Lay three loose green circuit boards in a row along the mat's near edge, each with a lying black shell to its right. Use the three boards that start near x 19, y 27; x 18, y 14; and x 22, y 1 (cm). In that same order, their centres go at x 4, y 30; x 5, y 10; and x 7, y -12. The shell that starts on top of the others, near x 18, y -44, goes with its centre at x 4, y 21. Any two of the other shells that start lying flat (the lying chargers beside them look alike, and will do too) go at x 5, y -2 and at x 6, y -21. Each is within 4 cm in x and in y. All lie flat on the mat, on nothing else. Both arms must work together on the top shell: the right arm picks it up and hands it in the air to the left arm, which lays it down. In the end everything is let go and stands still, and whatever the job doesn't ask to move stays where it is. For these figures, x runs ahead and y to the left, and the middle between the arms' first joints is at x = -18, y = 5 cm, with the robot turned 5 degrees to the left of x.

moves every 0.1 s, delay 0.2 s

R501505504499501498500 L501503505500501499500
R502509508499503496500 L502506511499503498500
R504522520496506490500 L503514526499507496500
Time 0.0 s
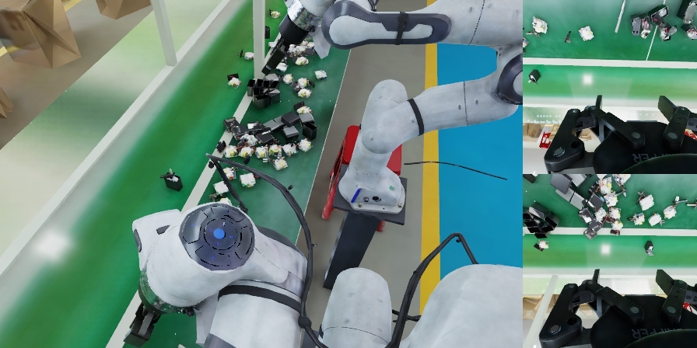C550 R502651473452587514472500404088e643611418 L451655303457589515471502404088e596610271

R507532531495510484500 L505521540498510494500
R509544545492514478500 L506529555497514492500
R509549554490516474500 L507533565496517491500
R509552560488517471500 L505536570496518491500
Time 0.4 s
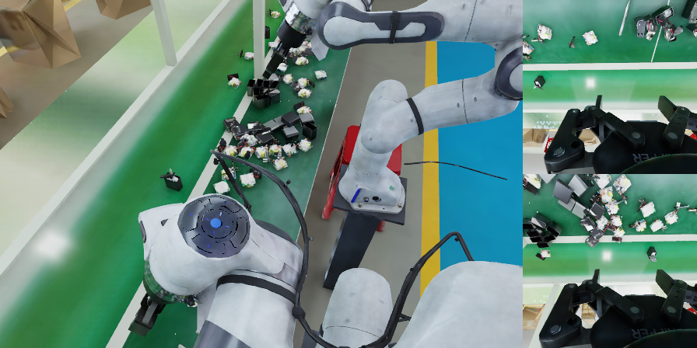C550 R504658476460591512468499405088e638607419 L452659309461591516465501406088e594608269

R507554562487517470500 L504537572496519491500
R506555563486518470500 L503537571495519491500
R506555562485518471500 L502536571494519491500
R507554562484517471500 L501533571494519491495
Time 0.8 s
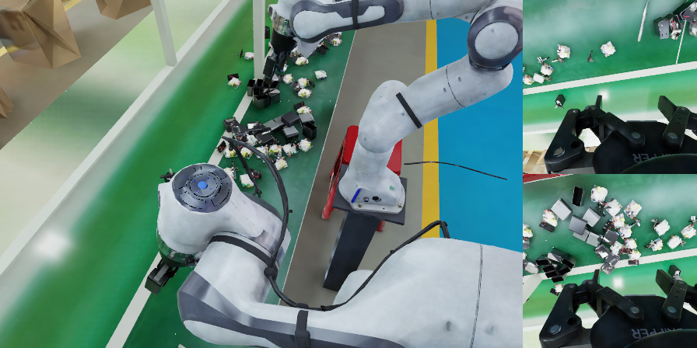C550 R508674490485599505453497412088e618592424 L456670329472594517450501414088e582600267

R507554561484517472500 L500532573493519491495
R506553560482517474495 L499533574493519491495
R504553558480518475495 L499534575493519492500
R503553556479517477495 L499535575493519492500
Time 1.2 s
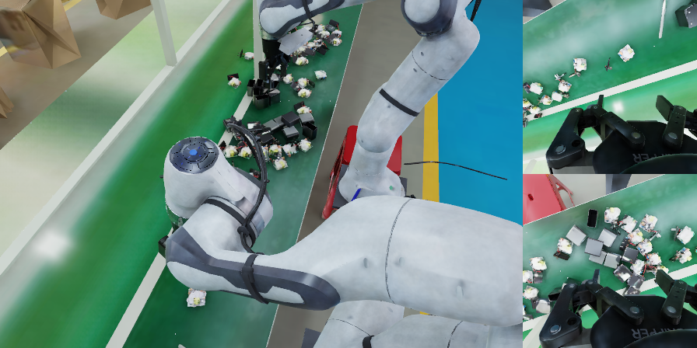C550 R512692507512599489439499421088e589584440 L459681348483597514435500424083e565590273

R503554557478516478500 L500535575493520492500
R502551549480513482500 L500535575492520492500
R502548542481511485500 L500535576492519493500
R502539528486508490500 L500536576492519493500
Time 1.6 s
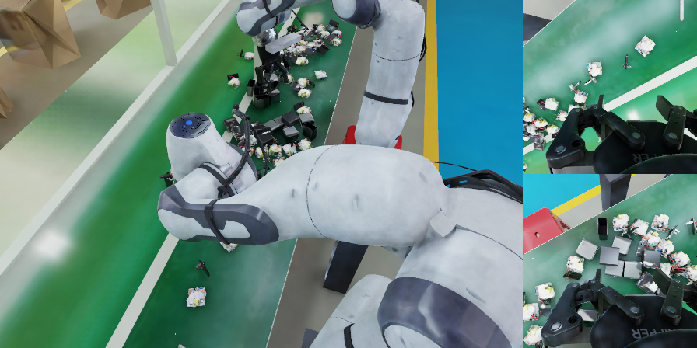C550 R515710523532588464424501435083e558593461 L461693371494600507420499440083e545584288

R502529516490505495500 L500536575491519494500
R500515506494502498500 L499536572489520495500
R499504499496501501500 L499535571489520496500
R497495497497500502500 L499535571488520496495
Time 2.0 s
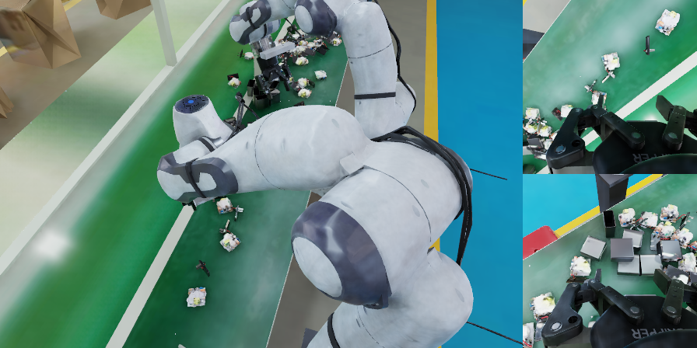C550 R517723530537580453419503441083e544604474 L464703389500600502412501453083e530585304

R497492497497500502500 L498535571489519497495
R498492497497500502500 L497535563490517498495
R498493498497500502500 L496535555491515498500
R497494498498500502500 L495532538493512499500
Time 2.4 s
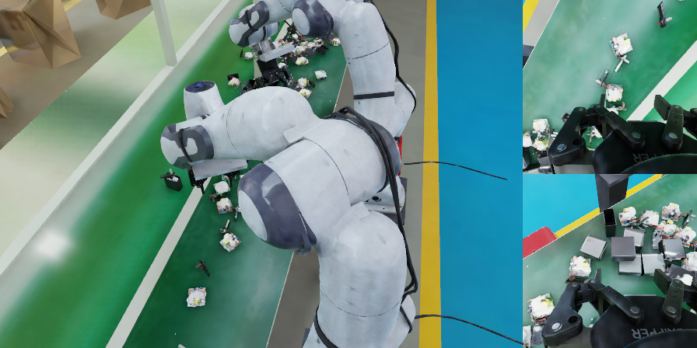C550 R518724530538579452419503441083e543606475 L466714409504600491405501470078e517593321

R497494498498500502500 L493527525495509500500
R497494498498500502500 L492518513496506501500
R498494498498500502500 L492509505497504501500
R498494498498500502500 L493501502498503501500
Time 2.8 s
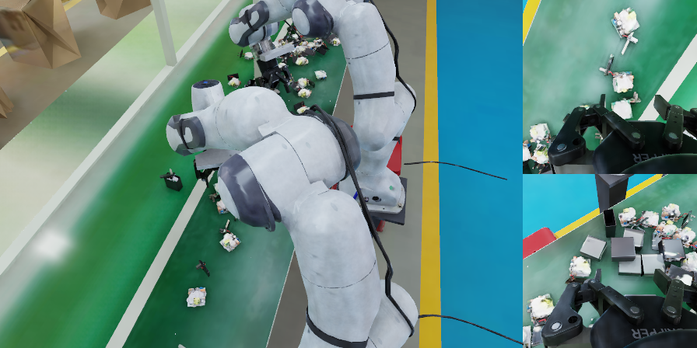C550 R518724530538579452419503441083e543606475 L467725420505599485402501479078e509603334

R497494498498500502500 L494496500499503502500
R497494498498500502500 L494495500499503502500
R497494498498500502500 L494495500499503502500
R498494498498500502500 L494495500499503502500
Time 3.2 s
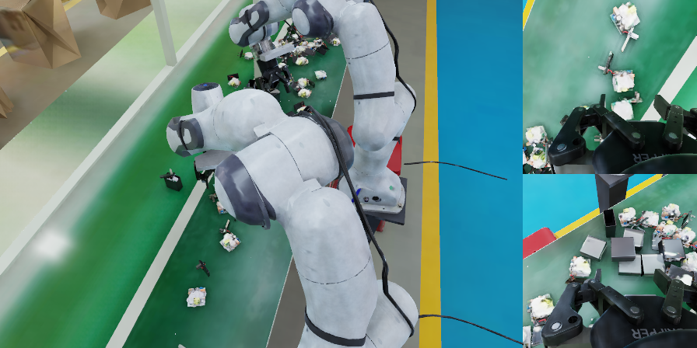C550 R518724530538579452419503441083e543606475 L466727421505599484402502480078e508605336

R498494498498500502500 L494495500499503502500
R498494498 L495495500499503502500
R498495498 L496496500
R499495498 L498497499
R499496499 L499498499
R500496499 L499498498
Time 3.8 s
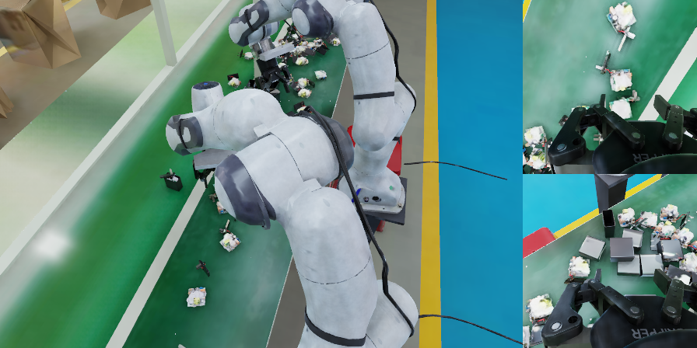C550 R517724529538579451419502441083e543606475 L465727422503599484402500482078e508605336

R500496499 L499498499
R500496499 L499498499
R500496499 L499498499
R500497499 L499498499
R500497500 L499498499
R501497500 L499498499
R501498500
R501498500
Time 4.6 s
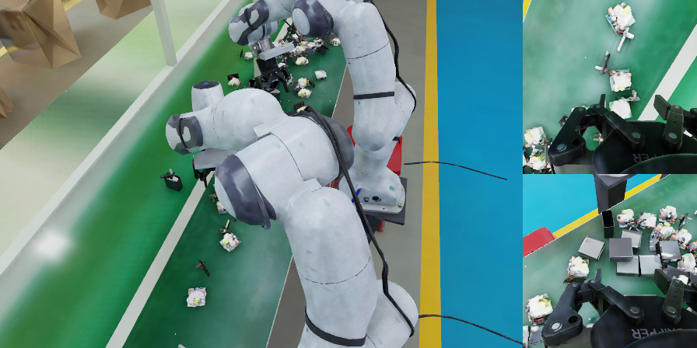C550 R517723529537579451419501441083e543606475 L465727421503599483402500482078e508605336

R501498499
R501498499
R501498499
hold
hold
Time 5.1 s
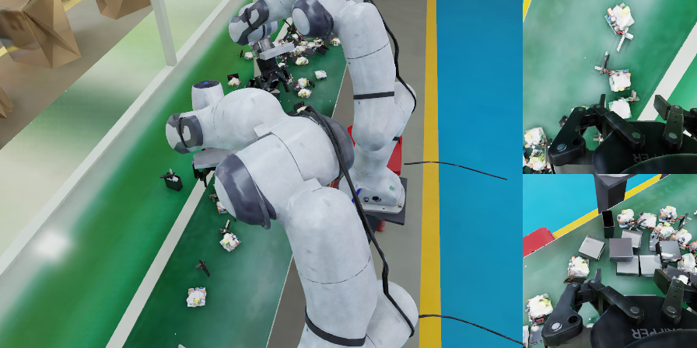C550 R517723529537579451419501441083e543606475 L465726421503598483401500483078e508605336

hold
hold
hold
hold
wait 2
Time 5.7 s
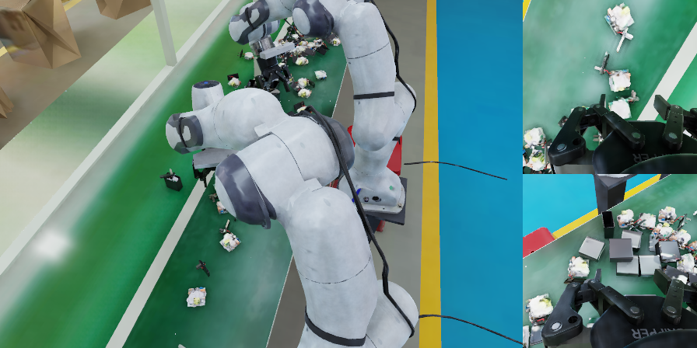C550 R517722529537579450419501441083e543606475 L465726421503598483401500483078e508605336

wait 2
R504508494 L503509497500497500500
R509515489500499500500 L505518495500494500500
R514525482 L507532492500493500500
R516534478 L509545491500491500500
R515532478501498501500 L509547493501492500500
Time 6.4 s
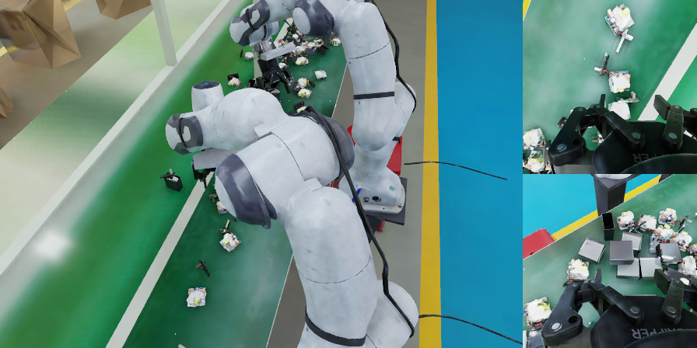C550 R519724528537578449419500441083e543606475 L465727420503598482402500482078e508605336

R512529480 L507547495501493500500
R509525482 L505542496502495500500
R506520487503499501500 L504534498502496500500
R504516490503499501500 L503527499502496501500
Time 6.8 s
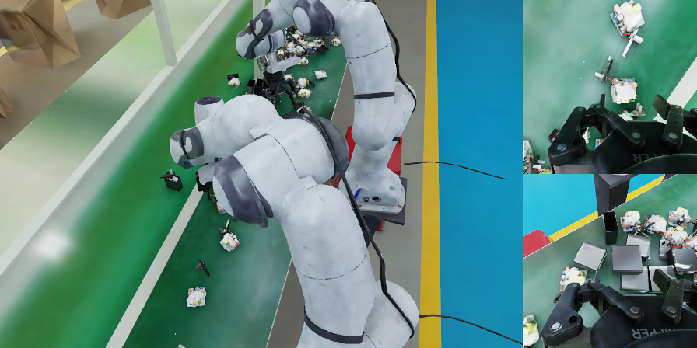C550 R524734522538577449420500441083e543606475 L467738417504598482403500477078e506608338

R501511493 L503520500501497501500
R499507495 L502516500501497501500
R497504498 L502512501501497501500
R497503499 L501510501502497501500
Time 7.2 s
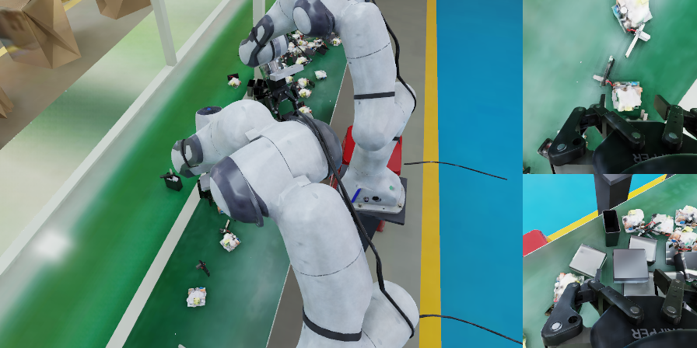C550 R527738518538577449420500440083e543605474 L467745417505598482403501477078e505610340

R496502500502499501480 L501509502502497501485
R496502500502499501480 L502509501502497501485
R496502501502499501480 L502509501501497501486
R496502501 L502509501501497501500
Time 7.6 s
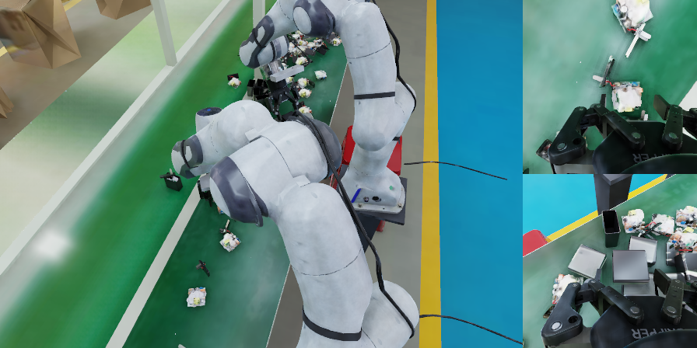C550 R527739518538577449420500440075e543605474 L467745417505598482403501477070e505610340

R497502501 L502509501501497501500
R497502501 L502509501501497501500
R497502501 L502509501501497501500
R497502501 L502509501501497501500
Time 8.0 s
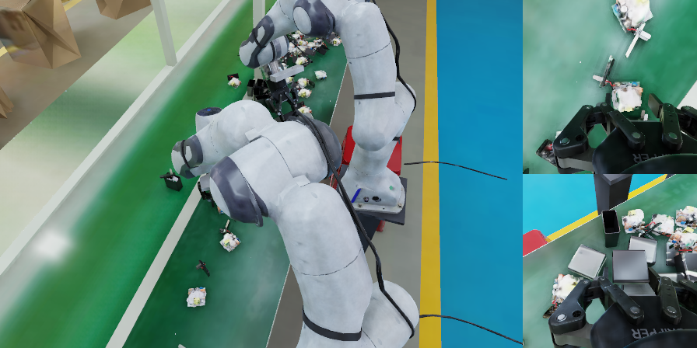C550 R527739518538577449420500440062e543605474 L467745417505598482403501476063e505611340

R497502501 L502507500
R497501500 L501503500
R498501500
R499500500501500500460 L500499500501500500460
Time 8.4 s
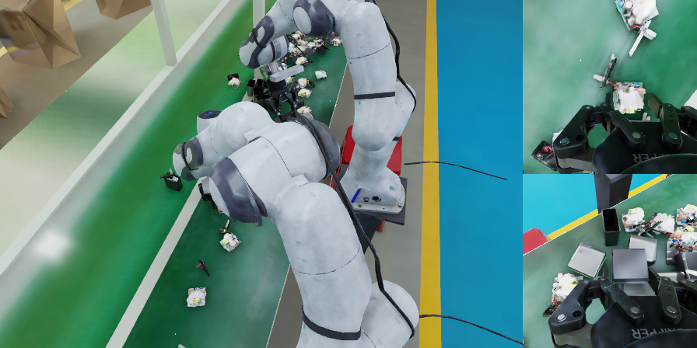C550 R526739518538578450420500440062e543605474 L468748417505598483403500474063e504611341

R500500500501500500460 L500499500501500500460
R500500500501500500460 L500499500500500500460
R500500500500500500460 L500499500500500500460
R500500500500500500460 L501499500500500500460
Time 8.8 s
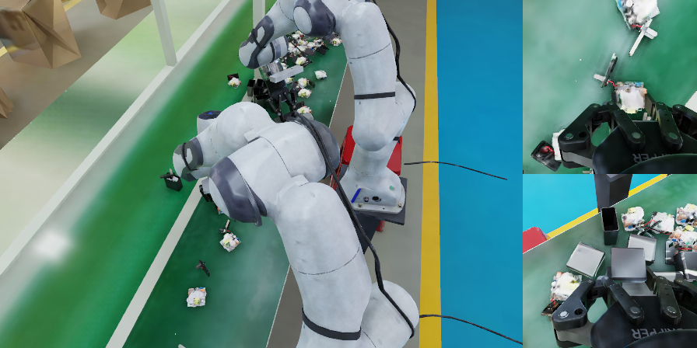C550 R526739518537578451420500440054e543605474 L468748417505598483403500474047e504611341

R500500501500500500460 L501499500500500500460
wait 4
R500492501 L500491500
R500484501 L500483500
R500466501 L500464500
R502449500 L501446499
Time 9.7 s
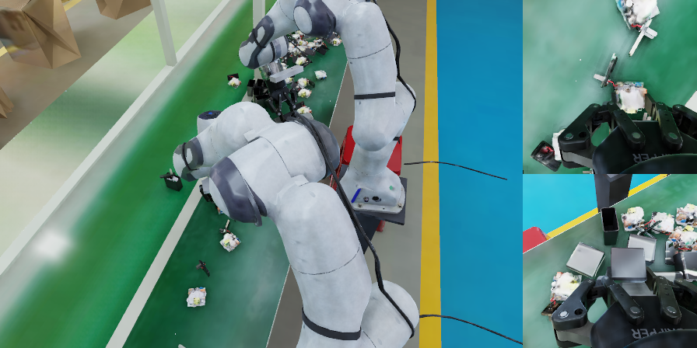C550 R526739518537579451420500440054e544604473 L468748417505598483403500474047e505611341

R503447500 L502442498
R505452502 L503446497
R507469502501500497490 L504463497
R508485502501500495490 L505480496
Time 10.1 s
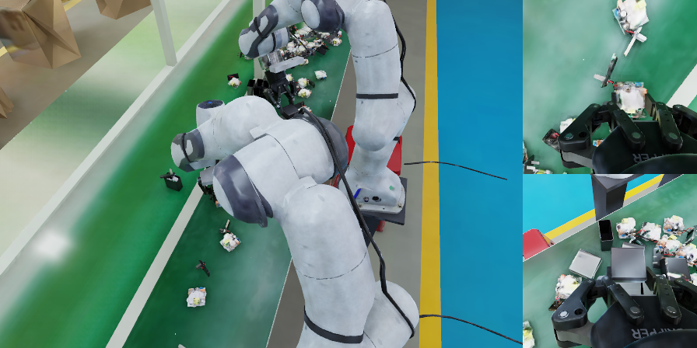C550 R524727517534579450420497440054e548600470 L467737418503598483403498474047e507607338

R509496502501500494490 L506492496500499497490
R509500501501499494490 L507497496500499496490
R509500502501499494490 L507497496500499496490
R508500503502499494490 L506496497500499496490
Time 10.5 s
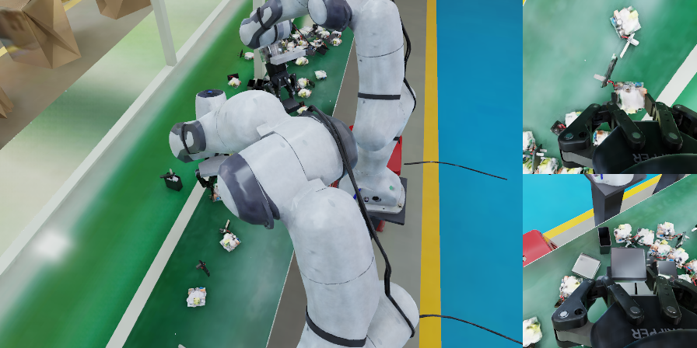C550 R524722517533580450420495440054e551597468 L466731418501599483403497474047e509604335

R508499504502500494490 L506496498500499496490
R507499504502500494490 L506496498501499496490
R507499504502500494490 L506496498501499496490
R507499504502500494490 L506496498501499496490
R507499504502500494490 L505496498501499496490
R508499504502500494490 L505496498501499496490
R506499503501500496490 L505496498500500497490
R504499502500500497490 L505496498
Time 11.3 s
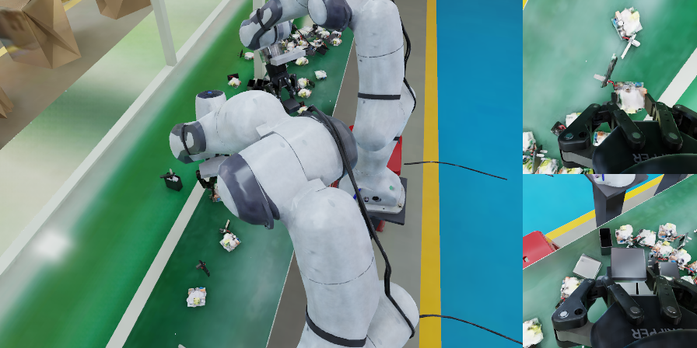C550 R525722517535580451420498440054e551597468 L467731417502598483404498474047e509604335

R503500502 L505496498
R503500502 L504496498
R503500502 L504496498
R503500502 L503496498
R503500502 L503496498
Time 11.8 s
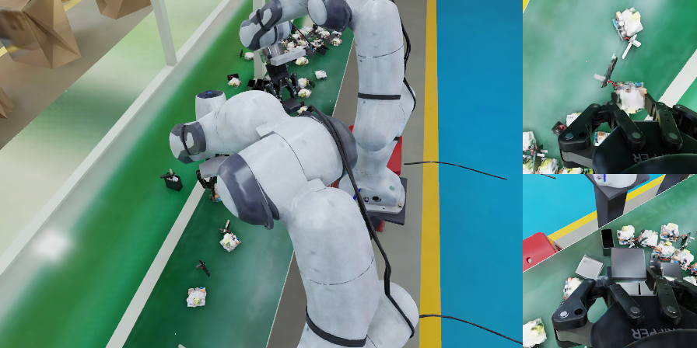C550 R525722517536579451420498440054e551597468 L467731417503598483404498474047e509604335

R502500502 L503496498
R500500502 L502496499
R499501502 L502496499
R499501503 L502496499
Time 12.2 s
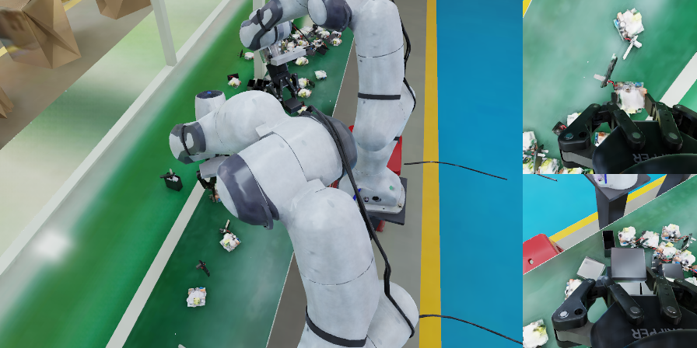C550 R526721517537579451420499440054e551597468 L467731417503598483404499473047e509604335

R499501503 L502496499
R499501503 L502496499
R498501503 L501496499
R498501503 L501496499
R498501502 L500496499
R499501502 L500497499
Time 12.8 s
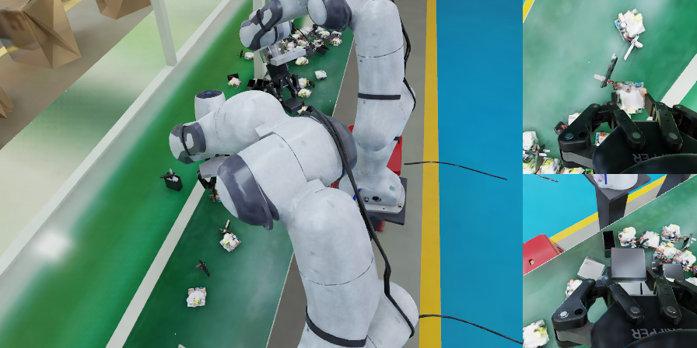C550 R526721517537579451420500440054e551597468 L468731417504598483404499473047e509604335

R499501502 L500498499
R499502502
R499502502
R499502502
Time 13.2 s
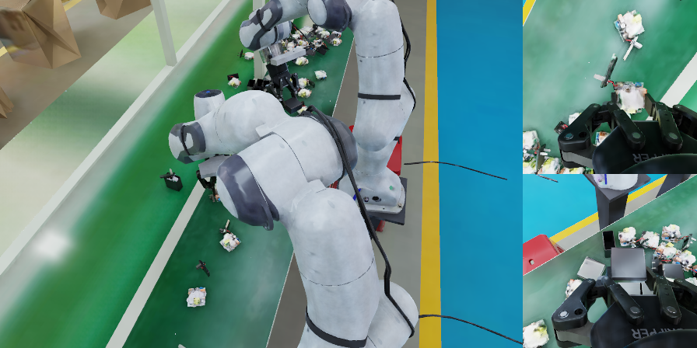C550 R526721517537579451420500440054e551597468 L468730417504598483404500474047e509604335

R499502502
R499502502
R499501503
R499501502
R499500502
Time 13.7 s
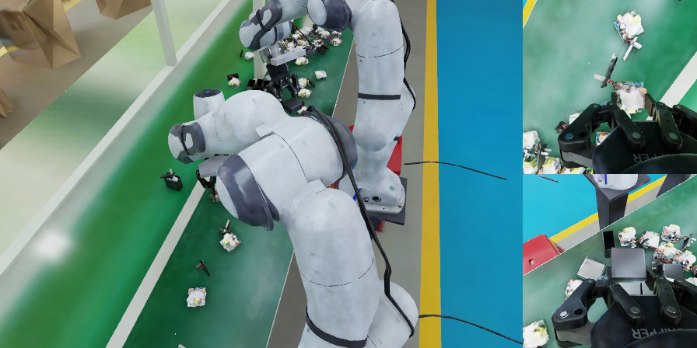C550 R526721517537579451420500440054e551597468 L468730417505598483403500474047e509604335

hold
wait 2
L503500500500496500490
L506500501500492500490
L513500502500481500490
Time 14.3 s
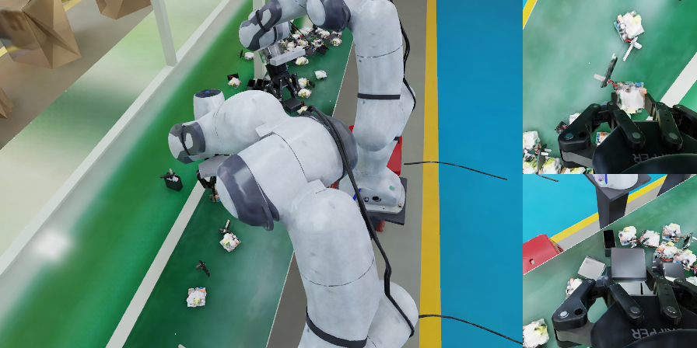C550 R526722518537579451420500440054e551598468 L468730417505598483403500474047e509604335

L518500503500472501490
L526501504500462502490
L531501505499455502490
L534501507499451502490
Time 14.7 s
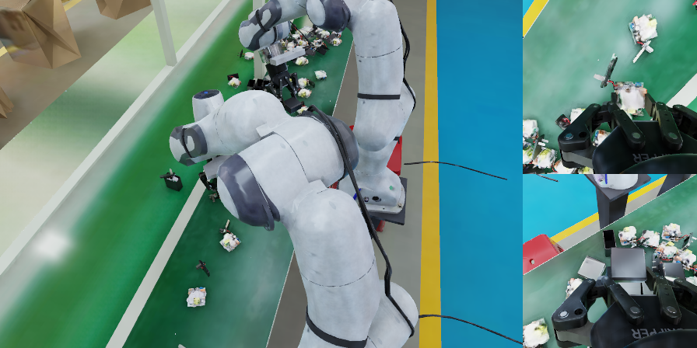C550 R526722518537579451420500440054e550598468 L471730417510598484410502457047e509603334

L532501507500450503490
L530501507500449504490
L529501506500449504490
L529501505499449503490
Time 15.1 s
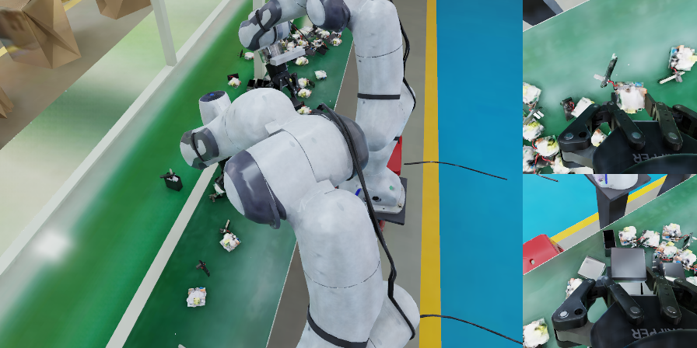C550 R526722518537579451420500440054e550598468 L482730419517598489440502420047e512601334

L529501505499449503490
L529501505500449503490
L529501505500448503490
L529500505500448503490
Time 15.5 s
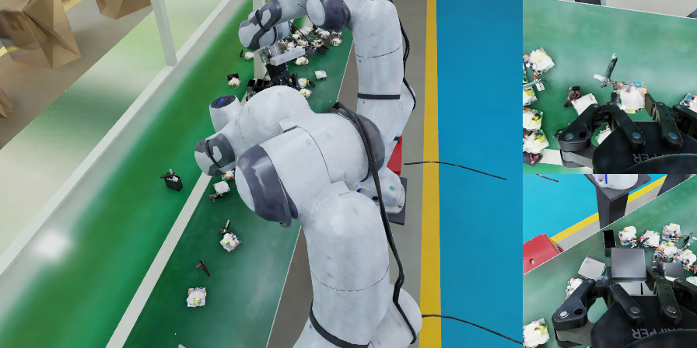C550 R526722518537579451420500440054e550598468 L493730421520598497488500401047e517599332

L529500504500448503490
L529499505500449503490
L530499505500449502490
L529500505500450502490
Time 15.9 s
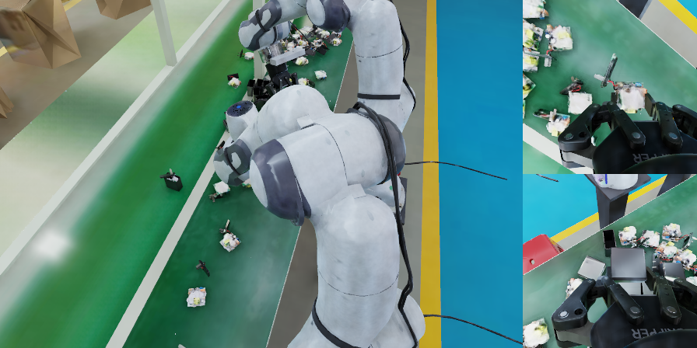C550 R526722518537579451420500440054e550598468 L503731423518598506539499408047e522596330

L528501505500450502490
L523510505501457502490
L519519505501464502490
L511530504501476502490
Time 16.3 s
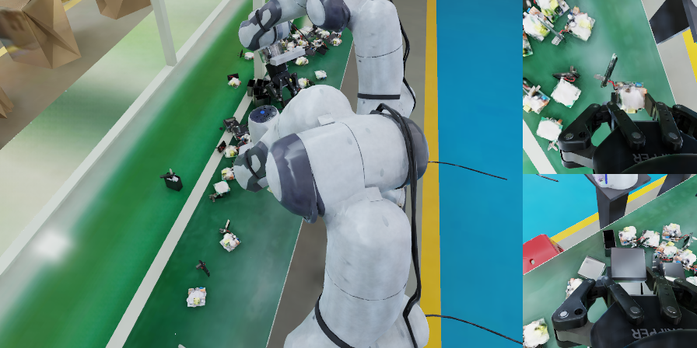C550 R526722518537579451420500440054e550598468 L512732424512598513579498439047e528594329

L504540505501484501490
L498541507501491501490
L496540509500494501490
L497531510500496502490
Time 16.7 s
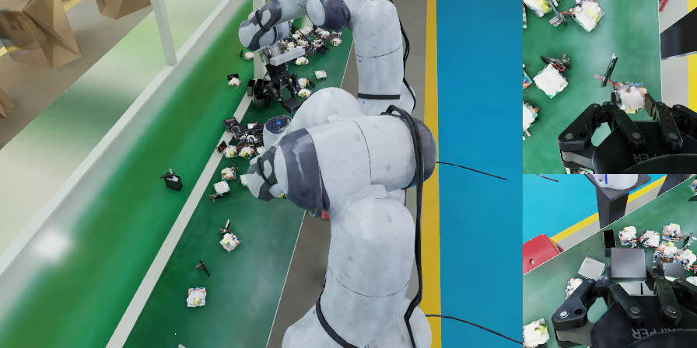C550 R526722518537579451420500440054e550598468 L517738423508598515591499459047e530595331

L498521512501497501490
L499512515501498501519
L500508516501498501519
L500506516502498501519
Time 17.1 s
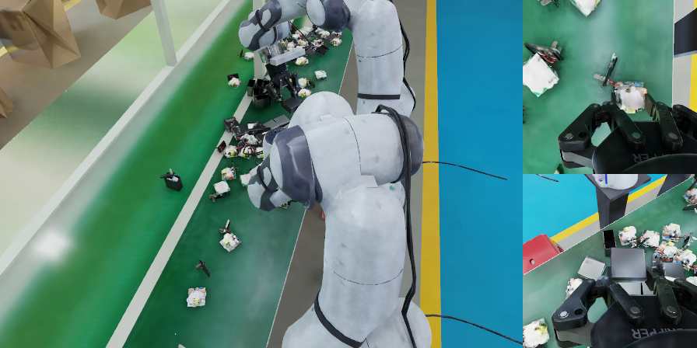C550 R526722518537579451420500440054e550598468 L516746421508599514592499461047e529598336

L500507515501498501512
R497500494500502500490 L500501513
R494500488500504500490 L500495512
R485500473500509500490 L494480508502498500500
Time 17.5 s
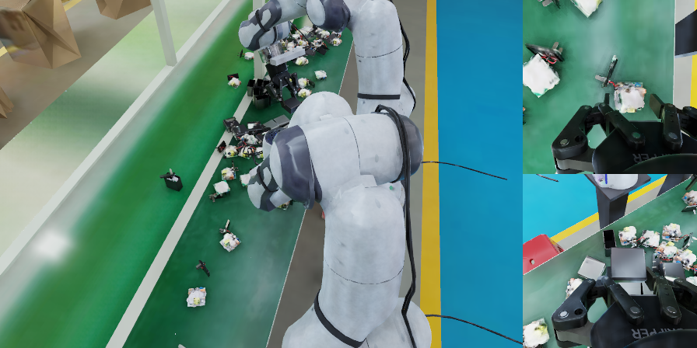C550 R526722518538579451420500440054e550598468 L516746422507599515592499461066e529598336

R477500458500513501490 L489467504503498500500
R469500439500517501490 L476454496507498498500
R465498427501520501490 L465447487509499497500
R463496421502522502490 L453449478512500495506
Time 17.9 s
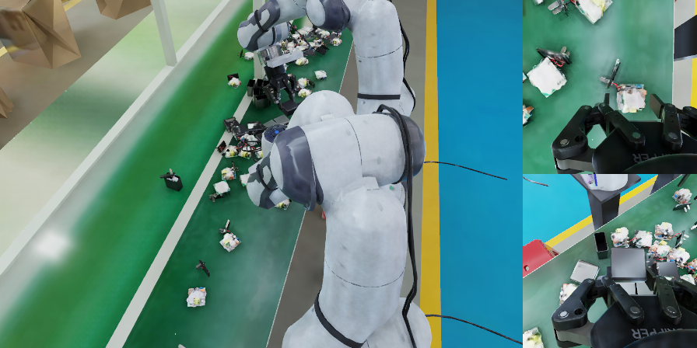C550 R522722513534578447416501446054e550597467 L515741424507598518593500463066e529597334

R464494419503523502490 L447453473514501494506
R465493419503523503490 L444457472516501494509
R467493420503523503490 L445459474516501494500
R468494421503524502490 L446460478516501494506
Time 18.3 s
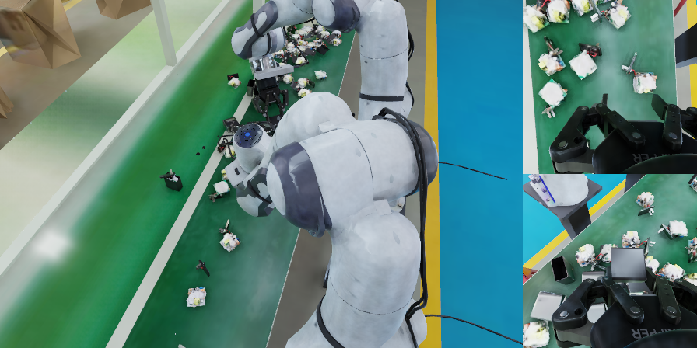C550 R510723492524577440407502464054e553594461 L500727418513594531593499464072e528590321

R469494422503524502490 L447460481516501494500
R469495423503524502490 L450463484515501494505
R470495424503524502490 L453465486514501494500
R471494424503524501490 L464472492511501496500
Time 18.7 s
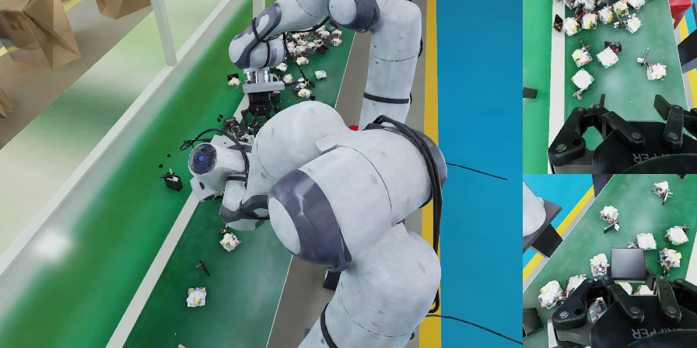C550 R499723470510577437401501486054e558589453 L483716410519587546593500463078e527587311

R472494425503525501490 L472478499509501497500
R472494426503525501490 L483487505505500498500
R473494428503525500490 L491492508503500499500
R478495436503522500490 L494495509
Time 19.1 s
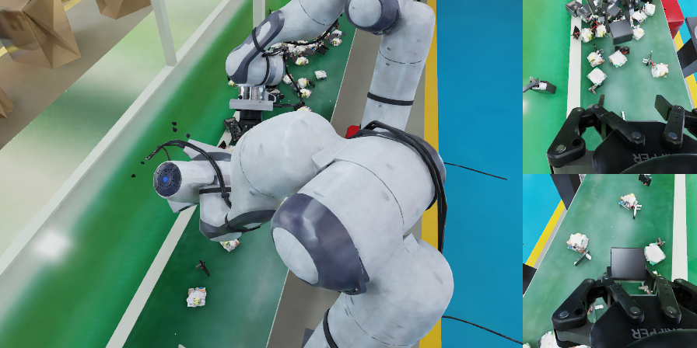C550 R487723447495577437400501509054e563587446 L472708404522580555593500463081e527586306

R481495443503521500490 L495496509
R488495460503517500490 L495496509
R494495473502513500490 L495496509
R501495488502509500490 L495496509
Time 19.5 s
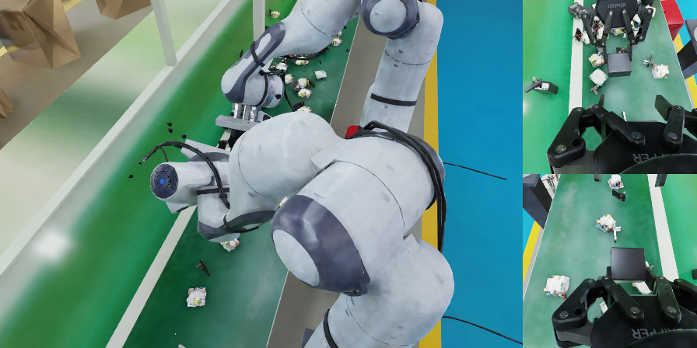C550 R477722427483578439404501528054e565585440 L472708404522580556593500463080e527586305

R504495498502507501490 L496497508
R507495502502506501490 L496500505
R508496502502505501490 L497503503
R508495501502504501490 L498504502
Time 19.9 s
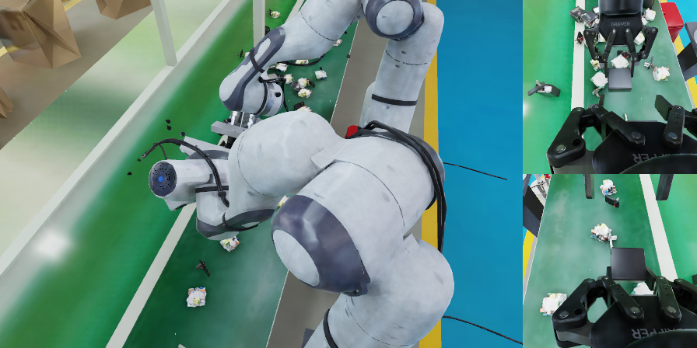C550 R474722421480578441406501534054e565585438 L471706406522579557593501463080e526586305

R508495501502504501490 L499505502
R508495501502504501490 L499505502
R508495501502504501490 L499505502
R508495501502504501490 L499505502
R508495501502504501490 L499505502
R507495500502503501490 L499505502
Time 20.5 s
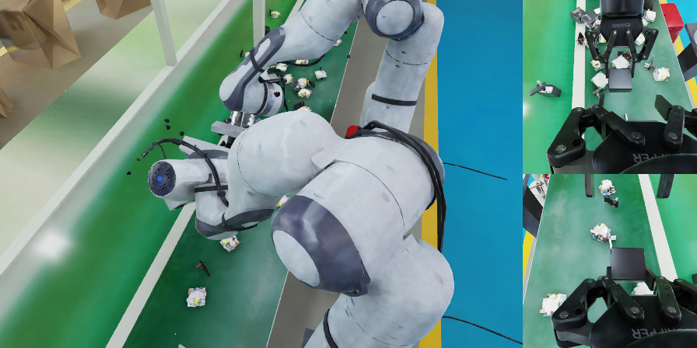C550 R474722422479578441406501535054e566585438 L471706406522579558593501463080e526586305

R506495499 L499504502
R503496499 L498503502
R501498499 L498501502
hold
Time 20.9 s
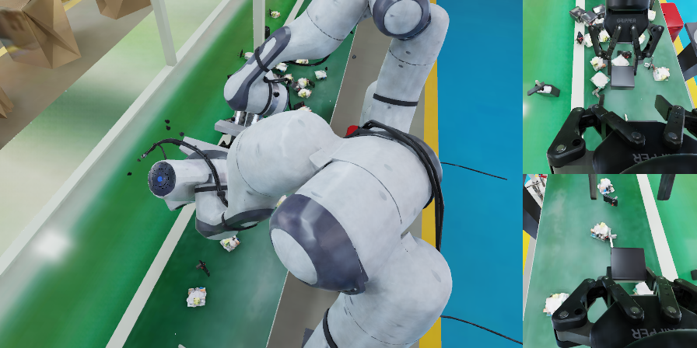C550 R476721422477579443407500537054e569585437 L471706406523579557593500463080e526586306

hold
hold
hold
hold
hold
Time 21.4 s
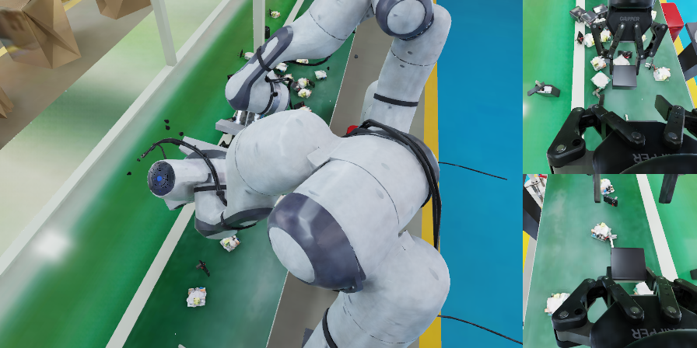C550 R477721422477579443407500538054e570584437 L470707407523579557593500463080e525586307

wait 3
L502507505
L504515510
L507523516
L506528520
L505529520
L504525519
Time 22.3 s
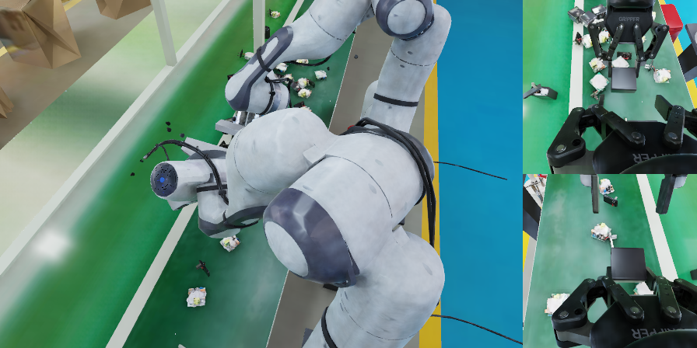C550 R477721422477579443407500538054e570584437 L472710409524578558593499463080e524587309

L502520516
L501515513
L501511510
L501509508
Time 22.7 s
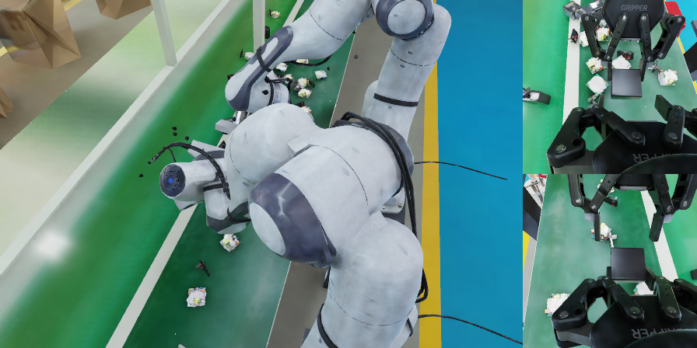C550 R477721422477579443407500538054e570584437 L474717414524579557593499462080e520589315

L501508507
L501506506
L501506506
L501507506
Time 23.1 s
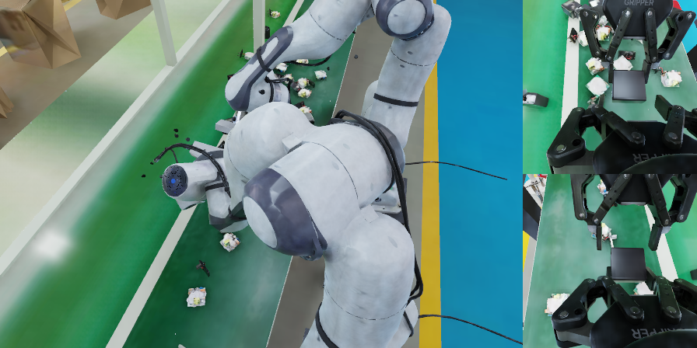C550 R477721422477579443407500538054e570584437 L474720416524579557593499462080e519591318

L501506505
L501504504
L500502503500500501482
L500501502500500501482
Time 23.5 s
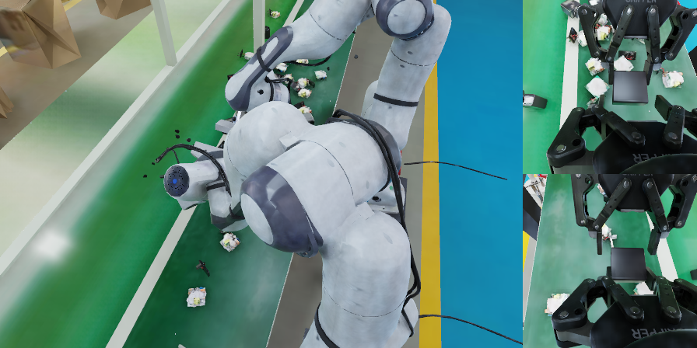C550 R477721422477579443407500538054e570584437 L475721417524579557593499462080e518591319

L500501502500499501484
hold
hold
hold
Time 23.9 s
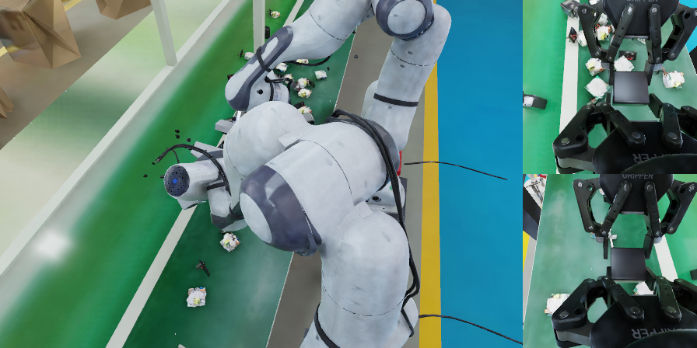C550 R476721422477579443407500538054e570584437 L475722417524578557593499462063e518592319

hold
hold
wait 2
L499500498500500500460
L499499498500500500460
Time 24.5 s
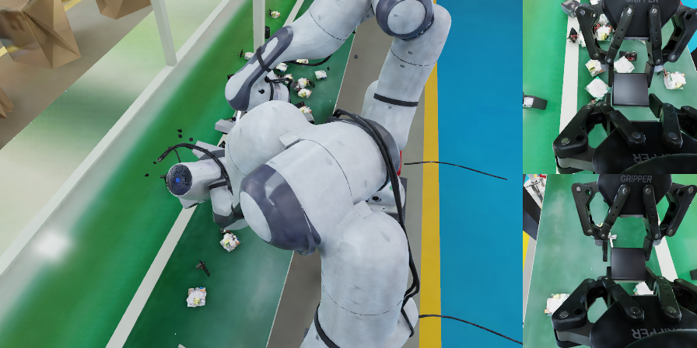C550 R476721422477579443407500538054e570584437 L475722418523579557593500463063e518592320

L499499498500500500460
L501500499500501500460
L501500499500501500460
L501500499500501500460
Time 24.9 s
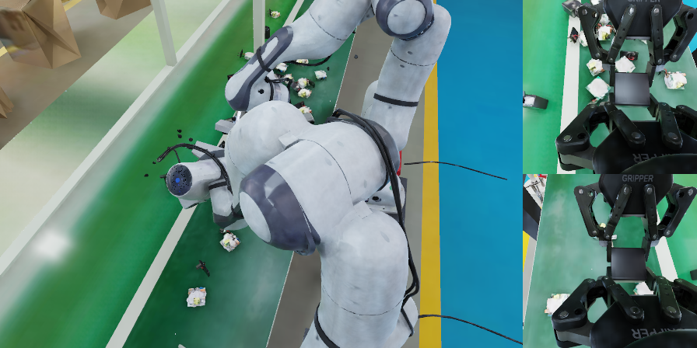C550 R477721422477579443407500538054e570584437 L475722418523579557593500463054e518592320

L501499499
L501499499
L500499499
L501499499
L501499499
L501499499
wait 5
L501499498
L501499498
L501499498
L501499498
L501499498
L501499498
R500500501500500500524 L501499498
R500500501500500500524 L501499498
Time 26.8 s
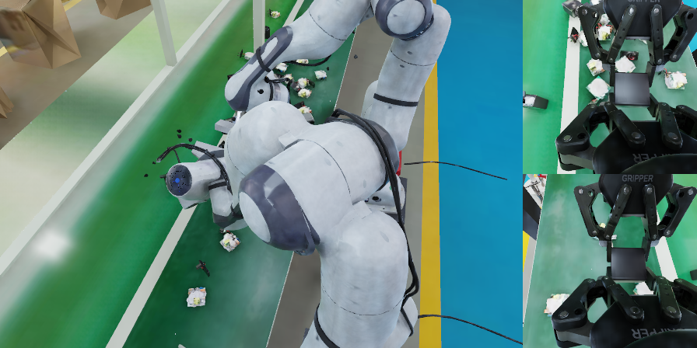C550 R476721422477579443407500538054e570584437 L474722418523579557593500463054e518592320

R500500501500500500524 L501499498
R500500501500500500519
R500500501500500500506
hold
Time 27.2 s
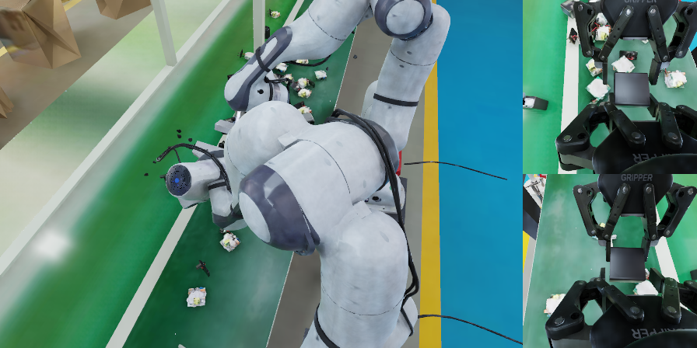C550 R476721422477579443407500538074e569585437 L475722418523579557592501462054e517592320

R501498500
R501498500
R501498500
R501498500
R501498500
R502498500
R503493504 L502500494499502499490
R505488508 L504501489500506499490
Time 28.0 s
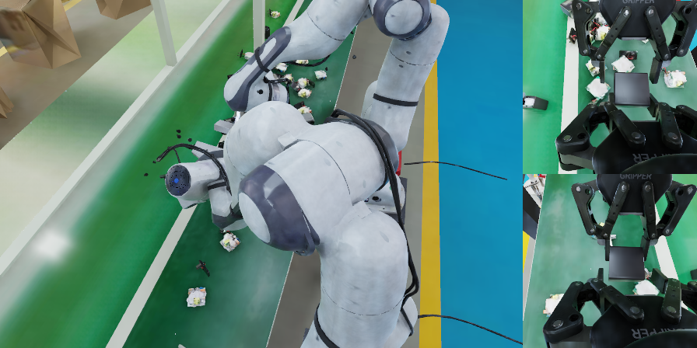C550 R476722422477579443407500538077e569585437 L475722418523579557592501462054e517592319

R510478518500499500500 L507503474500516500490
R517469527501498500500 L508504461500524500490
R524465542502496500500 L512507444500535501490
R531463554503495501500 L516510432501541500490
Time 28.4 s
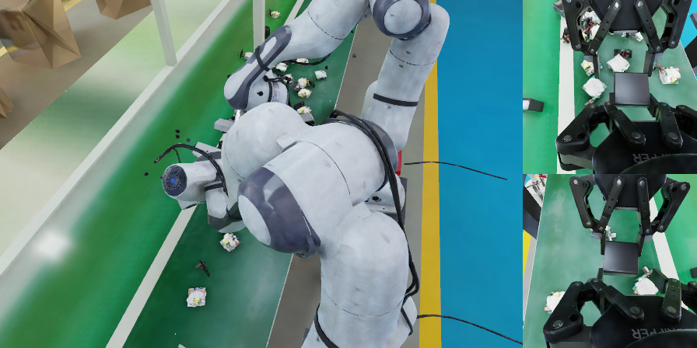C550 R477721424478579443407502537078e570584438 L476722415529579554589499454054e517592318

R541472556503493500500 L515509430502544501490
R546482556504491499500 L515508432503545501490
R550492554504489499500 L514507435503545501490
R550497552505487499500 L514507437503545501490
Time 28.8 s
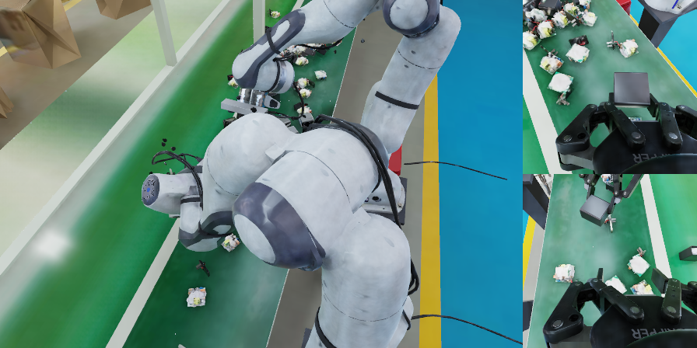C550 R483714441481581445406501533078e577584439 L481725394549579536563497422054e515591315

R549499553505486500500 L514508438504545501490
R547499553505486500500 L513508438504546500490
R545498554505486500500 L513510439504545500490
R544499555505485500500 L512511440504544500490
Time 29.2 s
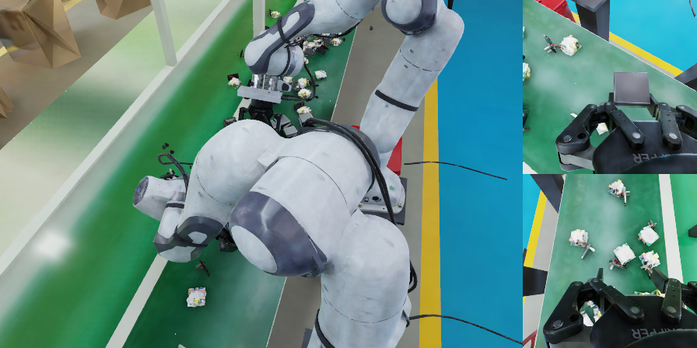C550 R496715460488585448403501524078e581583441 L486727373561579510521496402054e513591313

R543500556504485500500 L510519450504538499490
R543503557504485499500 L509525459504532499490
R543505558504485499500 L507534476504522499490
R543507559504485499500 L504543489504515500490
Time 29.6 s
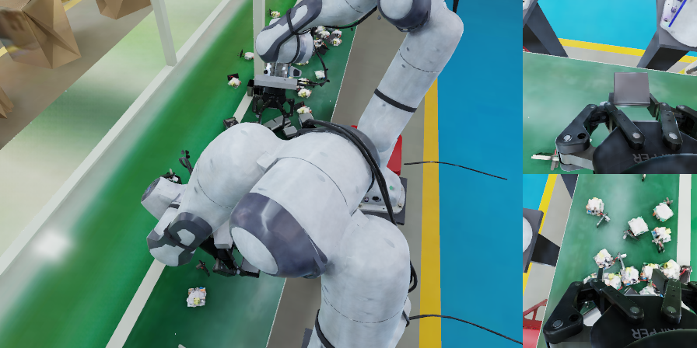C550 R508715479493588453401499513078e582584444 L490731353560578484479496402054e513591313

R542507559504485498500 L501545500504509500490
R542507559504485498500 L499544504503507500490
R542506559504485498500 L497535506503505500490
R542506559504484499500 L496526508503504500490
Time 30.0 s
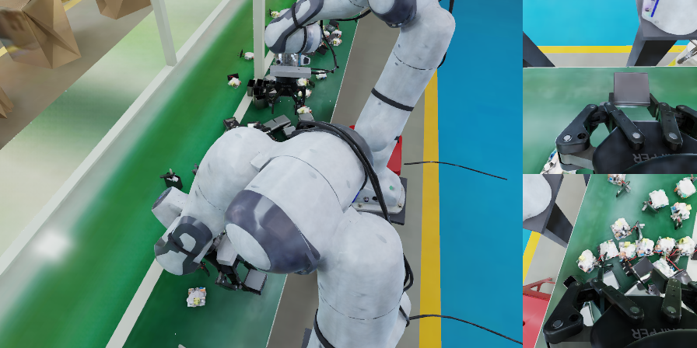C550 R520717498498591458400499502078e579584448 L492739347558578477466498406054e511592315

R542505558504485499500 L495518509503504500514
R542506558504485499500 L494513511504503501514
R537509551503486499500 L493511511504503501514
R533512543503487499500 L493511511504503501508
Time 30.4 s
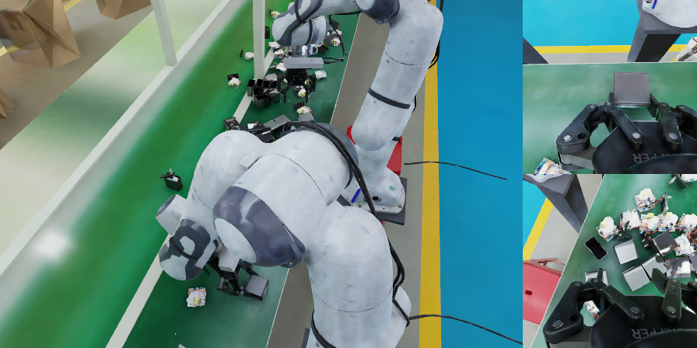C550 R533719519502594465401499489078e574586455 L493744346558578476465497406059e508595318

R524516528502490498500 L490505512503503500500
R517519517502492498500 L487500514503503500500
R510516506501493498500 L476488515504502501500
R506513501501494499500 L466477515504501502500
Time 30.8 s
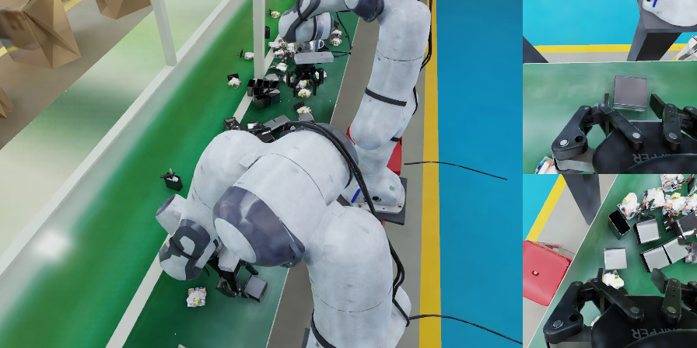C550 R541722529505594467401499483078e571588460 L493744346558578477465498406067e508595318

R504506499500495500500 L451467509504497506500
R503502499500496500500 L440460503505492509500
R502500498500496500500 L433460494506487513506
R501499499500496500500 L430462488506484515506
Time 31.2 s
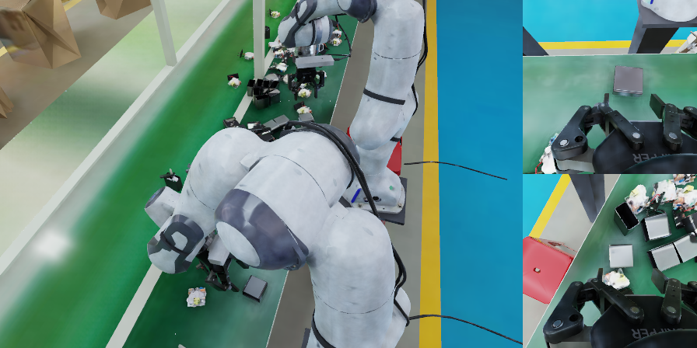C550 R542726530507594468402500481078e568589462 L484739349556580479467498406067e509594315

R501499499500496500500 L430466484505482517509
R501499499500496500500 L430469484504482518500
R501499499500496500500 L438479488503484517505
R501499499500496500500 L446487492503486516500
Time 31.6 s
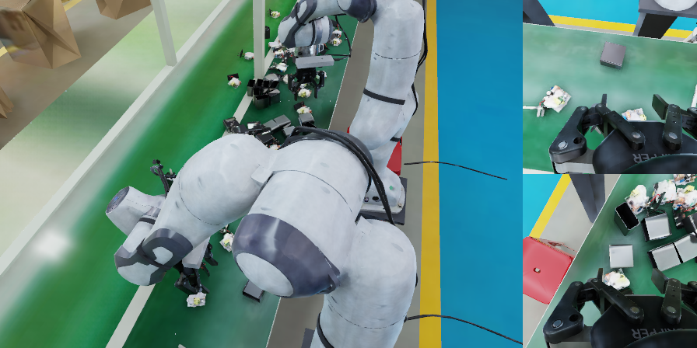C550 R542726530507594468402500481078e568589462 L464727343546588491484499401075e513589307

R501499499500497500500 L462499497502490512500
R501499499 L474509500501494508500
R501499498 L486513503500497505500
L491515504500499504500
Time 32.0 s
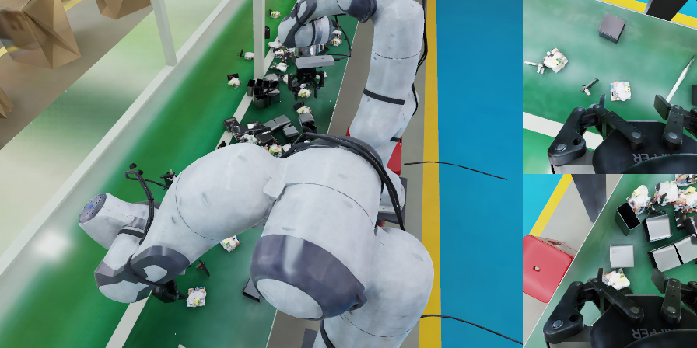C550 R543726530507594468402500479078e568589462 L451722339535594499499500400078e516587302

L493514504
L492512505
L492510505
R500499498 L491509506
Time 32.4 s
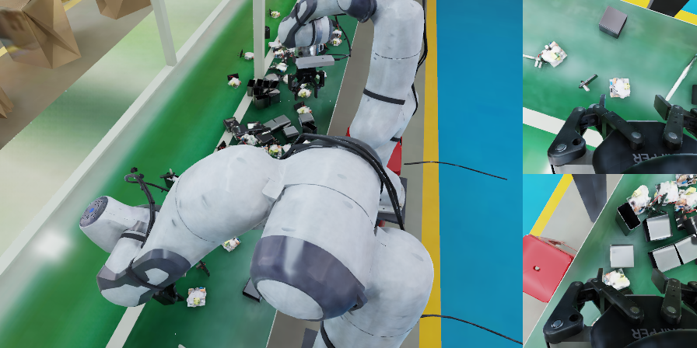C550 R543726530507594468402500478078e568589462 L450723338533594500501500400078e516587302

R500499498 L491509506
R500499498 L491509506
R500499498 L491509506
R500499498 L491509506
L493508505
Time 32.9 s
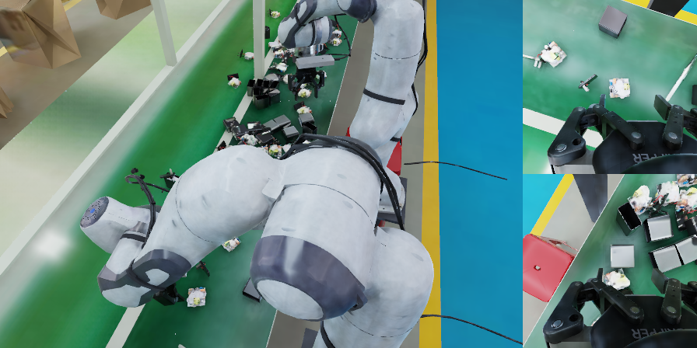C550 R543726530508594468402501478078e568589462 L450724338532595500501500400078e516588302

L495506505
L497503504
L497501503
L496499503
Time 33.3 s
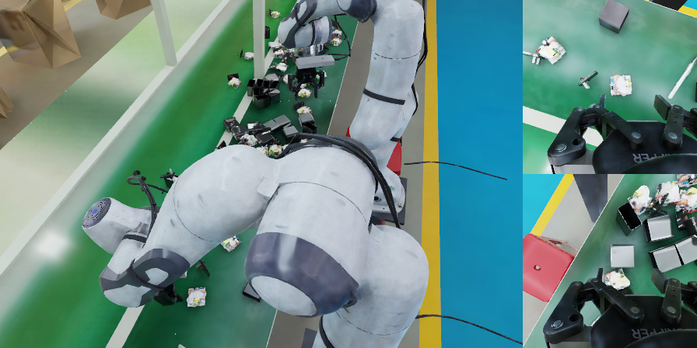C550 R543726530508594468403501478078e568589462 L449726339531595500501500400078e515588303

L496499503
L496499503
L496499503
L496499503
L497499503
L497499502
L498499501
L498500501
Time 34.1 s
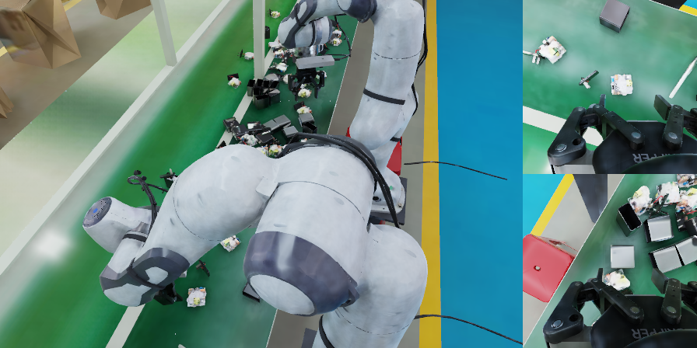C550 R543727530508594468403501478078e568589462 L448726339530595500500500400078e514588303

hold
hold
hold
hold
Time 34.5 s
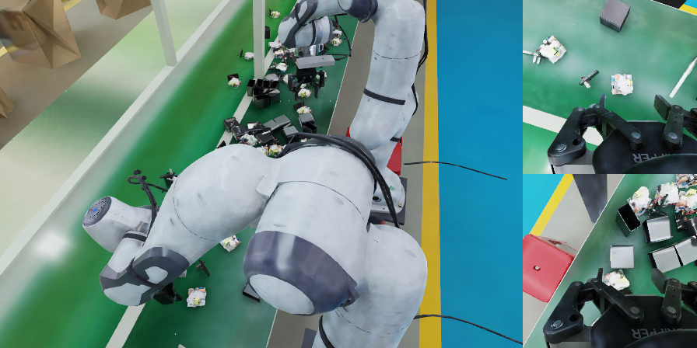C550 R543726530508594468403500478078e568589462 L448726340530595500500500400078e514588303

hold
hold
hold
hold
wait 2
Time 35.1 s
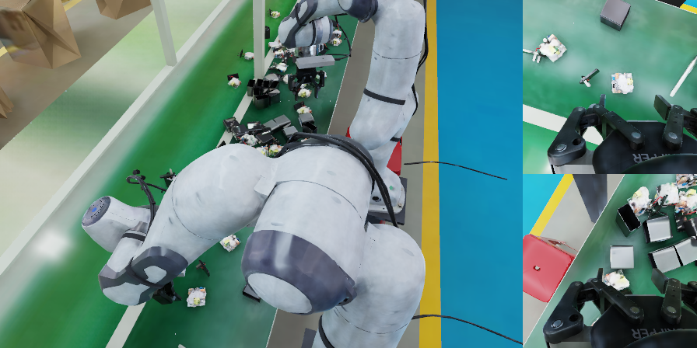C550 R543726530508594468403500478078e568589462 L448726340530595500500499400078e513589304

R501509497 L505508500
R502518493 L508517500
R503531488 L512531501501499499500
R502543487 L515542501
R501545488 L516543501
R500545491 L516540500
R500543495 L515535501
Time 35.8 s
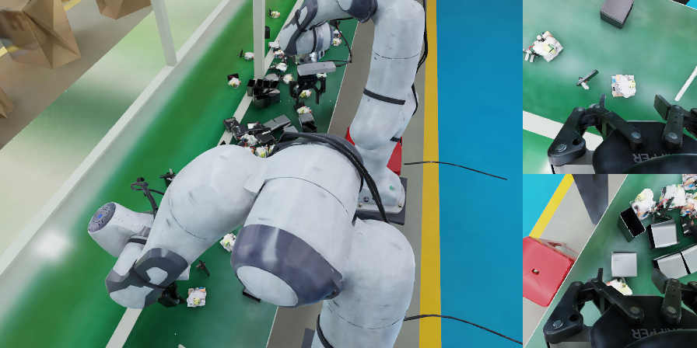C550 R544732525508594468403501477078e568589462 L449733340531595499502499400078e510590306

R499537499 L513526502
R500531501 L512520502
R499524502 L510513502
R499520503 L509509501
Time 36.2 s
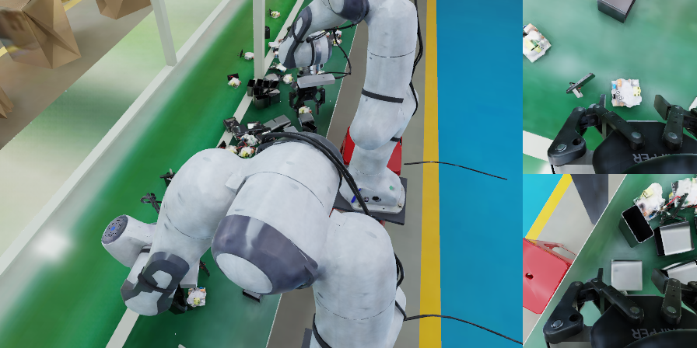C550 R545741521509594468403501477078e564591465 L452744339532595499502498400078e505593310

R499515504 L508505501
R499513505 L508502501
R499511506501501502485 L507501501502500501484
R499511506501501502485 L507501502502500501484
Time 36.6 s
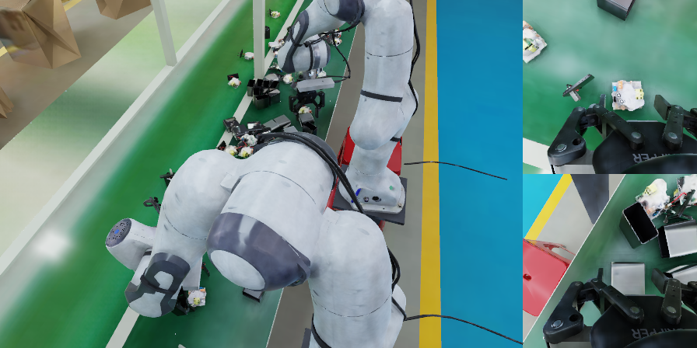C550 R545744521509594468403502477078e562593467 L453747339532595499502498400078e504594312

R499511505501501502486 L507501502502500501485
R499511505 L507501502
R499511505 L507501501
R499511505 L507501501
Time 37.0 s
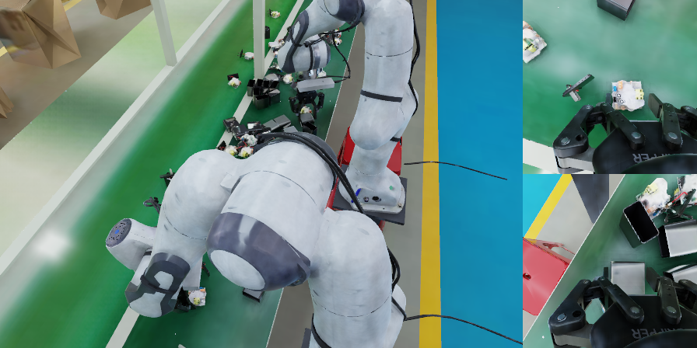C550 R545744521509594468403501476063e562593467 L453747340532595499502498400063e504594312

R499511505 L507500501
R499511505 L506500501
R501510504 L505499501
R501508503 L505499500
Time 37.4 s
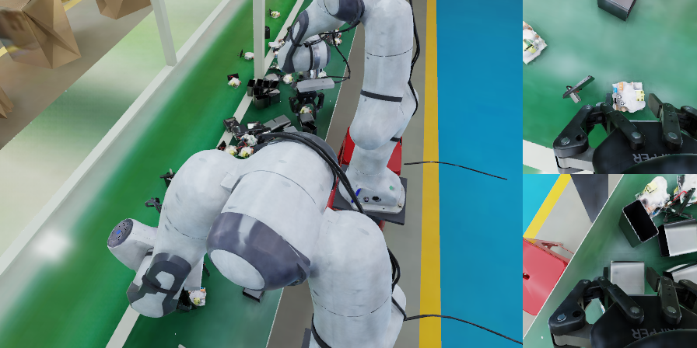C550 R544745521508594468403500477063e561593467 L454747340532595499502498400063e504594312

R500504503500501500460 L505499500502500501460
R499501503500500500460 L505499500502500501460
R498499503500500500460 L505499500502500501460
R498499503500500500460 L505499500502500501460
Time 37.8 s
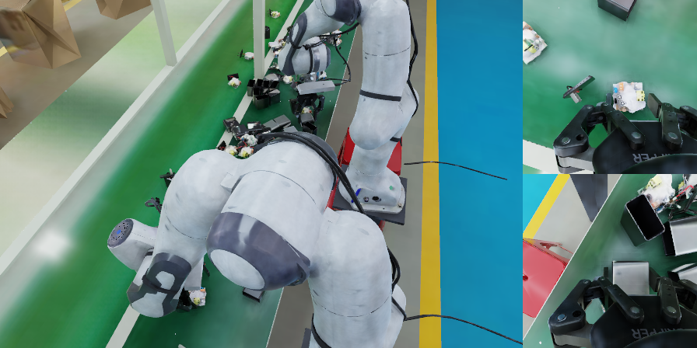C550 R545747521508595468403500477058e560594469 L454747340532595499502498400055e504594312

R498499503500500500460 L505499500502501501460
R498499503500500500460 L505499500502501501460
R498499503 L505499500
R498499503 L505499500
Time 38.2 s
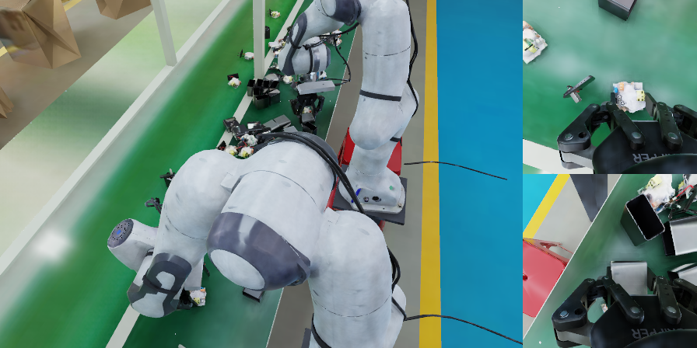C550 R545747521507595468403500477053e560594469 L454747340532595499502498400049e504594312

R499499502 L505499500
L505499500
R500492501 L505491500
R500484500 L505483499
R501465500 L503464499
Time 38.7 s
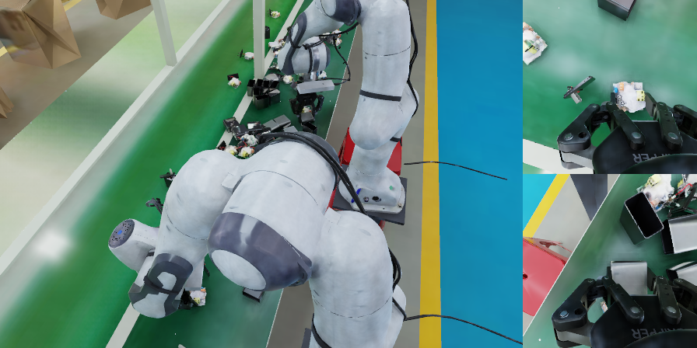C550 R544747522507595469403500477053e560594468 L454747340531595500502499400049e505594311

R502447498 L500447498
R503443497 L500443497
R503445495 L500446494
R503460492 L500462490497499500490
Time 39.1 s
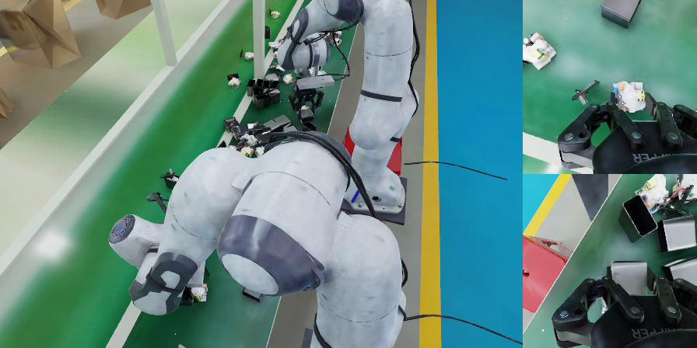C550 R544741524508594468403500476053e562592467 L455741342531595502501502400049e509592309

R504475491 L501478488496498499490
R506487490500502497490 L500489488495498499490
R507493490500502497490 L499494488495498499490
R507495490500501497490 L498494489495499499490
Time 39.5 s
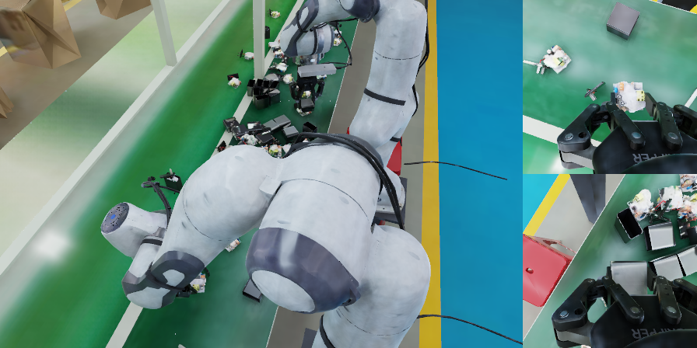C550 R543731525505595469403498476053e569589461 L455731343530595504501504400049e516588303

R507494490500501497490 L497494489495499499490
R506494491500501497490 L496494490495499499490
R506494492500501497490 L496493490496499499490
R506493492500501497490 L496493490496499499490
R506493492500501497490 L496493490496499499490
R506493492500501497490 L496493490496499499490
R506493492500501497490 L496494490496499499490
R506493492500501497490 L496493492496499500490
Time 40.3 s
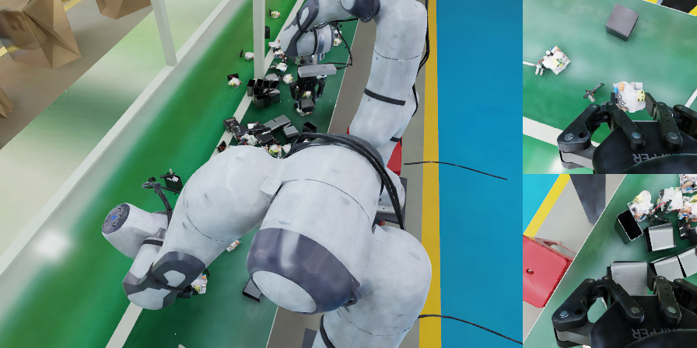C550 R543731524505595468403498476053e569589461 L456731342531595504501504400049e516588303

R504493492 L495493496497499500490
R502494493 L496493498
R500495495 L496494499
R500497497 L496494499
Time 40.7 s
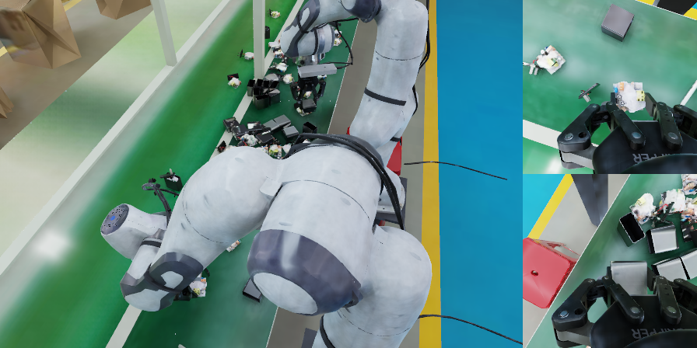C550 R544731523508594468403500477053e570588460 L456731340531595502501501400049e516588303

L496494499
L496494499
L496494499
L496494499
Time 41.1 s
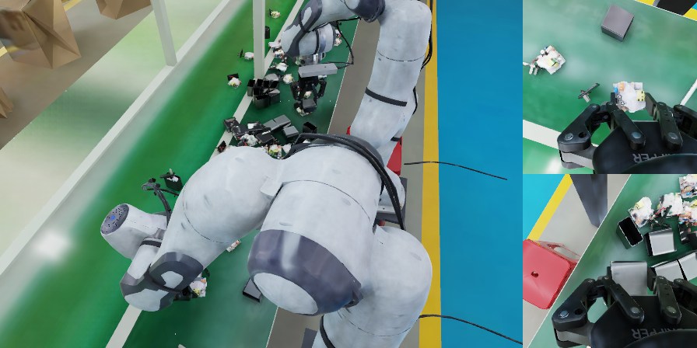C550 R544729522508594468403500477053e571588459 L456731340531595502501501400049e516588303

L496495500
L497496500
L498498500
hold
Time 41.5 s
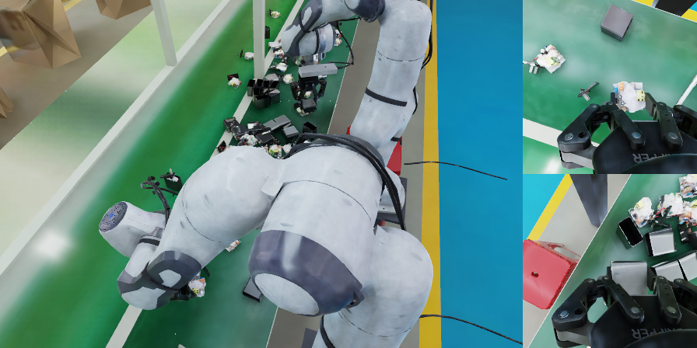C550 R545730522508594468403500477053e571588459 L455730340531595501502500400049e516588303

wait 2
R498499494500499500490 L502500499
R496498487500497500490 L503501499500501500490
R491495469500493500490 L507501497500503500490
R487492452500490501490 L511501495500504500490
R478490435500487501490 L517501493500506500490
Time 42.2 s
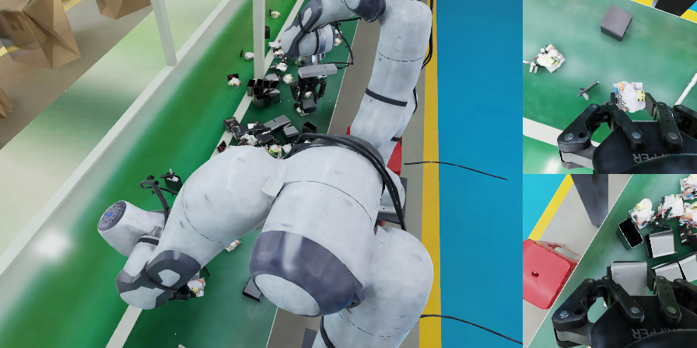C550 R544730520509594468403501475053e572587458 L455729340531595500501500400049e516587303

R471488423501484502490 L522501491501507500490
R463490420501483502490 L526501491502509500490
R458492422501482503490 L528501491502510501490
R457496428502482502490 L528501492502510501490
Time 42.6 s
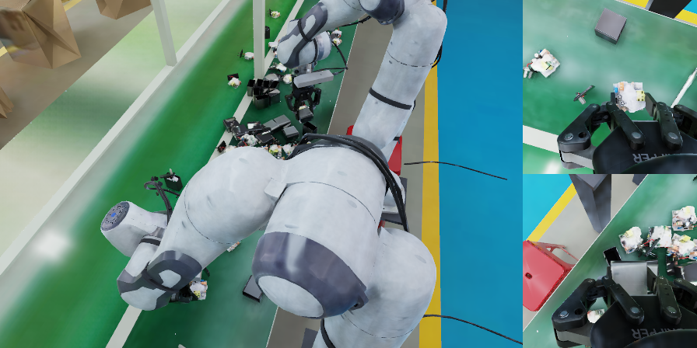C550 R538728502514594468407502462053e578585451 L457729337532595498498498400049e517587302

R456500433502483502490 L528501492502510501490
R459503436501485502490 L527502493503511502490
R461505437500486503490 L526502493503511502490
R465505438499487503490 L525503493503511502490
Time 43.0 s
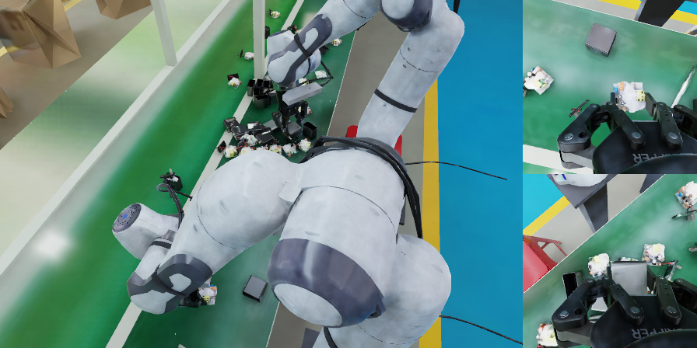C550 R526726480521594473417502445053e583583443 L464729334533594495491498400049e521586299

R468505438499487503490 L524503493503510502490
R472504434499487503490 L524503493503510502490
R475505430499487503490 L523503493503510503490
R481505423499486502490 L523503493503511503490
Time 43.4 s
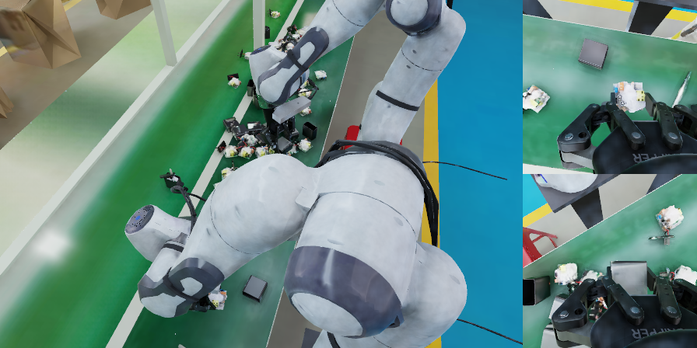C550 R517727461524594477427502432053e581583440 L470729332533594493483498401049e526585297

R487506418499485502490 L524503494503511503490
R492506414499484502490 L524503494503511502490
R495506412499484502490 L524502494503510502490
R498508413498484502490 L523504493504510502490
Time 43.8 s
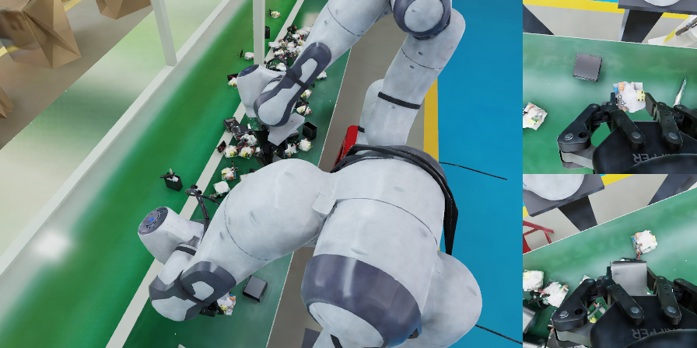C550 R512728438528594481439502421053e580583437 L476730329532594490476498403049e530584294

R499510414498484502490 L522505493504510503490
R499520426498487501490 L519514494504510503490
R498530437498489500490 L517523496503509503490
R496542456497494499490 L513534498503507502490
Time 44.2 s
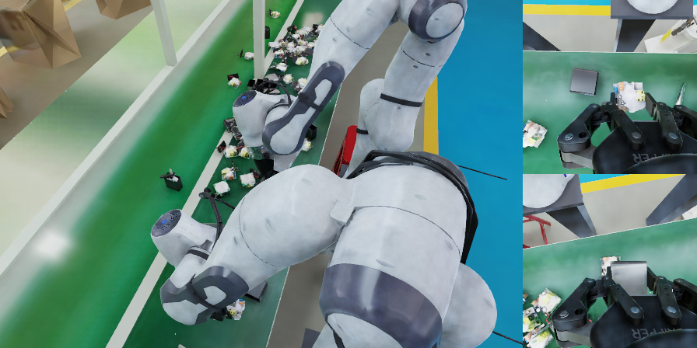C550 R514729410529595489457502410053e578584432 L482730326531594488468498405049e533583292

R494551470496497498490 L509543500502505501490
R493550481496500497490 L506543501502504500490
R493545486496501497490 L504542502501503499490
R493533487496500497490 L503534504501503499490
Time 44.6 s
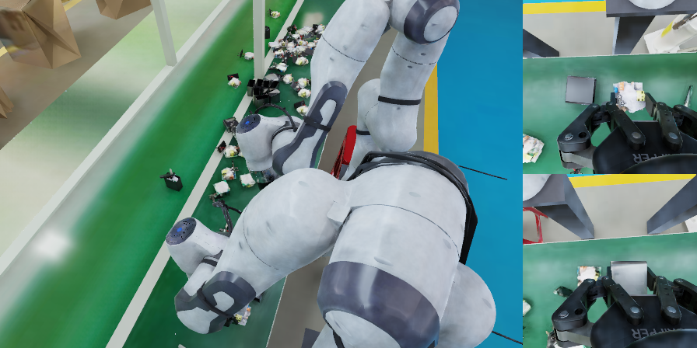C550 R515737402528596491463502407053e571585430 L485737325528595488465499406049e532584293

R493523487496500498490 L502525505
R493515488496500499521 L501517507502502499517
R494511489496500500521 L500511508503501499517
R495509490496500500521 L499508508503501500517
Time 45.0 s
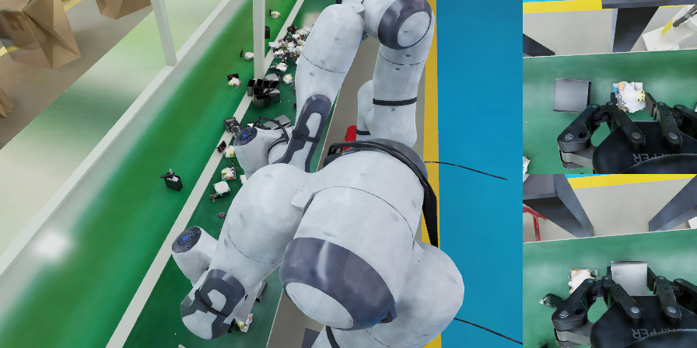C550 R514745401530595491462503407053e561587428 L486744323528595486464498407049e525585299

R495509490496500500515 L500508508503501500511
R494502491496500500500 L498501508503501500500
R492495492496499499500 L497495509503501499500
R489483501496501499500 L492481516503503500500
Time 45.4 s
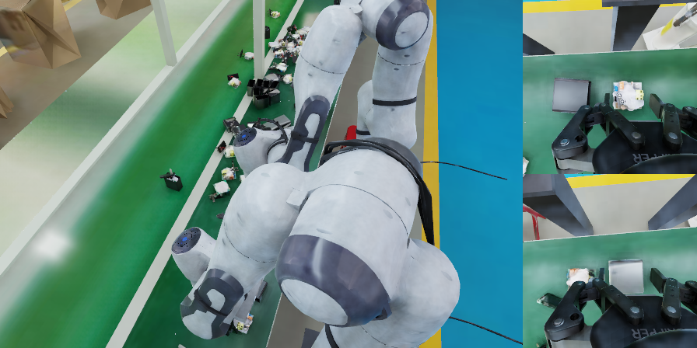C550 R514745401530595491462503408074e560587428 L485745324528595487464498407066e524585299

R488470510496502499500 L490468523503504500500
R489463531497506500500 L487459540503507501500
R492460549497508501500 L487456554504510503500
R498468567497510501500 L488462570504513504506
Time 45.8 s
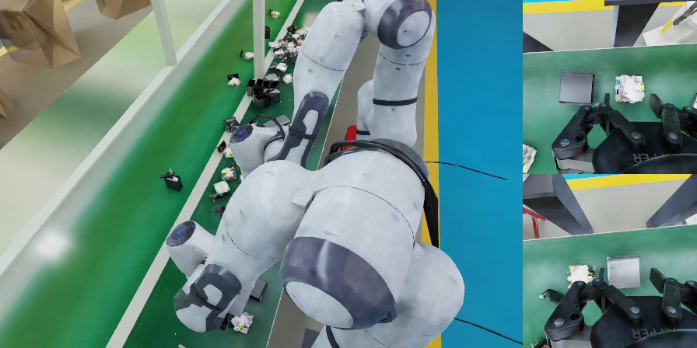C550 R512741402531595489460503408074e562587429 L483740327528595487462498407066e526585298

R505477578498512501500 L491471580504515504506
R508485582498513501500 L492479586503515503509
R508489580498513501500 L492484588503515503500
R509490578498513500500 L491489589503515502506
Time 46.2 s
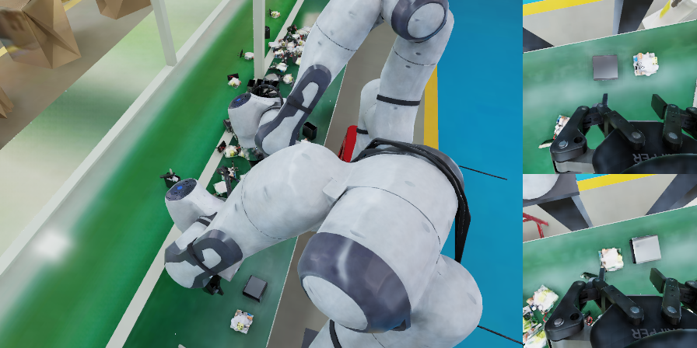C550 R509732421528595485448502414074e573584434 L477727346521597487450499413071e531584297

R510489577498513500500 L489494588503516501500
R514489578498513501500 L490502578502514500500
R516487579498513501500 L491509569501513500500
R516486582498514501500 L494518550500510499500
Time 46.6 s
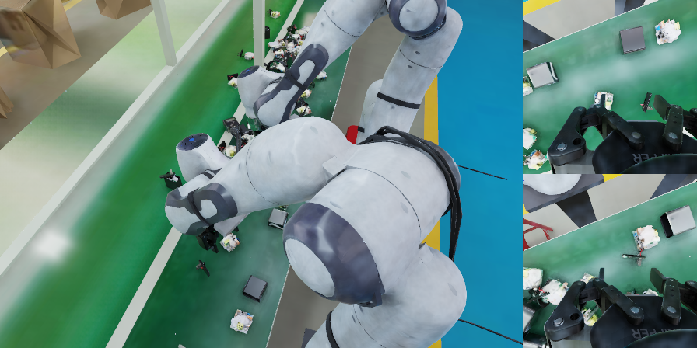C550 R513729449525595480434502425074e578583438 L474718373513599489436500423078e528585304

R515485583498514501500 L497524534500507499500
R513486585498514501500 L500525520499505498500
R511487587498514501500 L501524512500503498500
R509490588498514500500 L502518510
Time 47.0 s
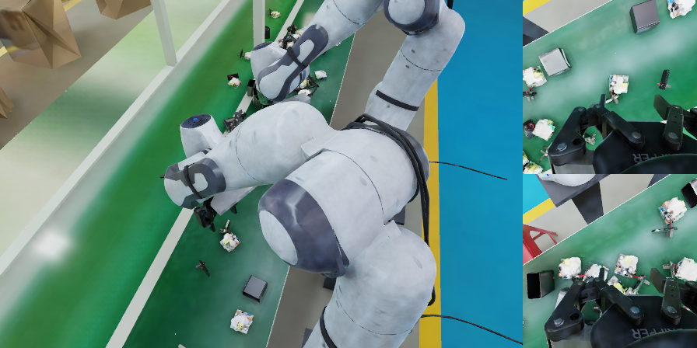C550 R518726471521595477423502436074e581583441 L472720383511599488431499427078e523588311

R508494589498513499500 L502514510
R507502580498511498500 L501512510
R506510571497509498500 L501511510
R503519549497506498500 L501511510
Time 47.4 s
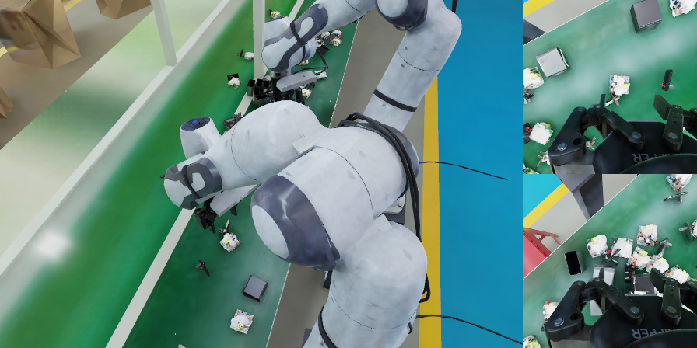C550 R522720495514595474413499451074e581584445 L472723383512598487431499428078e521589313

R500524531497503498500 L501511510
R496524515497501499500 L501511510
R494522508497499500500 L501511510
R492516506497499502500 L502511509
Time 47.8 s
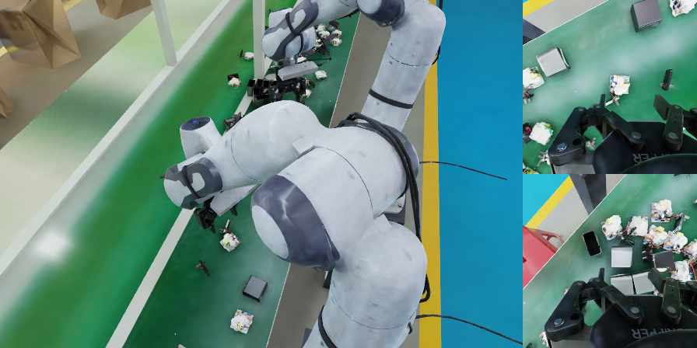C550 R525721509515595473409502458074e574585451 L472723383512598487431499428078e521589313

R491512506498499503500 L502509507
R491510507498499503500 L501506505
R491510507498499503500 L501502503
R491510507498499503500 L500500502
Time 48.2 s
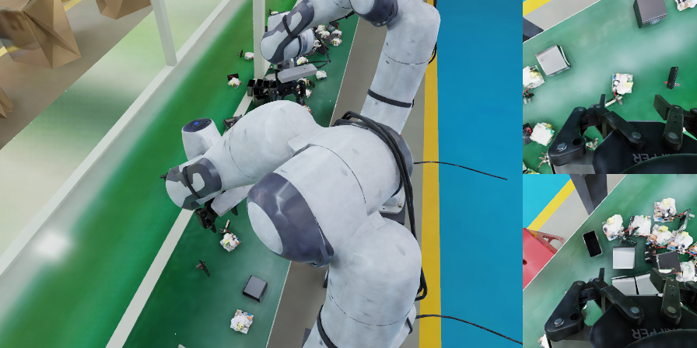C550 R525724509516595472409503459074e571586453 L472725385512598487430500428078e520589315

R492510507498499503500 L501499502
R492510507499498502500
R492510507499498502500
R492510507499498502500
R492510507499498502500
R492510507498498502500
R493509506
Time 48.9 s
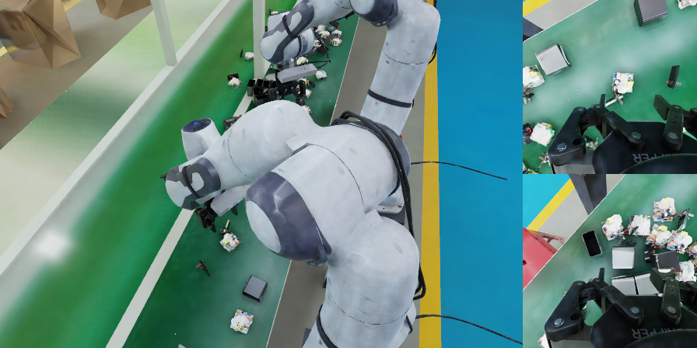C550 R525724509515595472409502459074e571586453 L472725386512598488430500429078e520590315

R495508505
R497506504
R497504503
R497502502
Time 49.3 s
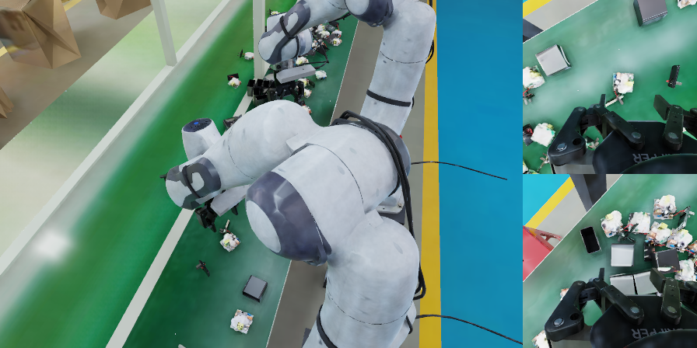C550 R524726510515594471410502457074e569587454 L472725386512598488429500429078e520590315

R497502502
R498502502
R498502502
R498502502
R498502502
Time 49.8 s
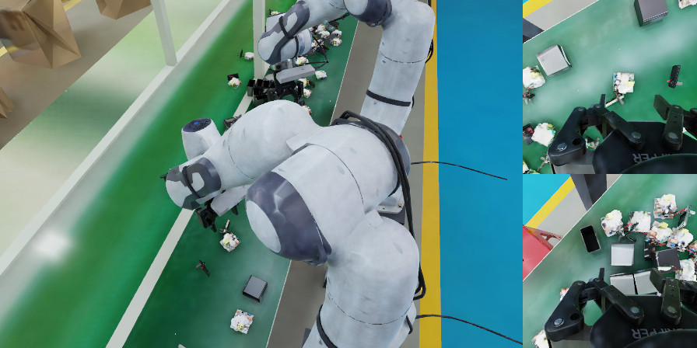C550 R524726510515594471410502457074e568587454 L473725386513598488429500429078e520590315

R498502501
R499502501
R499502500
hold
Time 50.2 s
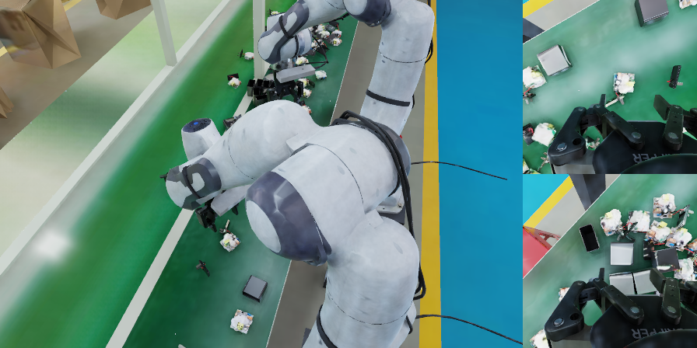C550 R523726510514594470409500457074e568587455 L473725386513598488430500429078e520590315

hold
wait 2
R502509497 L501510498
R504518494 L502519496500501500500
R506532489 L503534494
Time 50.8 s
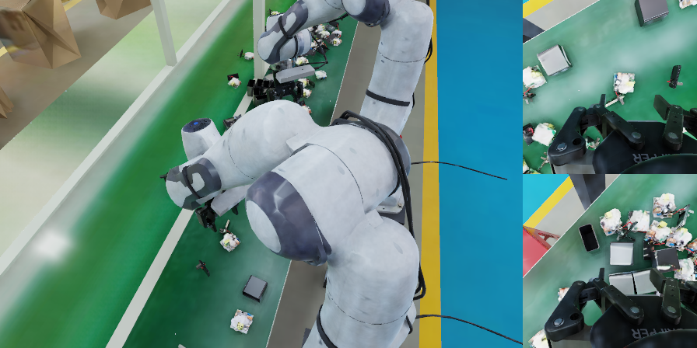C550 R523726510514594470410500457074e567587455 L473725386513598488430500429078e519590316

R509542484 L505546491499502500500
R510541484 L506546490
R510538485 L505543490
R508533487 L504538491
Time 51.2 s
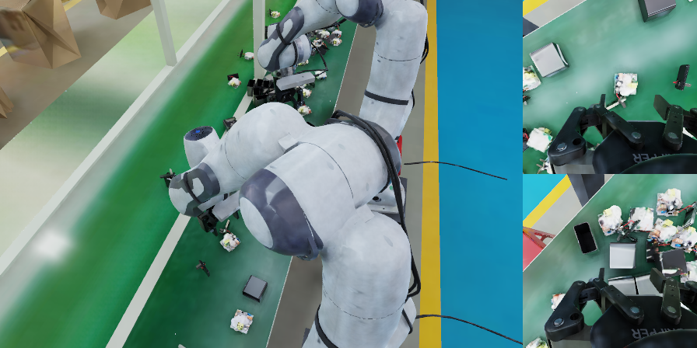C550 R524734508514594470409500458074e564589457 L473733386513599489429501430078e517592318

R506525489 L503529491
R505519491 L502523491
R504512493 L501516492
R504507495 L500511492
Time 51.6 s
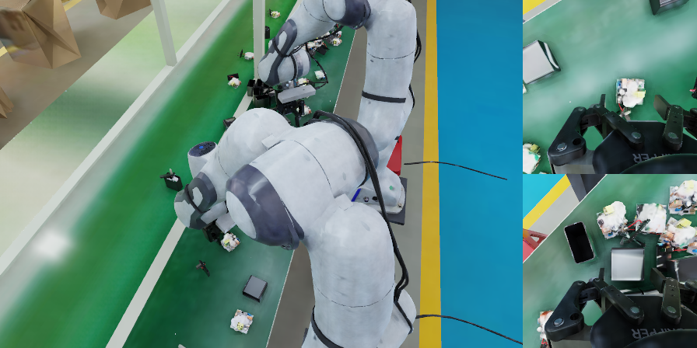C550 R526744505515594470410500457074e558591461 L475744385514598489429502429078e513595323

R504503496 L500507492499502502500
R503501496 L500504492499502502500
R503500496501501501489 L500503492499502502485
R503500496501500501489 L500503492499502502485
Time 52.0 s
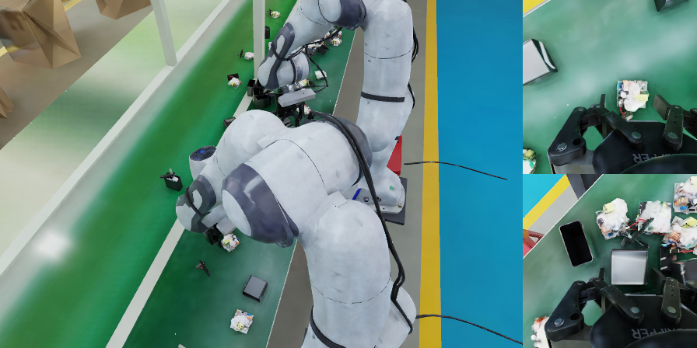C550 R526747504515594470410501457074e556593462 L475746385514598489429502429078e511596325

R503500496501500501489 L500503492498502502486
R503500495 L500503491498502502500
R503500495 L500503491498502502500
R503500495 L500503491498501502500
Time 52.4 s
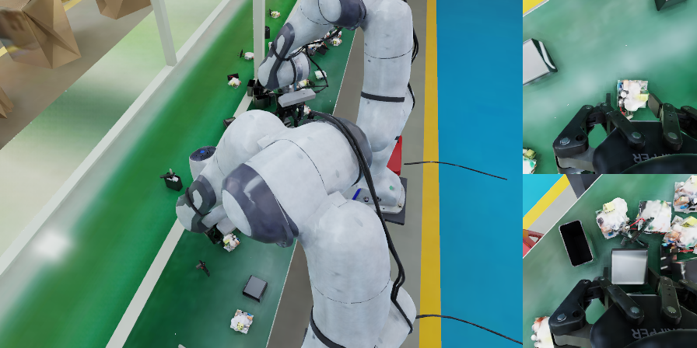C550 R526747504515594470409501458063e556593462 L475746385514598489429502430063e511596325

R503499496 L499503491
R503499496 L499503491
R503499496 L499503491
R502498496 L499503491
R502498497501500501460 L499503491498501502460
R502498497501500501460 L499503492499501502460
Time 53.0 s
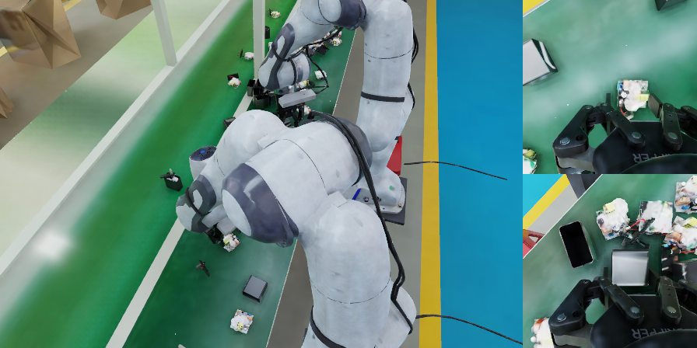C550 R526748504515594470409501458063e556593462 L475746385514598489429502430063e511596325

R502498497500500501460 L500502495499500502460
R502498496500500501460 L500501496499499501460
R502498496500500501460 L500501496500499501460
R502498496500500501460 L500501496500499501460
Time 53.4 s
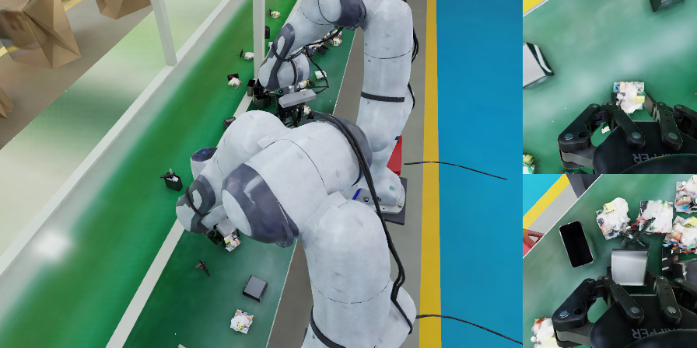C550 R526748504515594470409500457053e556593462 L475747384513598488427501431048e511596325

R502498496 L500501496
R502498496 L500501496
R502498496 L500501496
R502498496 L500501496
R502490496 L500493496
R502482496 L500485496
R502463496 L500466496
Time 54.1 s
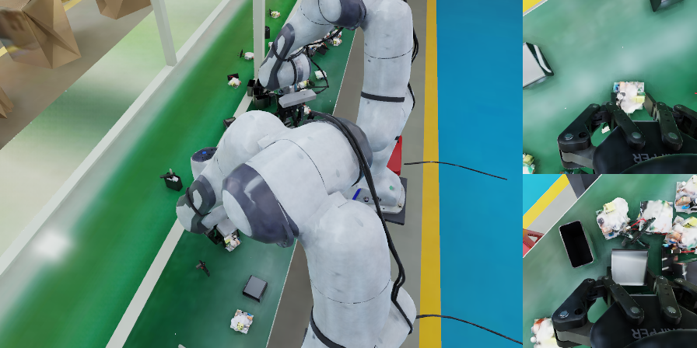C550 R526748504514594470409500457053e556592461 L475747384513598488427501431048e512596325

R502445497 L501447497
R503441498 L502442497
R504444499 L503444497
R506461498502502498490 L504460497
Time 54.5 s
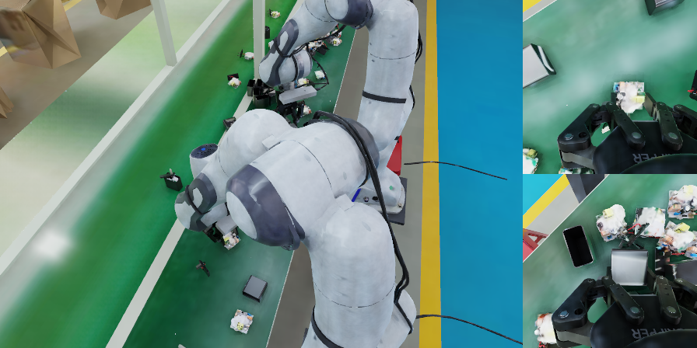C550 R525741504513594469410499456053e560590459 L474742383512599488428500431048e514594322

R508477498501502497490 L506477497
R509489497501502496490 L507489497
R509494499501502496490 L507494498
R509494500501502496490 L506494499
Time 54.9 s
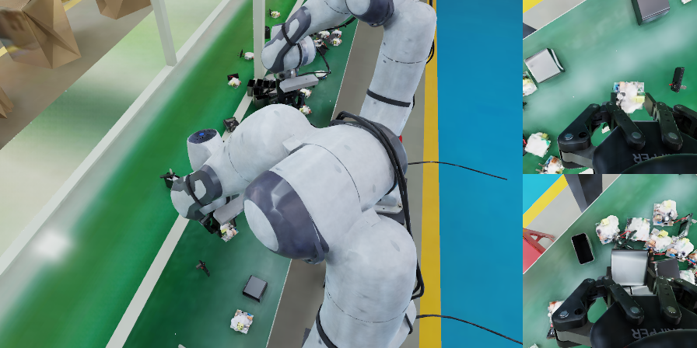C550 R525731504511595470410497456053e569587454 L473731383510599488427499431048e519590316

R508494501501502496490 L505493501
R507493502501502496490 L505493501
R507493502501502496490 L504493502
R507493502501502496490 L504493503
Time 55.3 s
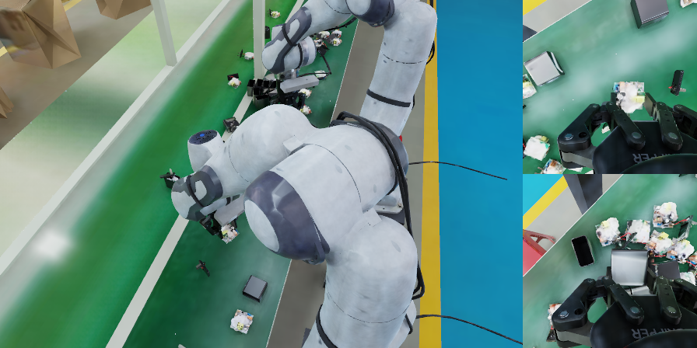C550 R525731503511595469410497457053e569586454 L474731382511599487427499431048e519590316

R507493502501501496490 L503493503
R507493502501501496490 L503493503
R505493502501501497490 L503493503
R504493501 L503493503
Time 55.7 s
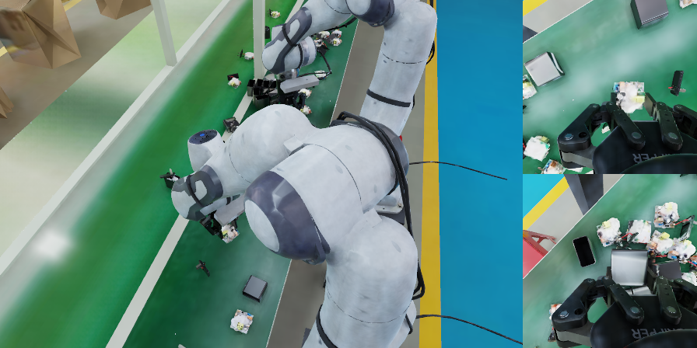C550 R526731503512594470410498457053e569586454 L474731382511599487427499431048e519590316

R503493501 L503494503
R503493501 L502494503
R503493501 L501496502
R503493501 L500497502
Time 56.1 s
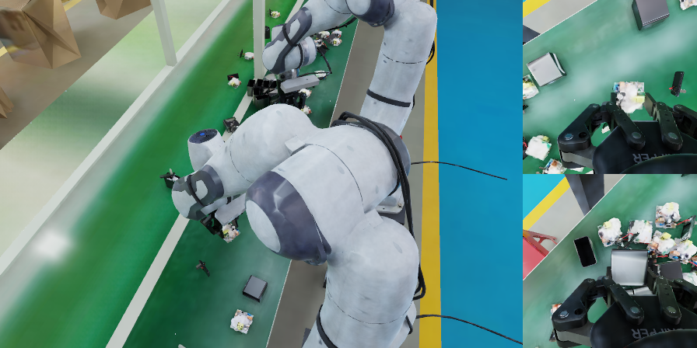C550 R526731503513594470410498457053e569586454 L475730382511599487428500431048e520590316

R503493501 L500498501
R502493501
R500494501
R499496500
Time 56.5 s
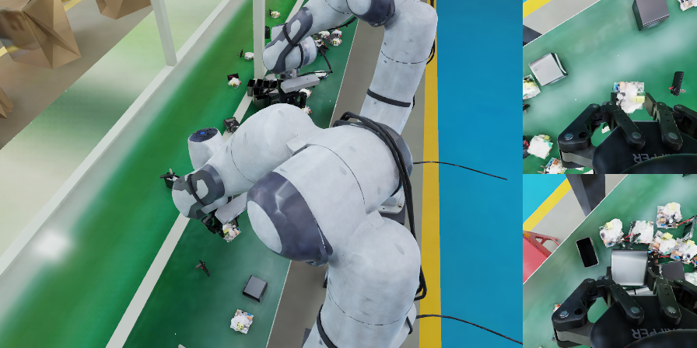C550 R527731503514594470410500457053e570586453 L475730382512599488428500431048e520589315

R498499500
R498501499
R498501499
R499501499
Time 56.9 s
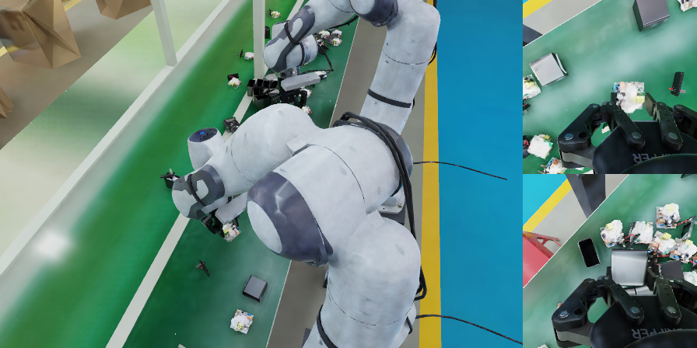C550 R527729504514594470409500458053e571586453 L475730382512599488428500431048e520589315

R499501500
R499501500
R499501500
R498501500
R498501500
R499501500
R499501500
hold
R499500494500498500490 L502501500500499500490
R499499487500495500490 L505502499500498500490
R499496471500489500490 L512502496500495500490
R500493456500484500490 L519502493499492500490
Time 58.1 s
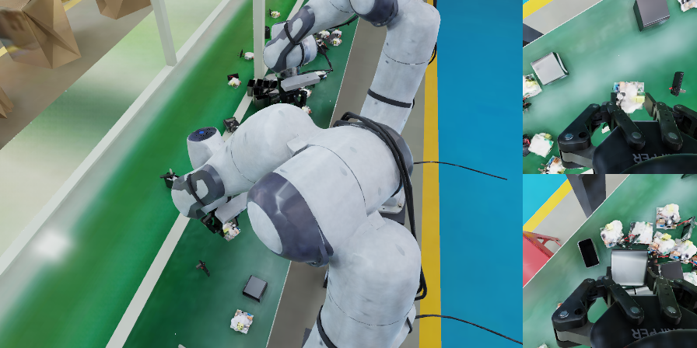C550 R527729503514594470410500457053e572586452 L475729383512599488428500430048e520589315

R501492440500478501490 L527502489499488501490
R501493430500475502490 L533502486499486501490
R502496428500474503490 L537500484500485502490
R503500430500474503490 L537499483501485502490
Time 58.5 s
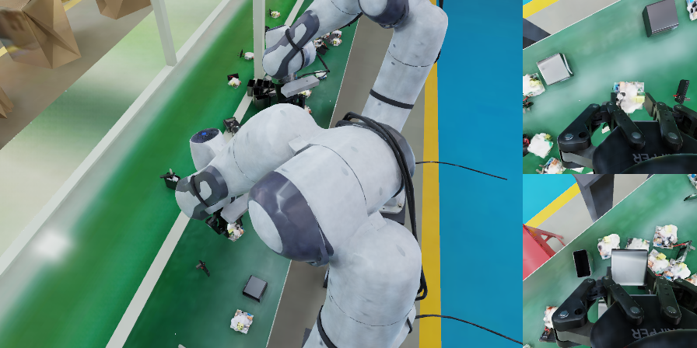C550 R527728492521594473418502443053e575585448 L479730382515598488434501425048e521589315

R504504434501474503490 L537499484501485503490
R503507437501474503490 L536499483501485503490
R502510440500474503490 L535501484502485504490
R501512442500475503490 L534503485502485504490
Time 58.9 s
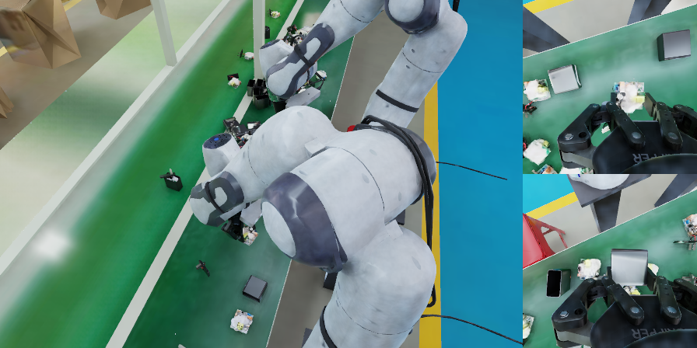C550 R528727471528594478435502424053e584583441 L490730379518598489445500416048e525587311

R500520451500478504490 L529513486502487504490
R499528458499482504490 L525521487501488504490
R499537471498488504490 L517532490501492503490
R499544480497492502490 L511540493501494502490
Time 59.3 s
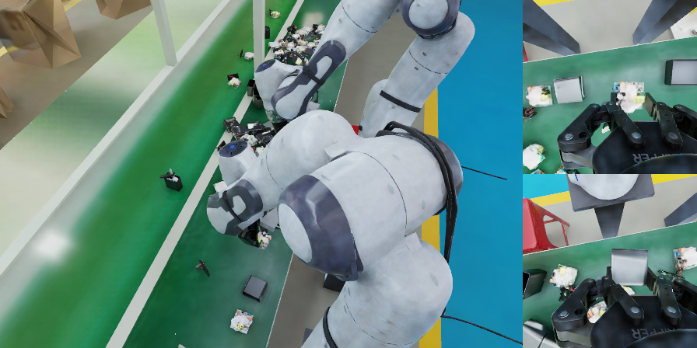C550 R528731455532594487454503411053e586583438 L499732376518598491457500410048e530586308

R499544489497496501490 L506541497501496502490
R499543494497497500490 L503540499500497501490
R498534496497498499490 L503531501
R498526496497498499490 L502523501
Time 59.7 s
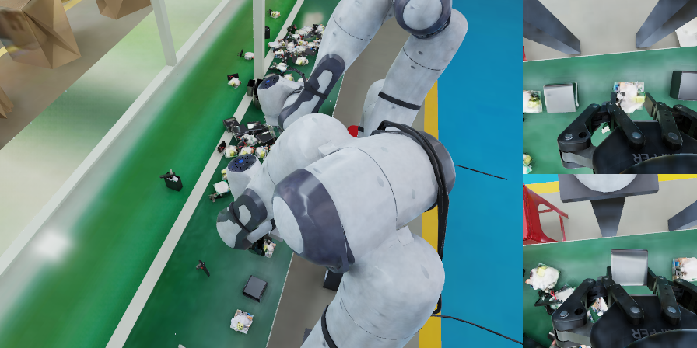C550 R529739450529595490461502408053e580583438 L502740374517598493461500408048e528587311

R496517496497498500514 L501514503501499502517
R493512496497499500514 L500508504501499502517
R493510496497499501514 L500506505501499502517
R494509496497499501510 L500506504501499502512
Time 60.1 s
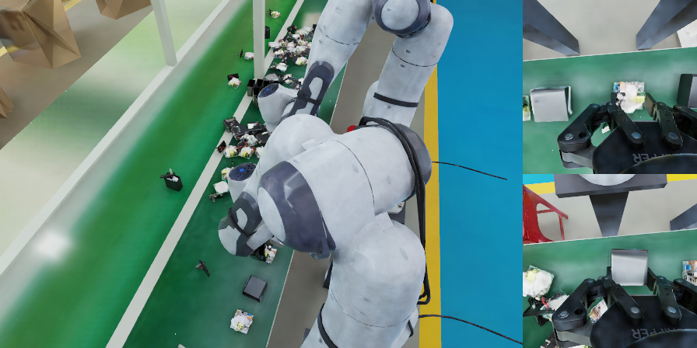C550 R530745450531595490461503408055e572584440 L503746373518598493462500408051e524589316

R493503496497498501500 L499500504
R492497497497498501500 L498493504
R487482499497498500500 L496477505
R484466501497498500500 L494461505
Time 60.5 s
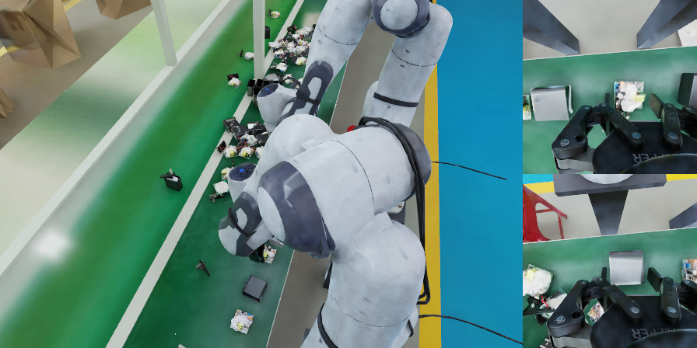C550 R529745450530595490461502408067e572584440 L503746373517598493462500408065e524589316

R479449503498498501508 L492444504500499501509
R477438506498499502508 L489432502500499502509
R480439507499499503514 L488433500500498502515
R484444508500499503507 L489440498501498503507
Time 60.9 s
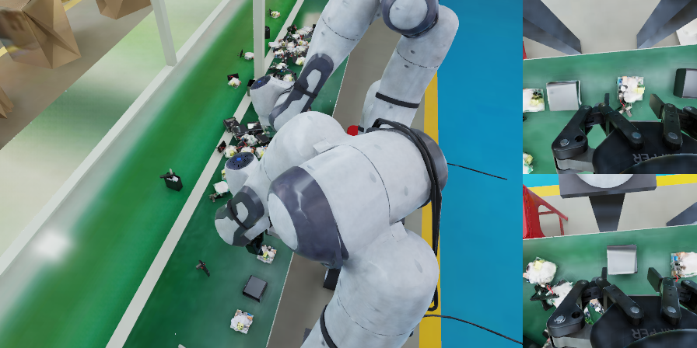C550 R525736450533594488462501408071e577584439 L501737376518598493461500408070e528587311

R489460507500499502508 L491457497500498502509
R493473506 L493471496
R496487504 L494486496
R498496504 L495496497
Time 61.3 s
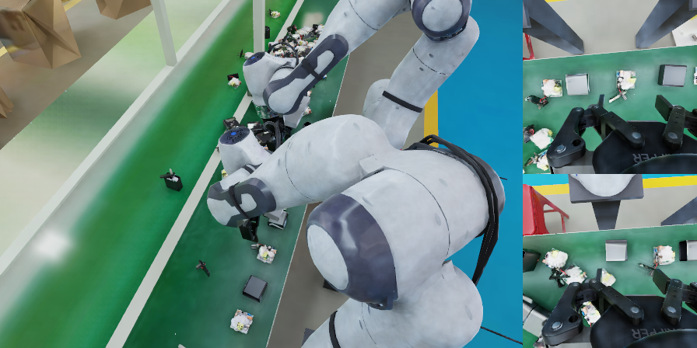C550 R520720451530594488463500407082e591583436 L499719377517598494461501408083e537584300

R499500503 L495500497
R499500503 L496501497
R499500503 L496501498
R499500503 L495501498
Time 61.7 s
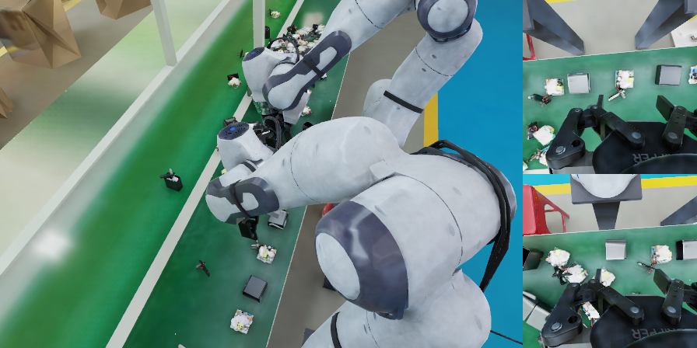C550 R519718452530594488463500407083e593584436 L499716377517598494461501408084e539583297

R499501503 L495501498
R499501503 L495501498
R498500503 L495501498
R498500502 L495501498
R498501502 L496501498
R498501502 L497501499
R498501502 L499501499
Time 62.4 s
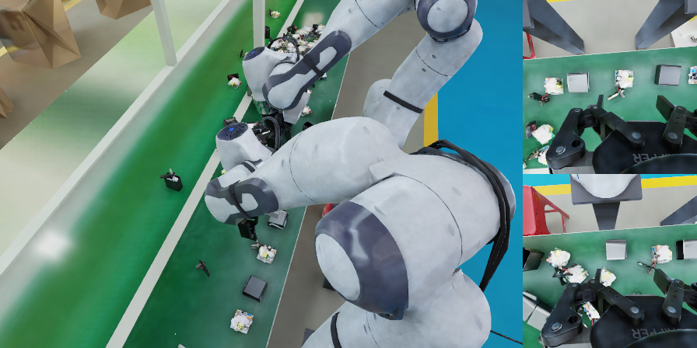C550 R519718452530594488462500407083e593584436 L498716376517598494462501407084e539583297

R498501502
R498501502
R498501502
hold
hold
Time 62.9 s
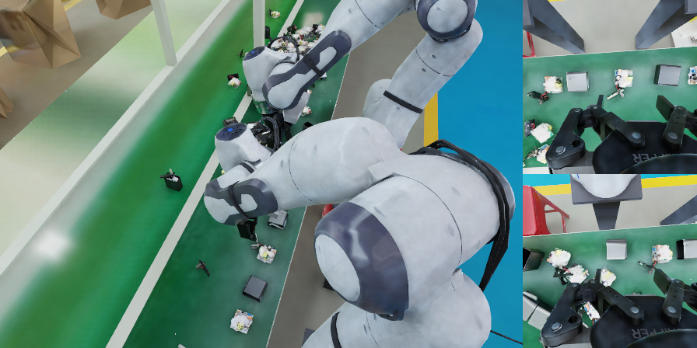C550 R519718452530595488462500408083e593584436 L498716376517598494463501407084e539583297

hold
hold
hold
hold
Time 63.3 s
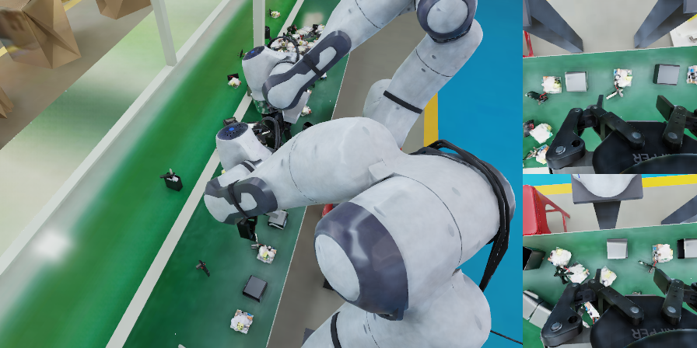C550 R519717453530595488462501407083e593584435 L498716376516598493463500407084e539583297

hold
hold
hold
hold
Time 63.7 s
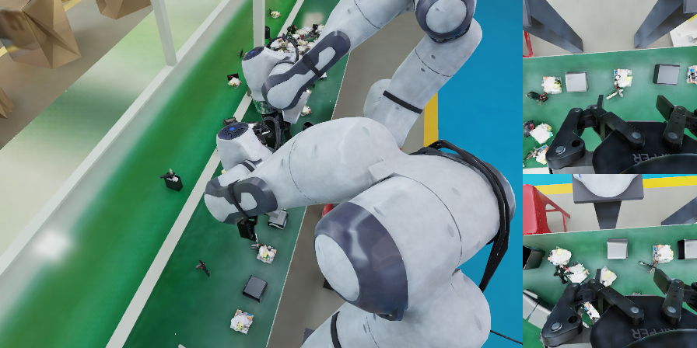C550 R519718453531594488463500407083e592584435 L498716376516598493463500407084e539583297

hold
hold
hold
hold
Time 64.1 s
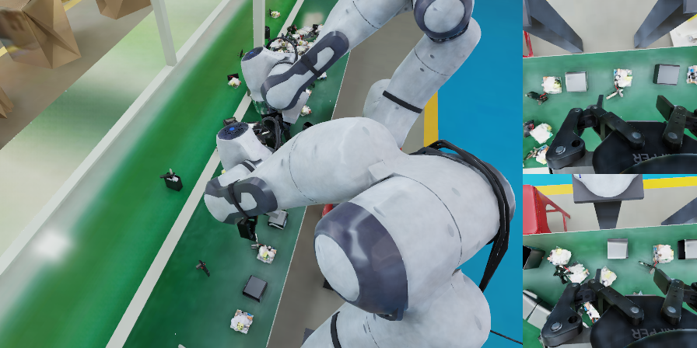C550 R519718453531594488463500407083e591583436 L498716376516598493463500407084e539583297

hold
hold
hold
hold
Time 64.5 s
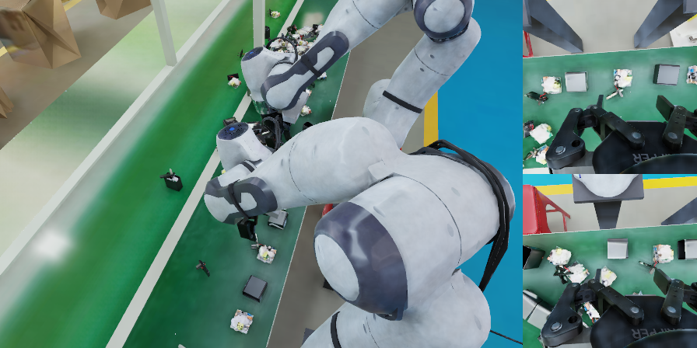C550 R519718453531594488463500407083e591583436 L498716376516598493463500407084e538583297

hold
hold
hold
hold
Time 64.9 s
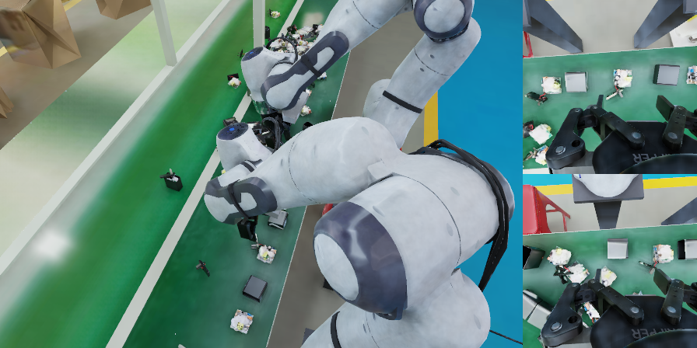C550 R519718453531594488463500407083e591583436 L498717376517598493463500407084e538583297

hold
hold
hold
hold
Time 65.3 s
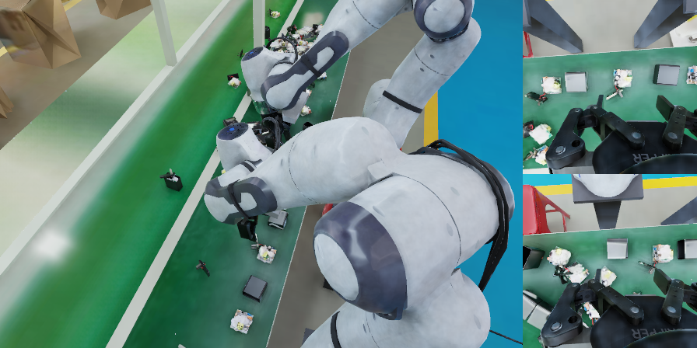C550 R519718453531594488463500407083e591583436 L498717376517598493463500407084e538583297

done
